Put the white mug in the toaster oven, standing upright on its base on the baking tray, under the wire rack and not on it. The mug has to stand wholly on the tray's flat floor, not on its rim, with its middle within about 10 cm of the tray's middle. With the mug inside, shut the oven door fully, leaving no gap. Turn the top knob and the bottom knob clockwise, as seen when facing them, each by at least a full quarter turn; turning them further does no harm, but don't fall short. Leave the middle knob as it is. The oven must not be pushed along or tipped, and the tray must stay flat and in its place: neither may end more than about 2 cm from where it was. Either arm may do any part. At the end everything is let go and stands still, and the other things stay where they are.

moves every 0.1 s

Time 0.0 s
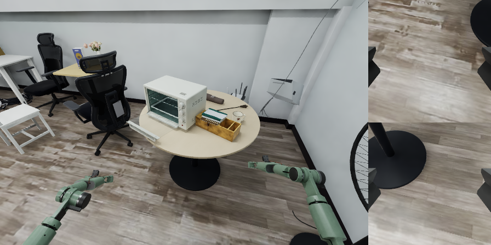C536 R610687409499568573600502499077e614640271 L384698395496569572600504501077e386641255 E500536

R495494501499501500500 L504496496501501500500 B500500502
R490488502498502500500 L506490493503502500500
R479475506496503499491 L515482485505505499500
R471465508495504498491 L523476478507507498500e487496466
R462453511494505498484 L531470470509509497500e485493456
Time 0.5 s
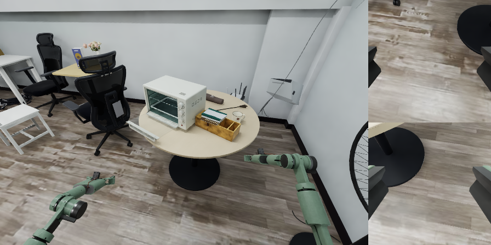C536 R602676411505574567600499493065e604637282 L393689388505563578600501493077e384640245 E500536

R458448512492506498491 L536465466511511497500
R455444514492506498487 L538463464511511497500
R455443514493506498492 L538463463511511497500
R456445513493506498487e467461554 L539463463511511496500
R458447512493506498492e471455553 L539463463511511496500
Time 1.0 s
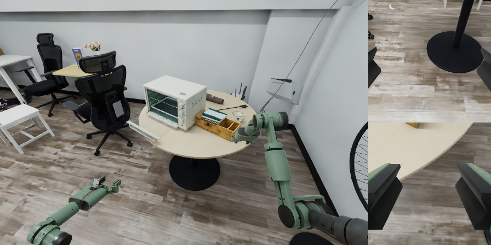C536 R580648417516582554598494481044e584622308 L415669371525544586596497473077e379634222 E500536

R466454511494504498490 L539463464511511497500
R471462509495503499500 L540462464511511497500
R478476505497502500500 L538464465511511496500e483481473
R485484504498501500500 L535466467510510496500e483482478
R493493501e503492509 L529472472508508498500
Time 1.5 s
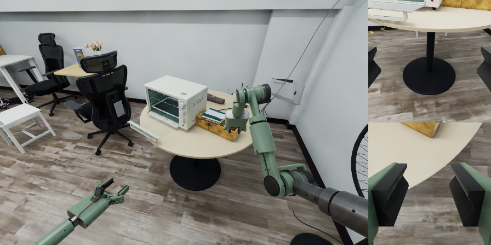C536 R570634420519586547597491477037e575607322 L435651354544524586589497455077e373625208 E500536

R496497501e508499505 L524477477507507499500
L516484485505505499500
L510489490503503499500
R498501499 L504494495
R498501499 L501498498
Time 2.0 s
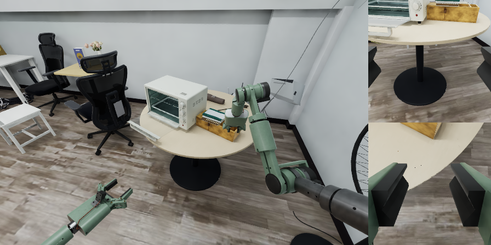C536 R569633421519586547597491476037e577606324 L442645349550518585586498450077e371623205 E500536

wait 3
L499499499
B505500499
B510500498
B514500497
B518500497
B520500497
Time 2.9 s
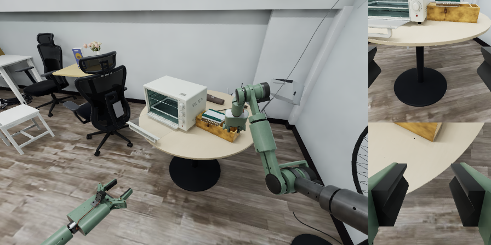C536 R565638420519586547597491477037e573610323 L437649348550518585587499450077e367627203 E500536

B520500497
B520500497
B520500497
B520500497
B520499497
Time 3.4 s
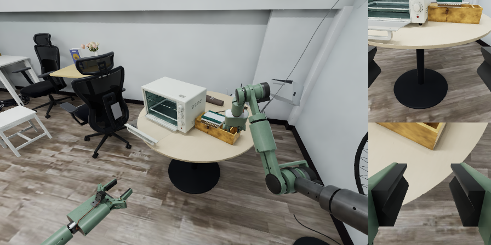C536 R567638418520586547596491475037e573611320 L438650347551518584586499448077e365627204 E500536

B520499497
B520499497
B520499497
B520499497
B520499496
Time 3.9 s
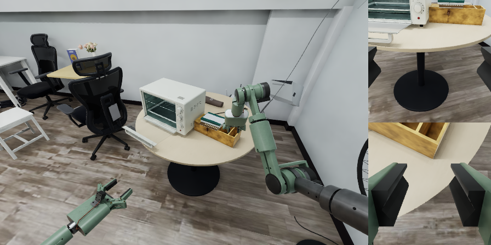C537 R564640420520586547597491476037e571613323 L436651348550518585586499449077e365629204 E500536

B520499496
B521499497
B521498497
B521498497
B520498497
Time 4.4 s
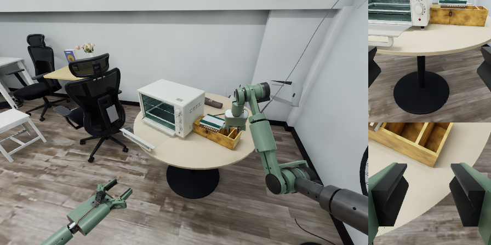C536 R566638421520586547597491476037e574611324 L438649349550518585586499449077e367627205 E500536

B520498497
B520498497
B520499496
B520499497
B520499497
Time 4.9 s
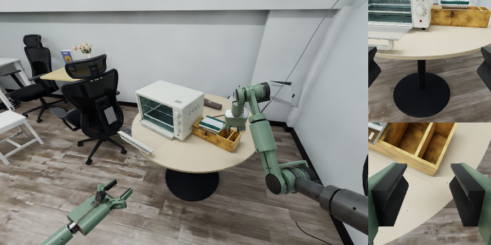C537 R562639421519586547597491477037e570611324 L434650349550518585586499450077e364628204 E500536

B520498497
B520498497
B520498497
B520498496
B520499496
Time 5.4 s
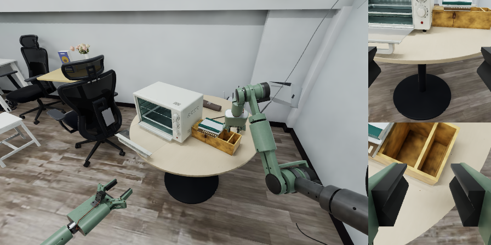C536 R566640419520586547597491476037e572613322 L437651348551518584586499449077e365629205 E500536

B520499497
B521499497
B521498497
B521498497
B520498497
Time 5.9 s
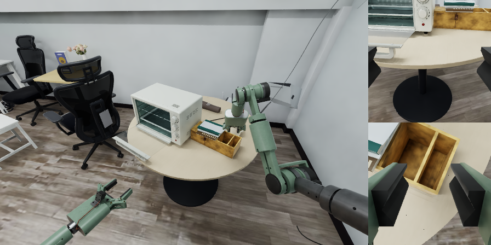C536 R566638420520586547597491476037e573610323 L438649349550518585586499449077e367627205 E500536

B520498497
B520498497
B520499497
B520499497
B520499496
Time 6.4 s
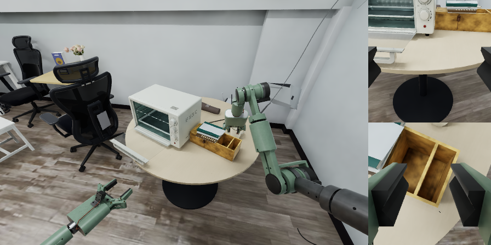C537 R567639419520586547597491476037e574611322 L439650347550518585586499449077e368628203 E500536

B520498496
B520498497
B521498497
B521498497
B521499497
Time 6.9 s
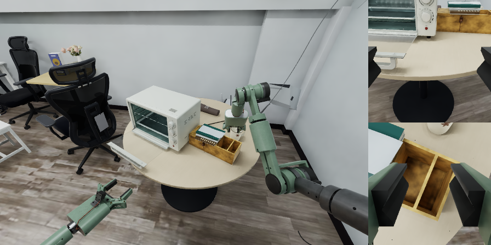C536 R564640420519586547597491477037e572612323 L436651348549518585587499450077e366629203 E500536

B520499497
B520499497
B520498496
B520498497
B520498497
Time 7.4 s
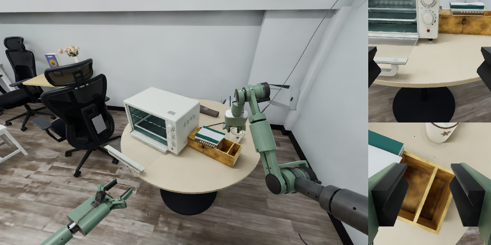C537 R568642416520586547597491476037e574615319 L439654345551518584586499449077e367631202 E500536

B520498497
B520499497
B520499497
B520499497
B521498497
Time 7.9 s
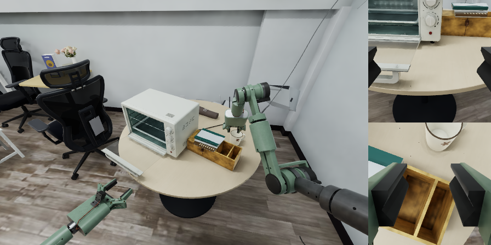C537 R567640417519586547597491477037e575613320 L439651344549518585587499450077e369629200 E500536

B521498496
B521498496
B520498497
B520499497
B520499497
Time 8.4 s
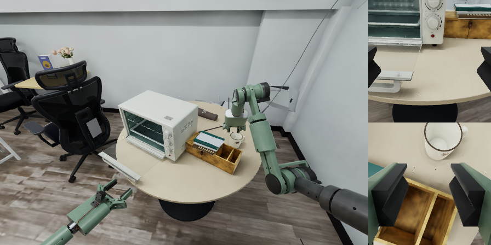C536 R568640421519586547597491477037e575613324 L440651349550518585586499449077e369629205 E500536

B520499497
B520498496
B520498497
B520498497
B521498497
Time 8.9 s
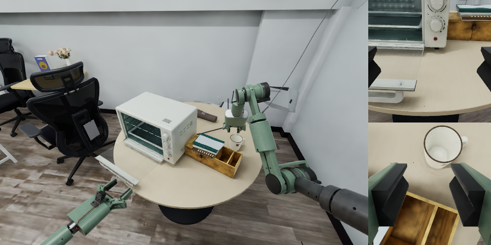C536 R570639416520586547597491476037e576612319 L441650345551518584586499449077e369628201 E500536

B521499497
B521499497
B520499496
B520498496
B520498497
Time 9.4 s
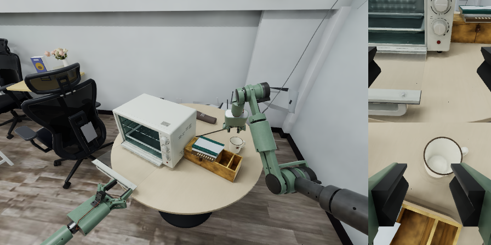C536 R567643417520586547597491476037e574616320 L438654346550518585586499449077e367632202 E500536

B520498497
B520498497
B520499497
B520499497
B515499497
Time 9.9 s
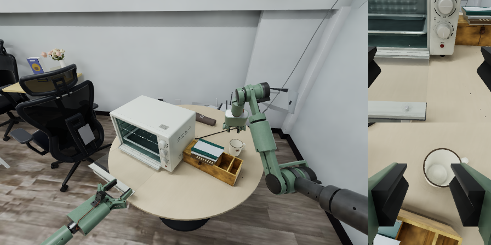C536 R565639421519586547597491477037e572611323 L437650348549518585587499450077e367628203 E500536

B511499498
B506499499
hold
hold
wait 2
R501506501
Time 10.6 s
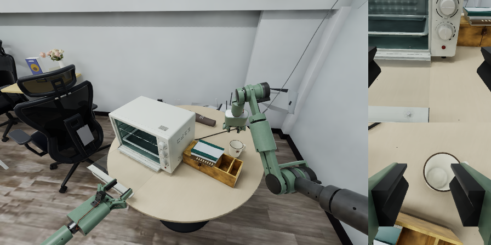C536 R567639413521586546596491474037e572611315 L437650344552518584585499447077e363628202 E500536

R502512503
R503524506
R504534508
R505536507
R504533506500501499500
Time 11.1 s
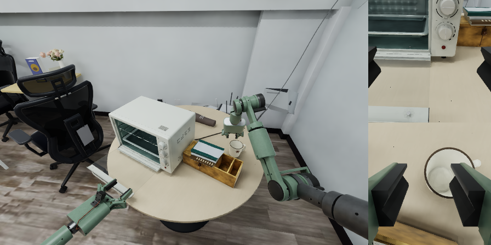C536 R568651416521586547596491475037e574615313 L437650344552518584585499447077e363628202 E500536

R503523504e511506498
R502515503e511504500
R502507502
R501502500
hold
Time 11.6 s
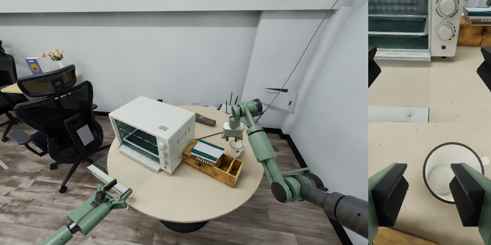C536 R569659417522586546596490474037e577617312 L437650344552518584585499447077e363628202 E500536

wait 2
R501505502
R501511504
R502517505
R503520506
R503521506
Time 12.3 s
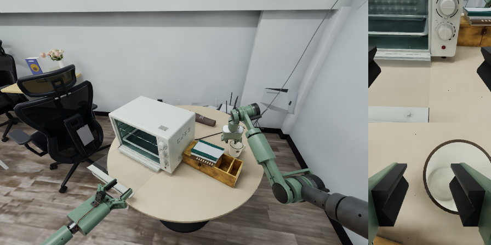C536 R570666419522586546596490474037e578617312 L437650344552518584585499447077e363628202 E500536

R503521506
R503517504
R502512503
R501506502500500500494
R500502501500500500494
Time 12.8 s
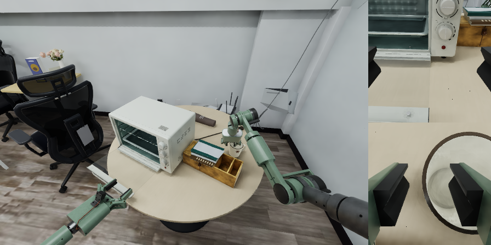C536 R571672421522586546596490474033e579618312 L437650344552518584585499447077e363628202 E500536

R500500501501500500488
R500499500501500500488
R500500499500500500488
R500500500500500500489
R500500500500500500491
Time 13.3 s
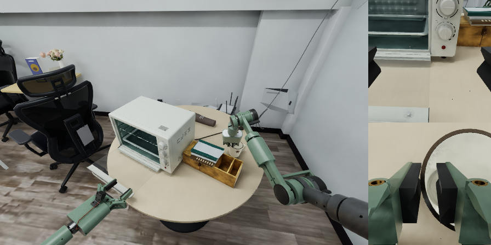C536 R571673421522586546596490474010e579618311 L437650344552518584585499447077e363628202 E500536

R500500500500500500493
R500499500500500500495
R500500500500500500495
R500500500500500500495
R500500500500500500504
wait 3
R499492499
R499484499
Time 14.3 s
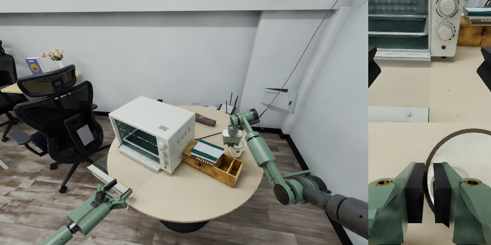C536 R571672420522586546596490473007e579618312 L437650344552518584585499447077e363628202 E500536

R497467496
R496453492
R493443487
R491439484
R485442477500498500500
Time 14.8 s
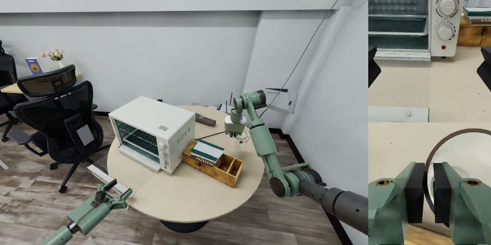C536 R568646414522586546596490474007e576614314 L437650344552518584585499447077e363628202 E500536

R479446471500496500500
R469465461501491501500
R461482454501488501500e494512486
R457495451500487500500e495516483
R457500451500486499500
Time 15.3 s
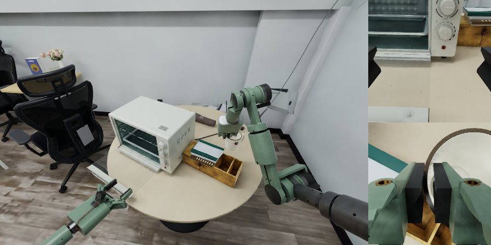C536 R550632392513586549599490492007e570616310 L437650344552518584585499447077e363628202 E500536

R456502450500486500500
R456502449500486500500
R455502450500486500500e495510485
R455503451500486500500e497507489
R453507456500485500500
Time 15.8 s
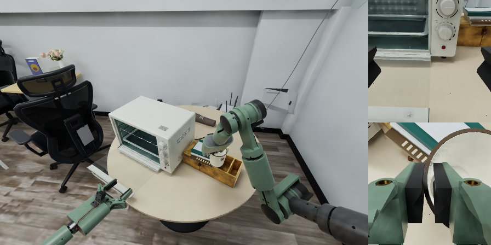C536 R526634367500586551598490518007e565623300 L437650344552518584585499447077e363628202 E500536

R451512460500486500500
R446519466500486500500
R444524472500486500500e497503493
R443528479499487500500e501501501
R445530486500487499500
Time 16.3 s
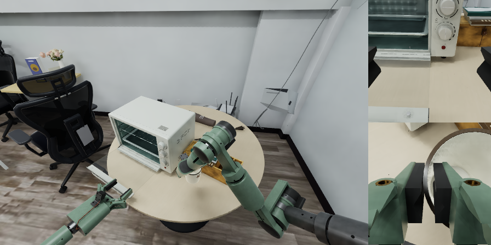C536 R497646353487586549591490541007e561626294 L437650344552518584585499447077e363628202 E500536

R446533489500488500500
R446534488500488500500e495498500
R464536495500493500500e503499507
R481536502501496500500
R492528504
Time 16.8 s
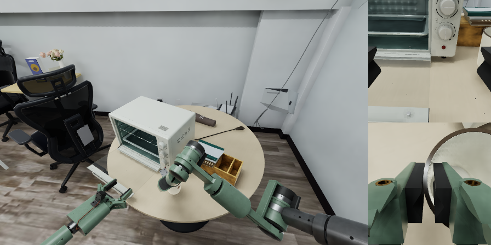C536 R478664350481586546584490554007e560626292 L437650344552518584585499447077e363628202 E500536

R497519502e508500508
R499508501e506497510
R501501502
hold
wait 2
R499504500
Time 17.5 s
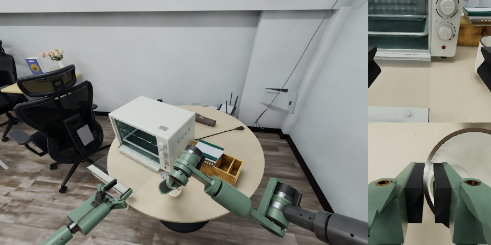C536 R478668351481586547584490554007e563626294 L437650344552518584585499447077e363628202 E500536

R500509500
R500511500
R500512500e507498510
R500510500e508496513
R501507501
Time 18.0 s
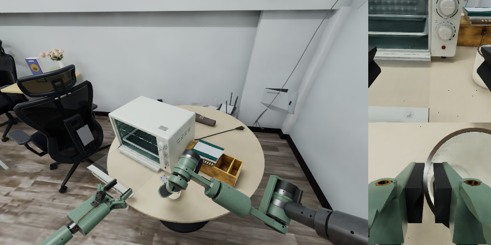C536 R477673350481586547584490554007e565626296 L437650344552518584585499447077e363628202 E500536

R500504501500500500528
R500501501499500500528
R500500500500500500522
R500500500500500500505
hold
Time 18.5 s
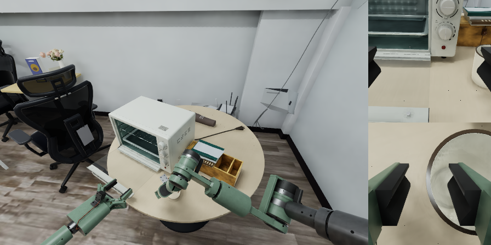C536 R477673351480586547583490554033e565626296 L437650344552518584585499447077e363628202 E500536

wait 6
R501493499
R502485497
R504471495 L506503499500501500500
R506459493 L512506497500502500500
R526461494500506500500e505492514 L523511495500505501500
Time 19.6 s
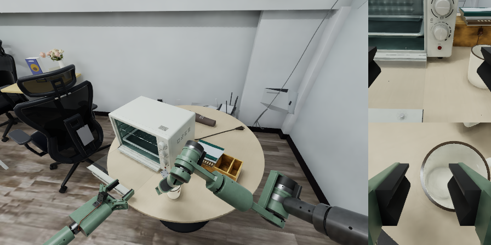C536 R480661348481586547584490553033e564624299 L441651343554517582584499445077e364628203 E500536

R545468494500511500500e514498512 L533516494500506501500
R556475494501513500500 L543521493501508500500
R560478494501513500500 L549524491501509500500
R560480494500513500500 L549525492500509500500
R558481495500514500500 L548524494500508500500
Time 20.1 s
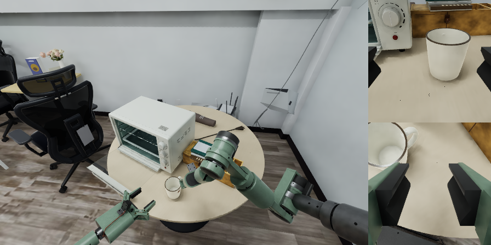C536 R509648344492586551594490532033e573625303 L464663339566518573575500433077e368634211 E500536

R549484495500512500500 L537522503500505500500
R541487496500509500500 L526519512
R528491498500506500500 L516513512
R518494499500504500500 L510508509
R508497499 L504503505e501503508
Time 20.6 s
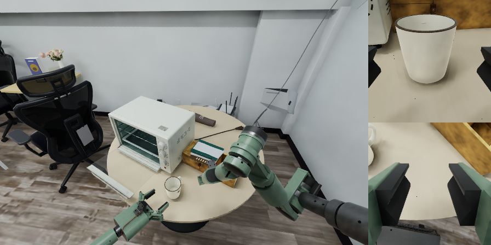C536 R525642342499586551598490520033e578625304 L475671342568518571572501431077e375639218 E500536

R503499500 L501500502
R500500500
hold
hold
hold
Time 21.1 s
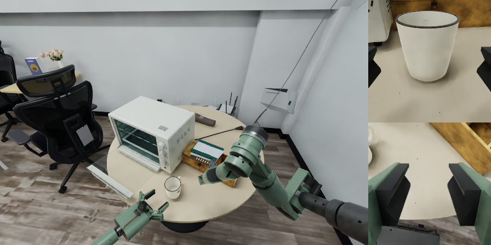C536 R525642343499586551598490519033e578625304 L475672342568518571573500431077e375639219 E500536

hold
L503507503
L505513507
L510520513e507507519
L514524518
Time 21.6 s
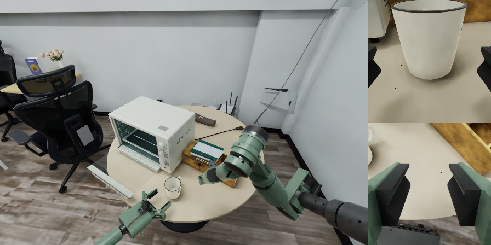C536 R525642343499586551598490519033e578625304 L478678346568518571572501431077e378641224 E500536

L517516519
L517505519
L516500518
L515499517
L513499514
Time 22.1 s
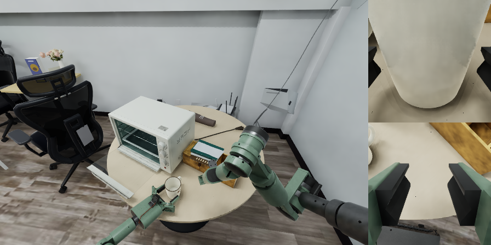C536 R525642343499586551598490519033e578625304 L486680355568517571572500431077e385644233 E500536

L511499512
L506499506500501500495
L502499501500501500495
L500500500500500500495
L501500500500500500494
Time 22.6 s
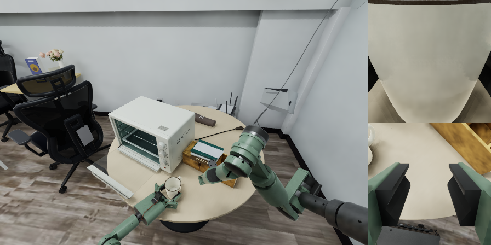C536 R525642343499586551598490519033e578625304 L488680357568517571572500430073e387645236 E500536

L500500500500500500494
L500500500500500500495
L500500500500500500495
L500500500500500500507
hold
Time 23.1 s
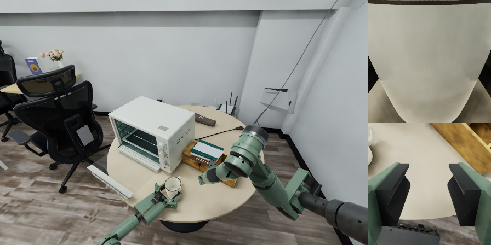C536 R525642343499586551598490519033e578625304 L488680357568517571572500430073e387645235 E500536

hold
hold
L499493498
L498486496
L495473492
L492461490
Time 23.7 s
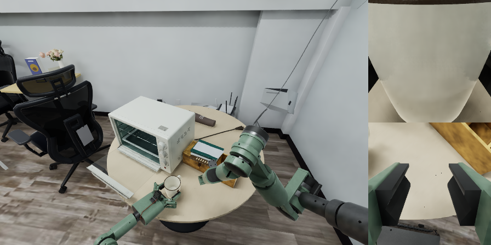C536 R525642343499586551598490519033e578625304 L488673354569518570571500430073e385644232 E500536

L479456496
L466456503
L454469514501499500500
L448481523501498500500
L446491529500497500500
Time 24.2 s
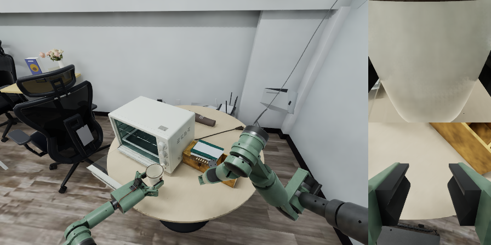C536 R525642343499586551598490519033e578625304 L467658361567518572573500432072e368641234 E500536

L446496531500496500500
L446499532501495501500
L446500532501494501500
L446500532501495500500
L446500532501495500500
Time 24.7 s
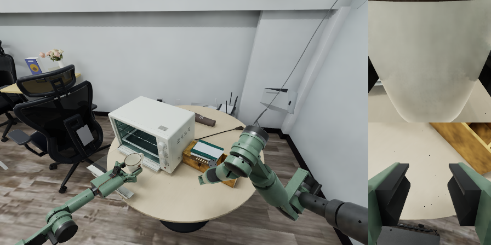C536 R525642343499586551598490519033e578625304 L438658378560518578579501439072e352636244 E500536

L451500535501495500500
L456500537500495500500
L480499537500497500500
L504498535
L512497525
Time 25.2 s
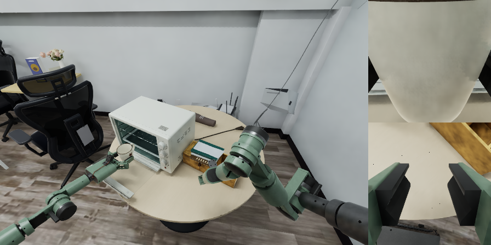C536 R525642342499586551598490519033e578625304 L427658396555518581583501444072e347633256 E500536

L509498516
L504499507
L501499502
hold
hold
L505500507501499500500
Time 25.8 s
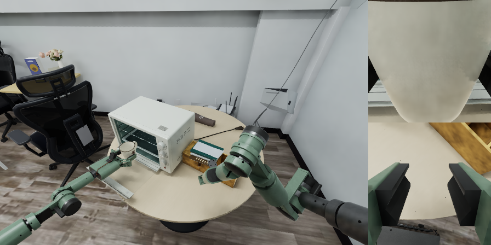C536 R525642343499586551598490519033e578625304 L429658399555518581583501444072e349634261 E500536

L509501514501498500500
L513500520
L516499524
L517498527
L518497527
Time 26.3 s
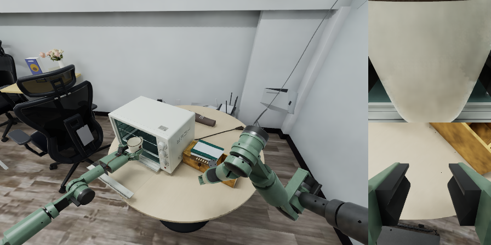C536 R525642343499586551598490519033e578625304 L436659411554517582584501445072e359637270 E500536

L517498527
L517498526
L517498526
L517498527
L515500524
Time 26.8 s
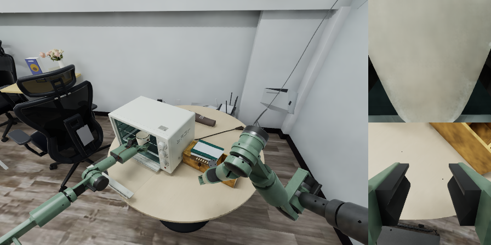C536 R525642343499586551598490519033e578625304 L444659424554517583584501445072e367636283 E500536

L514503520
L511507516
L509508514
L506508509
L504507505
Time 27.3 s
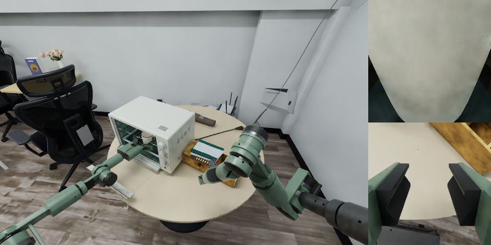C536 R525642343499586551598490519033e578625304 L449663431554517582584501445072e372635290 E500536

L502504502500500500514
hold
hold
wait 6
L494498497
L490498494
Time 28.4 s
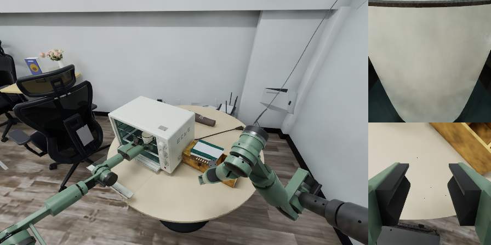C536 R525642343499586551598490519033e578625304 L449663430554517582583501445073e371635289 E500536

L486497486
L483496478
L478494464
L474492453
L473495444499499500496
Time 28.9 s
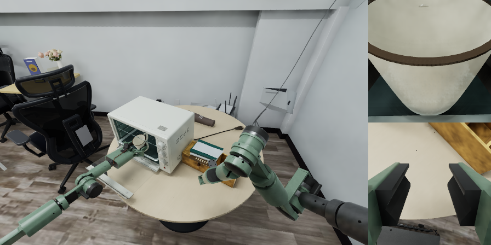C536 R525642343499586551598490519033e578625304 L438659413554517582584500445074e361637272 E500536

L475497439
L481500435500500500484
L487503434500500500484
L489504434500500499473
L489504433500500499473
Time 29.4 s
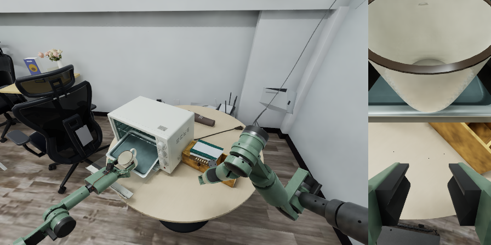C536 R525642343499586551598490519033e578625304 L429658380554516583584500445074e352636239 E500536

L489504433500500500461
L490504433500500500461
L492508433500500499460
L494512434
L503525442
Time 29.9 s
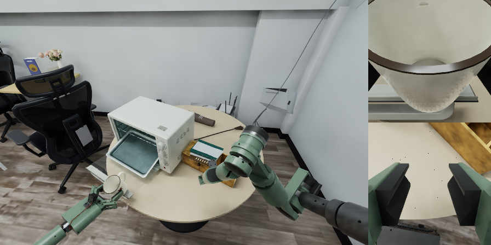C536 R525642343499586551598490519033e578625304 L425662347554514583584500445074e349625211 E500536

L511537450
L513538467
L512536481e519507495
L509530493e516510502
L507518502
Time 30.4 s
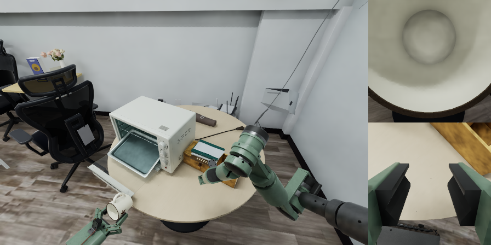C536 R525642343499586551598490519033e578625304 L429680334554515583584500446073e355625204 E500536

L503508503
L502500502
L501498501
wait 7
L500498501
hold
hold
L501493497
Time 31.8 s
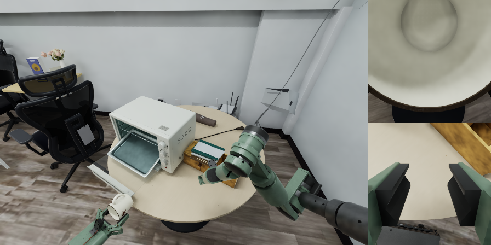C536 R525642343499586551598490519033e578625304 L430681334554515583584500445073e357626204 E500536

L502487493
L506481491498500502490
L510477491494500504490
L517475496488499507490
L523475500483499511490
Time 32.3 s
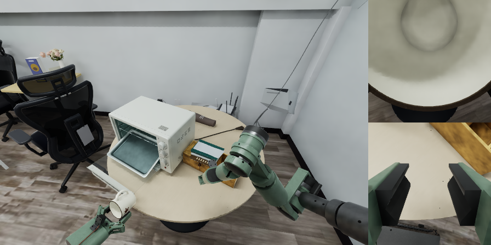C536 R525642343499586551598490519033e578625304 L437670331552531580584500445072e364624197 E500536

L526477503481500512490
L525482506481500511490
L526485510482499511490
L528489513483499511490e534532571
L530493515482500511490e525530593
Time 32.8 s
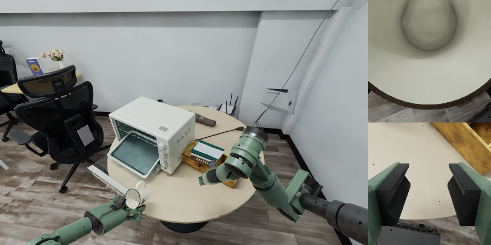C536 R525643342499586551598490519033e579626304 L451666334541567562584499446071e389638215 E500536

L527495517483501513490
L528496518483500512490
L530496517483500511490e542502606
L530495517482500511490e535490603
L527496519483502512490
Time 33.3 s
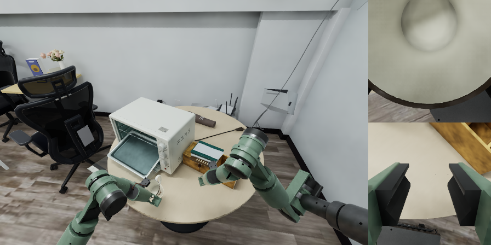C536 R524647348498586551597490521033e579629310 L464670345522591535585500447071e412646269 E500536

L530498518483501511490
L529502516482500512490e532466572
L525510513483500511490e519467560
L520517512486501509490
L513517508490501506490
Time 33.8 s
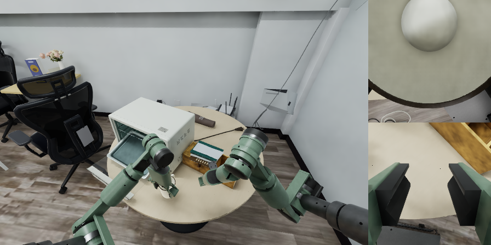C536 R524647348498586551597490521033e579629310 L475677351503600506585501447071e427632298 E500536

L508512506494500504490e499485523
L504506502497500502490e494491515
L500501502
hold
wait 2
L499503500502500499490
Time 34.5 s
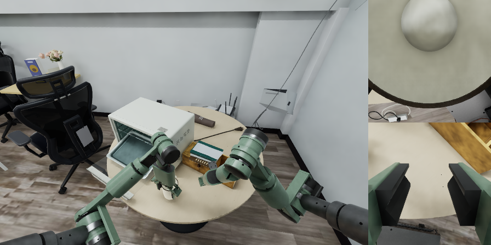C536 R524647348498586551597490521033e579629310 L478679352501600502585500447071e426629303 E500536

L499507499505500497490
L498511498505500497490e477510496
L498512498504500498490e474506502
L497510499
L499508499
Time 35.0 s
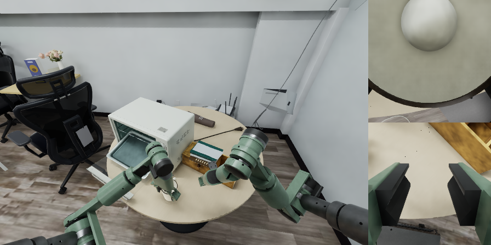C536 R524647348498586551597490521033e579629310 L477684351504600508585501447071e418633302 E500536

L500503500500500500514e492497507
L500501500500500500505e492497508
L499500501500500500505
hold
hold
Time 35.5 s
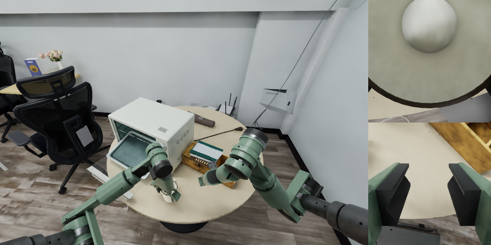C536 R524647348498586551597490521033e579629310 L477685351505600508585500447073e415632303 E500536

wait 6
L497499495
L494499490
L488495483e481504499
L483491477e475505499
L471482484507501495490
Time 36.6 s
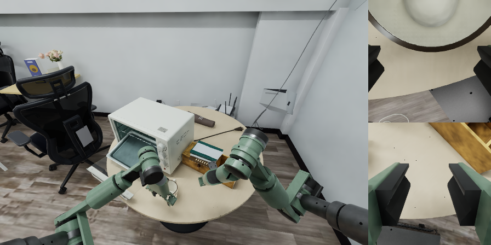C536 R524647348498586551597490521033e579629310 L472681345507599511585500447073e407635301 E500536

L462473493514500491490
L456472500518499490478
L455472504519500489486e431511466
L455479511519500488481e424507456
L455486517519500488489
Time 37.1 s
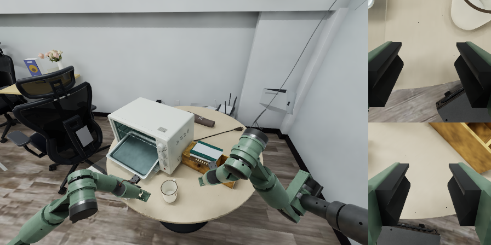C536 R524647348498586551597490521033e579629310 L451667348527586543585499447041e375640282 E500536

L456494523519500488480
L457499527519500489489
L456502529519499489482e442480423
L456504531519499488490e456478429
L458506531518500488486
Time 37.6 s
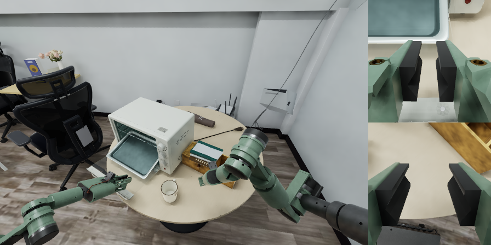C536 R524647348498586551597490521033e579629310 L430665364544557570585499447012e344634249 E500536

L459506532518500489494
L465508531514500491489
L471513529510500493500
L478514527508500496500
L481514526506499497500
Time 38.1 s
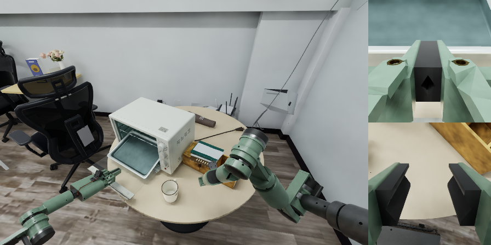C536 R524647348498586551597490521033e579629310 L414671380550534580585500447000e338629242 E500536

L488510519504500497500
L492507513
L496502506
L499500502
hold
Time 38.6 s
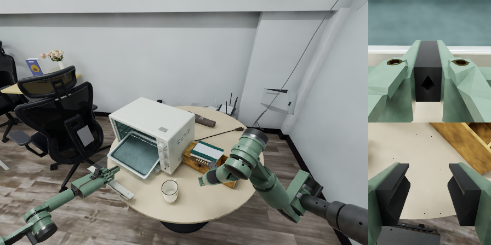C536 R524647348498586551597490521033e579629310 L410674384550531581585500447000e338630247 E500536

hold
L503504504
L506509508
L509511512
L511512515499500501500
L510507513
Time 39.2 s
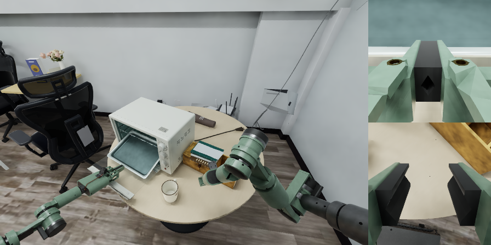C536 R524647348498586551597490521033e579629310 L414678390550532580585500447000e341632252 E500536

L507503511
L506501510
L506500510501500500500
L506500509502500499500
L506500509
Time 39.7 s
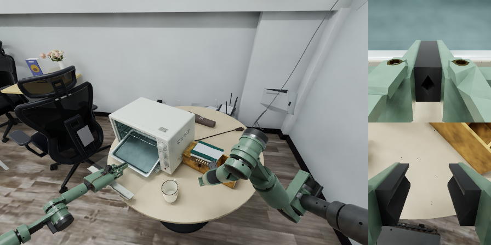C536 R524647348498586551597490521033e579629310 L417679395550531581585500447000e345635256 E500536

L506495510502500498500
L506490510504500497500
L506488509505500497500
L506487509505500497500
L506486509505500497500
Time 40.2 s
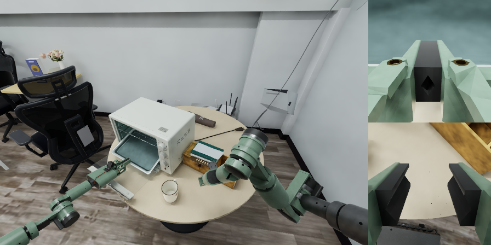C536 R524647348498586551597490521033e579629310 L420674399552522583585499447000e349637259 E500536

L506487509505500497500
L507489510505500497500
L507490511504500498500
L507493511503500498500
L507496511
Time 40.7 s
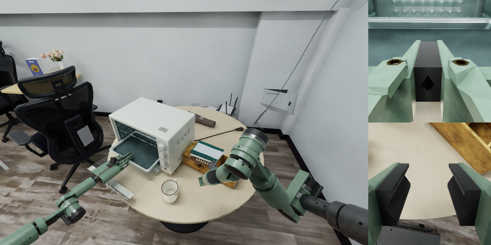C536 R524647348498586551597490521033e579629310 L424670405552514584585500447000e353639262 E500536

L505498506
L501499501
hold
hold
L496499495
L493499489
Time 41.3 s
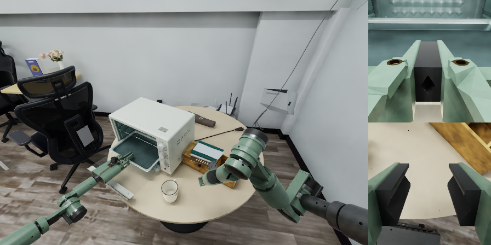C536 R524647348498586551597490521033e579629310 L423670404552514584585499447000e353639261 E500536

L486500478
L481498470
L482506471
L485512477
L495511492
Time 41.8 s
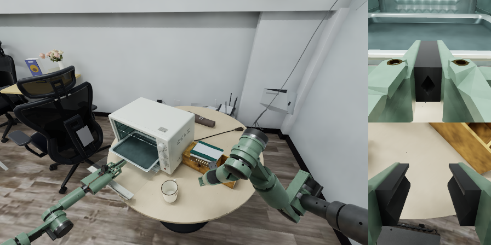C536 R524647348498586551597490521033e579629310 L416671393552514584585499447000e348637251 E500536

L503507505
L507502512
L509500514
L512500519
L515500523
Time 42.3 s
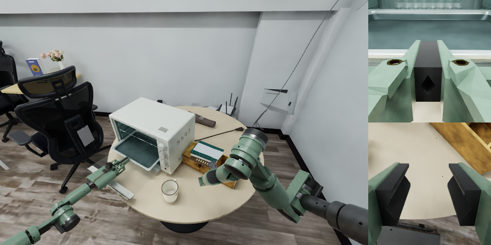C536 R524647348498586551597490521033e579629310 L420672400552514584585500447000e352638258 E500536

L516498525
L516498525
L516498525
L516499524
L513498520
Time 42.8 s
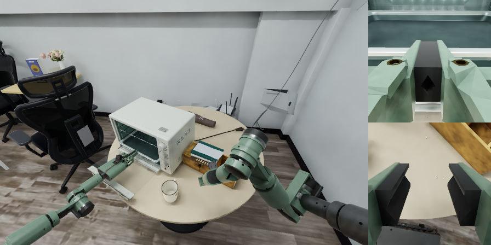C536 R524647348498586551597490521033e579629310 L428672412552514584585500447000e359640269 E500536

L510498516
L507499512
L506499510
L504499505
hold
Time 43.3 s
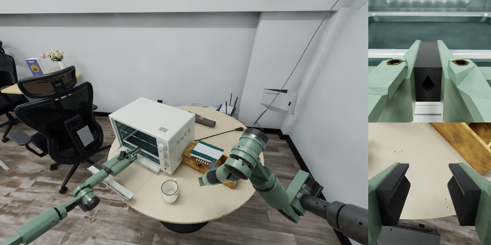C536 R524647348498586551597490521033e579629310 L431672417552514584585500447000e361640274 E500536

hold
hold
L496499494500500500514
L493497487500500501506
L486494473498500501510
L480490462497500501500
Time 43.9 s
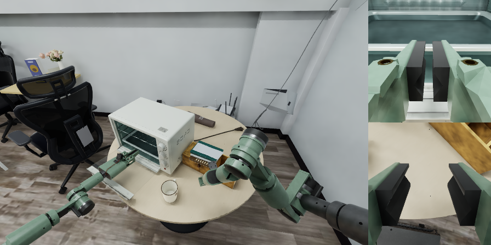C536 R524647348498586551597490521033e579629310 L428670409553515584585500447007e357639266 E500536

L478490451497500502516
L479489444497500503514
L493492439496502503524
L508495438497503502517
L522498441498503501525
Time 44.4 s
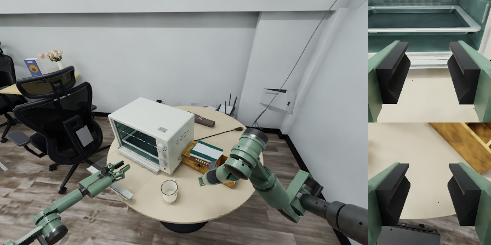C536 R524647348498586551597490521033e579629310 L424665380554521582583500445036e347635241 E500536

L531500445498504501516
L535499447498505501524
L536500447498504501516
L538502450498503501521
L540504454498503501513
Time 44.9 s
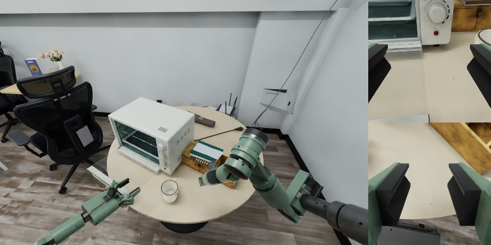C536 R524647348498586551597490521033e579629310 L444665353559525577579501439067e356634221 E500536

L543508464498502500510
L546513472499501500505
L542512480
L537512484
L526508490
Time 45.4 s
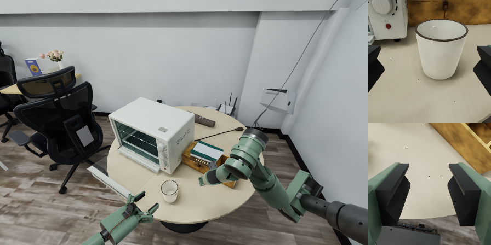C536 R524647348498586551597490521033e579629310 L465670341561526575578500437073e374637211 E500536

L516504494
L507501497
L502500499
hold
hold
L501506501
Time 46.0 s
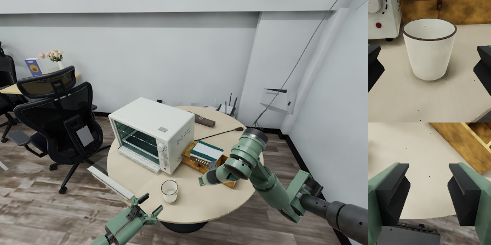C536 R524647348498586551597490521033e579629310 L468671340561526575578500437073e379637210 E500536

L503513503
L506524507
L508532510
L510531513
L512526515
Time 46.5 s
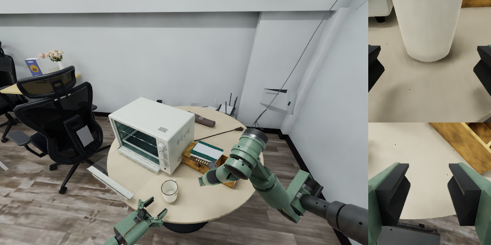C536 R524647348498586551597490521033e579629310 L471686344561526575578500437073e384641215 E500536

L514515517
L514505518
L513500517
L512499515
L510499512
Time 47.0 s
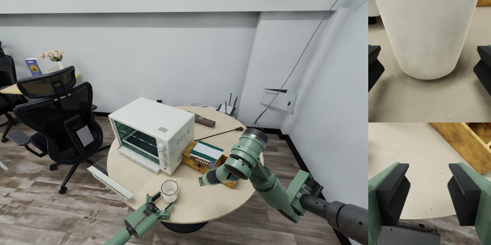C536 R524647348498586551597490521033e579629310 L478688352561525575578500437073e390644223 E500536

L508499510
L504499506500500500495
L502499502500500500495
L501499500500500500495
L500500500500500500494
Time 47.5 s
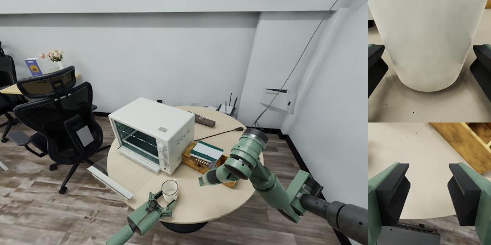C536 R524647348498586551597490521033e579629310 L480688354561525575578500437068e392645225 E500536

L500500500500500500494
L500499500500500500495
L500499500500500500494
L500500500500500500495
L500500500500500500495
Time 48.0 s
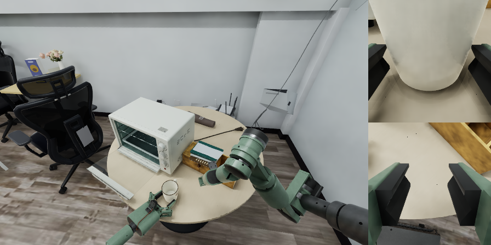C536 R524647348498586551597490521033e579629310 L480688354561526575578500437066e392645225 E500536

L500500500500500500507
hold
hold
hold
L498492499
L497484498
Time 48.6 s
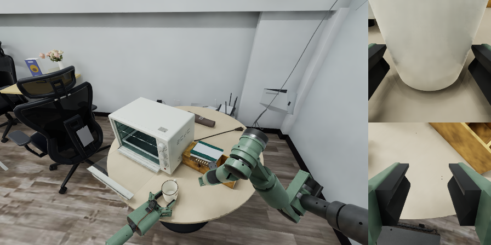C536 R524647348498586551597490521033e579629310 L479687354560526575578500437066e392645225 E500536

L496484497
L497484498
L498492499
L500497500
L500499500
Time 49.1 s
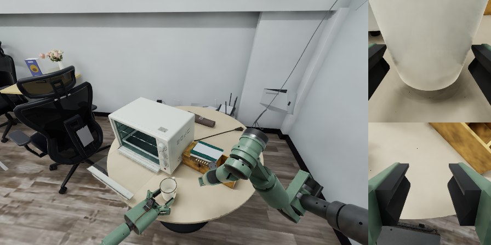C536 R524647348498586551597490521033e579629310 L478683354560527575578500437066e389644223 E500536

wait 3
L500492498
L500485497
L493471499
L486461501
L467465511
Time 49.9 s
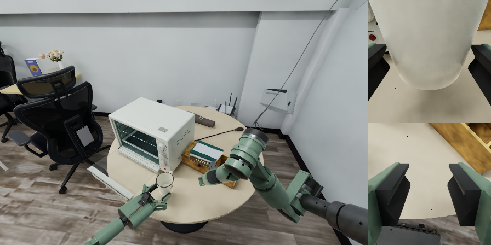C536 R524647348498586551597490521033e579629310 L473670354560526575578500437066e383643223 E500536

L451474520
L443486528500498501500
L443493530501497500500
L444498531501496500500
L444500532501496501500
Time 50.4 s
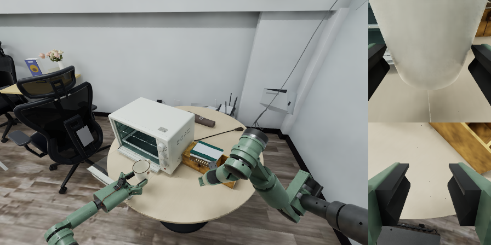C536 R524647348498586551597490521033e579629310 L445665368557526578581500441066e359639234 E500536

L444501533501496500500
L443501533500496500500
L447500534500496501500
L451499536501497501500
L476499537
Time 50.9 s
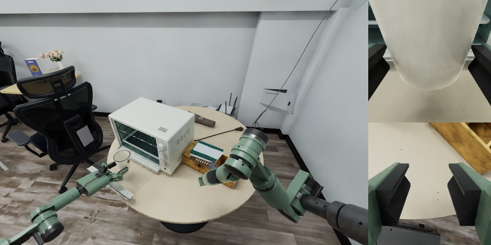C536 R524647348498586551597490521033e579629310 L418666386551526582585501447066e344633245 E500536

L500499538
L510498527
L509498518
L505499508
L501499502
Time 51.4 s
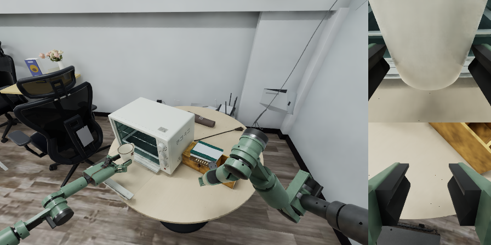C536 R524647348498586551597490521033e579629310 L421666396551526582584502447066e345635256 E500536

hold
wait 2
L504499506
L508499512
L512498520
L515498524
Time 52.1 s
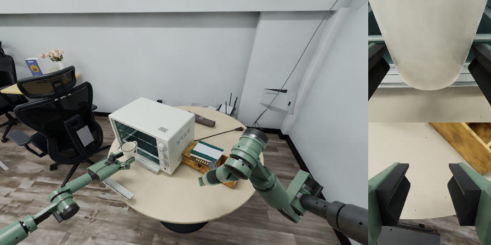C536 R524647348498586551597490521033e579629310 L424666402551526582585502447066e348636262 E500536

L516498526e518506523
L516498525
L516498525
L516498525
L517498525
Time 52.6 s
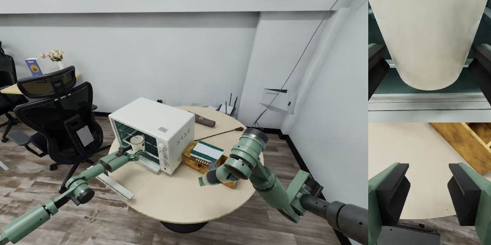C536 R524647348498586551597490521033e579629310 L432666415551526582585502447066e356638274 E500536

L516498525
L516498525
L516498525
L514500521
L511504517
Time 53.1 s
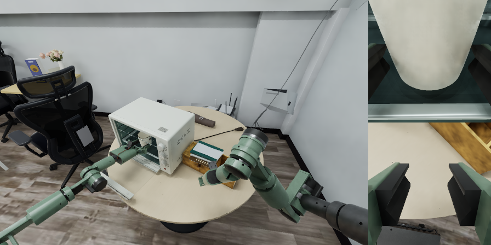C536 R524647348498586551597490521033e579629310 L439667426551526582585501447066e364637286 E500536

L509507514
L509508512
L506507508
L503506504
L501503502500499500514
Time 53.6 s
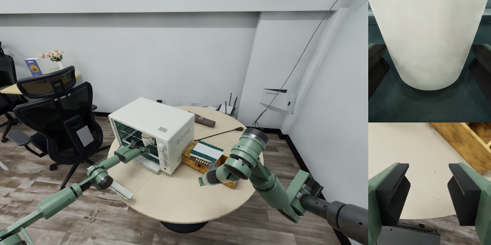C536 R524647348498586551597490521033e579629310 L442671431551526582585501447066e368637290 E500536

L501500501500499500510
L501500500500500500508
hold
hold
hold
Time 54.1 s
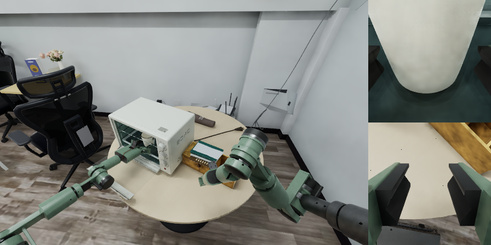C536 R524647348498586551597490521033e579629310 L443671431551526582585500447073e369637290 E500536

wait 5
L495498497
L490497495
L486496487
L484494479
L479491466
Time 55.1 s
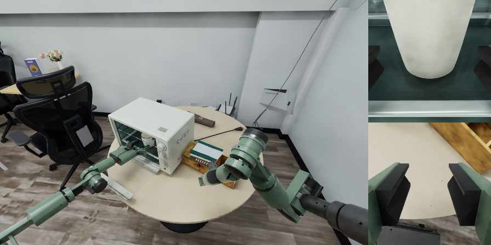C536 R524647348498586551597490521033e579629310 L437667424551525582585501447073e362638282 E500536

L476489457
L475491447
L476492442500500499500
L482497438501500499485
L488502436502499499485
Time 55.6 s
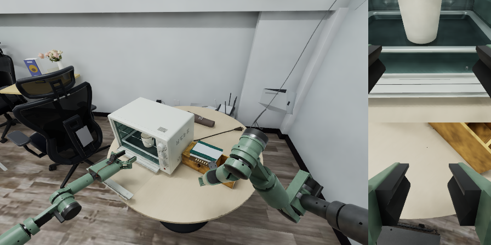C536 R524647348498586551597490521033e579629310 L426662395551523583585501447064e351638254 E500536

L492504434502499498475
L493505434502500497488
L493504435503500498482
L493504434503500498488
L496509435502500498478
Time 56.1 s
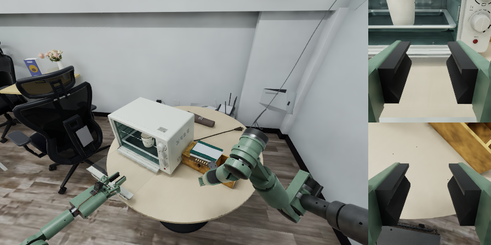C536 R524647348498586551597490521033e579629310 L423664362552516584585501447030e352632221 E500536

L498514436501500498487
L506527445500500499480
L512538453500499499491
L513539469500499499487
L512535483
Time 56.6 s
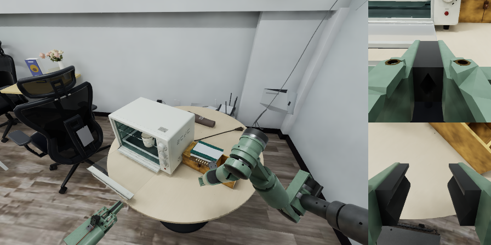C536 R524647348498586551597490521033e579629310 L428679338552514584585500448000e359628204 E500536

L509523496
L505515503
L502507503
L501501502
hold
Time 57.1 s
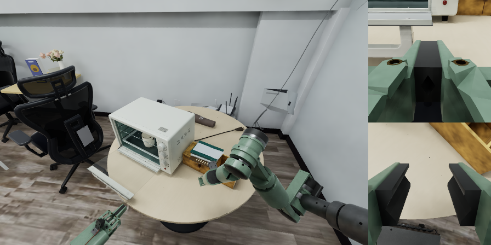C536 R524647348498586551597490521033e579629310 L430684339552514584585500448000e362631207 E500536

hold
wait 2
L504501506
L508502512
L514504520
L518505526
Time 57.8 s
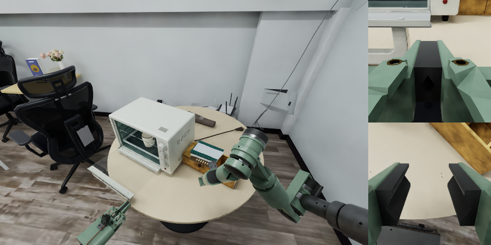C536 R524647348498586551597490521033e579629310 L434686345552513584585500448000e364633210 E500536

L514493521
L509480514
L507466512
L507457511
L510452515
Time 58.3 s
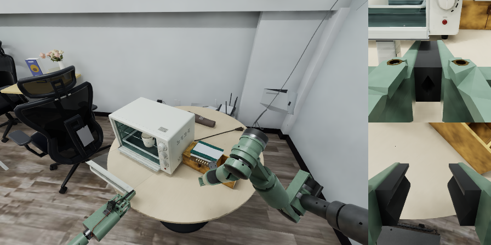C536 R524647348498586551597490521033e579629310 L439673352552515584585500447000e367636213 E500536

L512452519
L515453524
L518456528
L520461531
L520466532
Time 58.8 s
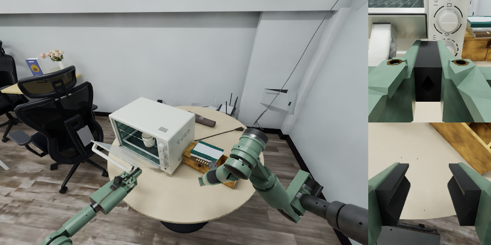C536 R524647348498586551597490521033e579629310 L448651366552515584585500447000e374642222 E500536

L519473530
L518478528
L516484526e510509533
L515487525e508507532
L515489524
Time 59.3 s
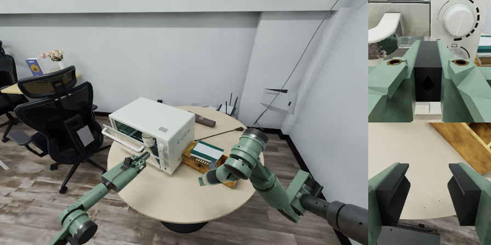C536 R524647348498586551597490521033e579629310 L456641380552513584585500448000e382647238 E500536

L514491523
L511492518
L509494514
L506496505498500495514
L503498497495500490507e499499498
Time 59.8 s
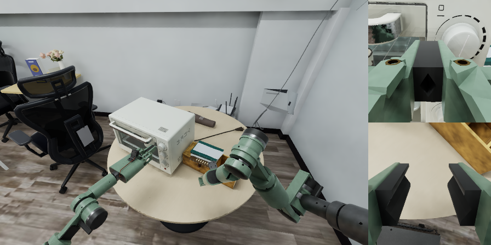C536 R524647348498586551597490521033e579629310 L461638386553513584585495447004e387649245 E500536

L503499491490499479517
L504499487486497470510
L505499484484497464525
L505500483483497462519e510497475
L504500486484497467523
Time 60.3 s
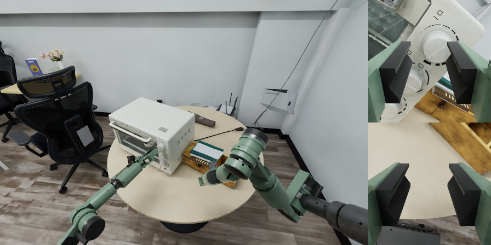C536 R524647348498586551597490521033e579629310 L463637379554504584566436461033e391648236 E500536

L503500488487498472513
L503500491491499480512
L501500494494499488506
L500500497497499494500
hold
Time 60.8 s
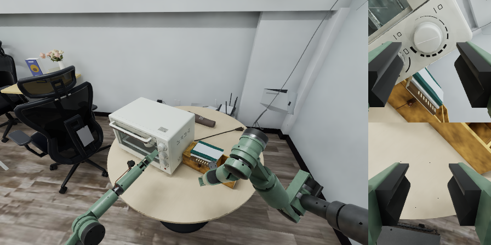C536 R524647348498586551597490521033e579629310 L464638376553500585547417471045e395647231 E500536

hold
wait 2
L504500506
L507500512
L512500520
L515500525
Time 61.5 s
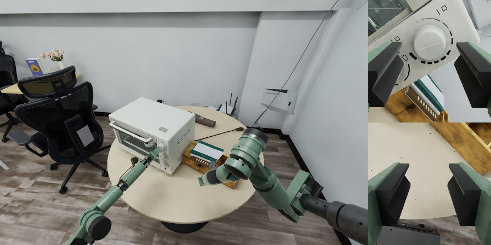C536 R524647348498586551597490521033e579629310 L468638382553500585546416471045e399648235 E500536

L513498521
L509498515
L505499507500500500478e498501510
L502499503500500500478e495501505
L501499501501500502484
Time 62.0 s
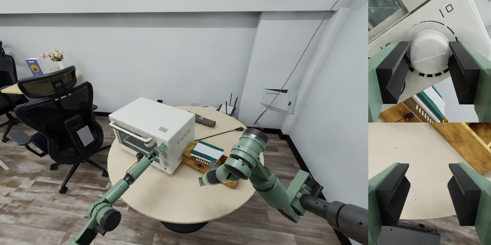C536 R524647348498586551597490521033e579629310 L471638387552500585546416472034e401649241 E500536

L501499501500500500491
L501499501503500504491
L500499500506500509491
L500499500512500519490
L500500501517500527490
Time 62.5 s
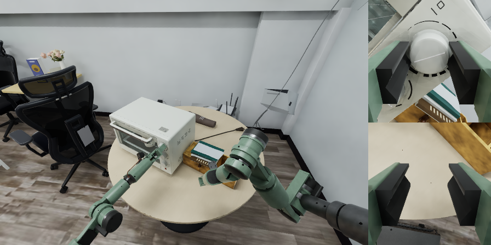C536 R524647348498586551597490521033e579629310 L471638387553500585562431462034e400649242 E500536

L500500500521500533490
L500499500523500537490
L500499500524500539490
L500499500524500539490
L500499500525501539490
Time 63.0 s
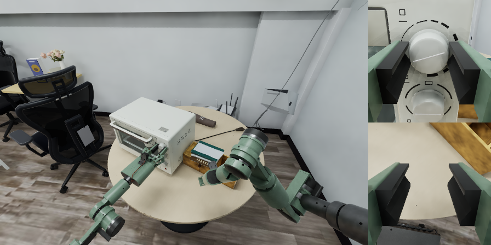C536 R524647348498586551597490521033e579629310 L471638387553500585585508448033e395649244 E500536

L500499501525501539490
L500499501524500538490
L500500500523500537490
L500499500519500531490
L500499500516500525490
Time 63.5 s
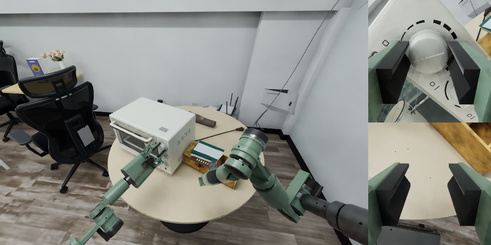C536 R524647348498586551597490521033e579629310 L471638387553500585556575465033e391649246 E500536

L500499500511500517490
L500499501507500510490
L500500501503500505490
hold
hold
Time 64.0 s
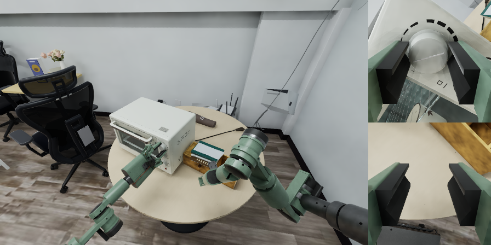C536 R524647348498586551597490521033e579629310 L471638387553500585545585472033e391649246 E500536

hold
L500499500500500500515
L500499499500500500515
L496499493500500500513
L492500488
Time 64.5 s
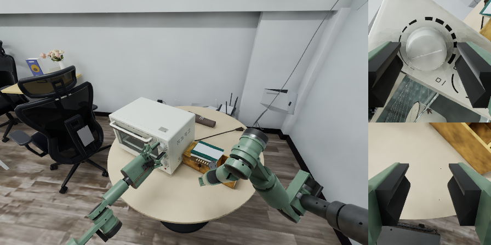C536 R524647348498586551597490521033e579629310 L470639386553500585545585472046e390649245 E500536

L489506483495500492500
L487511479490500483500
L492520487481500470500
L498526496475500461500
L500527500474500459500
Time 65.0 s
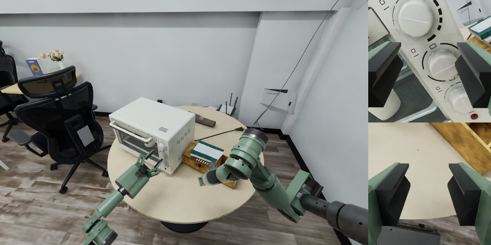C536 R524647348498586551597490521033e579629310 L466647380553499585577542452046e392648236 E500536

L500527500474500458500
L500527500474500458500
L500527500473500458500
L500526500474500458500
L500526500474500459500
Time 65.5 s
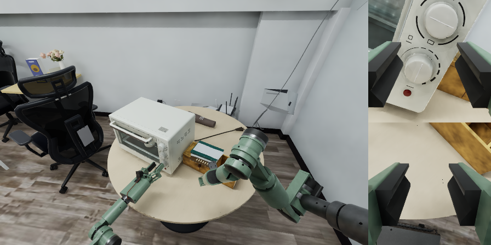C536 R524647348498586551597490521033e579629310 L466661380553500585574451454046e392648237 E500536

L500523500477500463500
L500521501480500468500
L506513510488500480500
L511505519495500492500
L511500518498500497500
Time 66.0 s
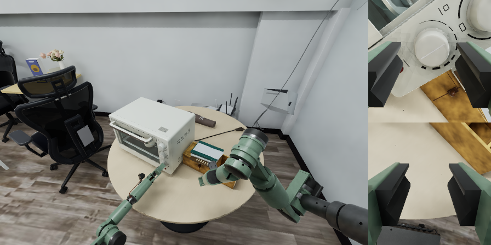C536 R524647348498586551597490521033e579629310 L469669384553499585547417470046e391649244 E500536

L509498514
L505499507500500500477
L502499503500500500477
L501500501500500500484e495500504
L501500500500500500490e495500503
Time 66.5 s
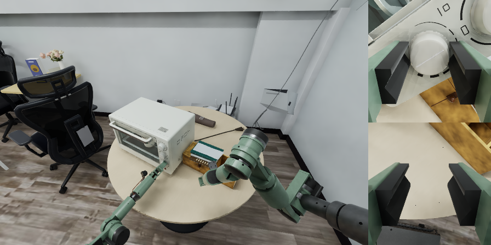C536 R524647348498586551597490521033e579629310 L470669387552500585547416471034e393649247 E500536

L500499499502500504490
L500499499506500509490
L501500499511500518490
L501499500516500526490
L500500500520500533490
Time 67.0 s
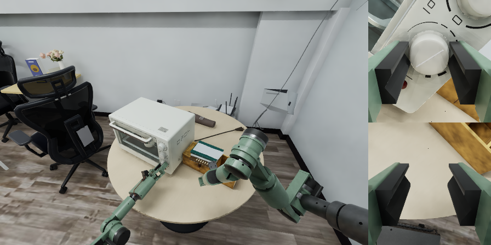C536 R524647348498586551597490521033e579629310 L471669387552500585570443457034e395649246 E500536

L500500499523500537490
L501499499524501538490
L501499500524501538490
L500499500525500539490
L501499500525500539490
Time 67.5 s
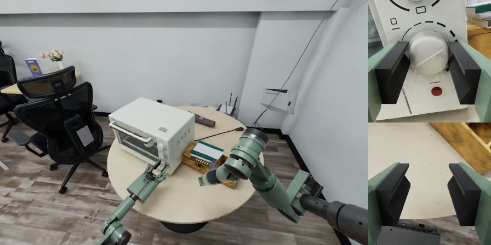C536 R524647348498586551597490521033e579629310 L471669387553500585582527449034e400649244 E500536

L501499500523500537490
L501499500522500536490
L500499500519500530490e502500499
L500499500516500524490e500500500
L500500500510500516490
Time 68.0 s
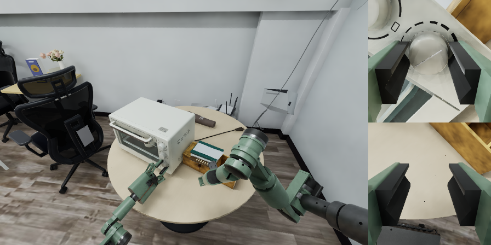C536 R524647348498586551597490521033e579629310 L471669387553500585551580469034e403649243 E500536

L500499500506500510490
L500499500503500505490
hold
hold
hold
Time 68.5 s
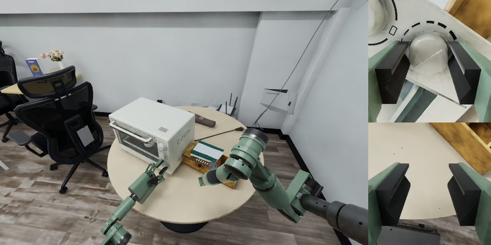C536 R524647348498586551597490521033e579629310 L471669387553500585545585472034e403649243 E500536

L500500499500500500515
L499500499500500500515
L496500494500500500513
L493500489
L485495480496500494500
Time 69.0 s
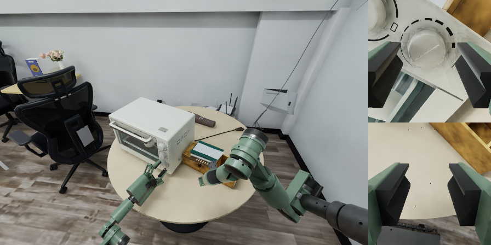C536 R524647348498586551597490521033e579629310 L469669383553500585547584471047e401648239 E500536

L480489473493500488500
L478479475486500478512
L478472480479500468512e460493480
L479468482478500466518
L479469481478500466511
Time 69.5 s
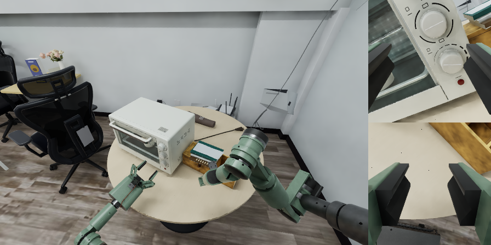C536 R524647348498586551597490521033e579629310 L458655373552500585579538452062e386646229 E500536

L482473484482500472513
L485478487485500477508
L490485492490500484508
L493490495494500490505
L497495497497500495500
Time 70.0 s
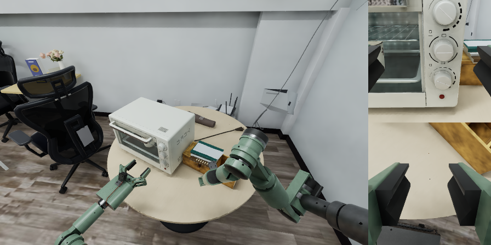C536 R524647348498586551597490521033e579629310 L452645368552500585585501448073e378643223 E500536

hold
hold
hold
hold
hold
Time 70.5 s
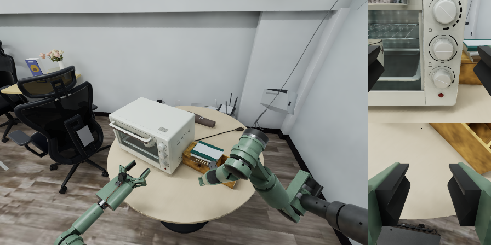C536 R524647348498586551597490521033e579629310 L452646368552500585585501448073e378643223 E500536

hold
hold
hold
hold
hold
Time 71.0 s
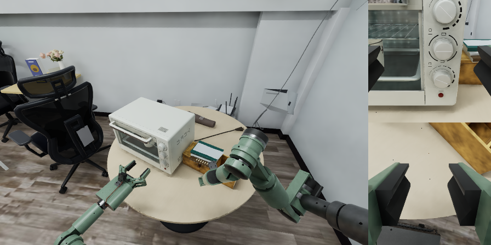C536 R524647348498586551597490521033e579629310 L452646368552500585585501448073e378643223 E500536

hold
hold
hold
hold
hold
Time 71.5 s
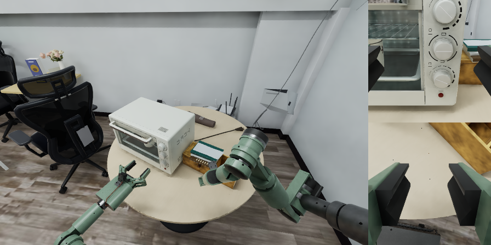C536 R524647348498586551597490521033e579629310 L452646368552500585585501448073e378643223 E500536

done
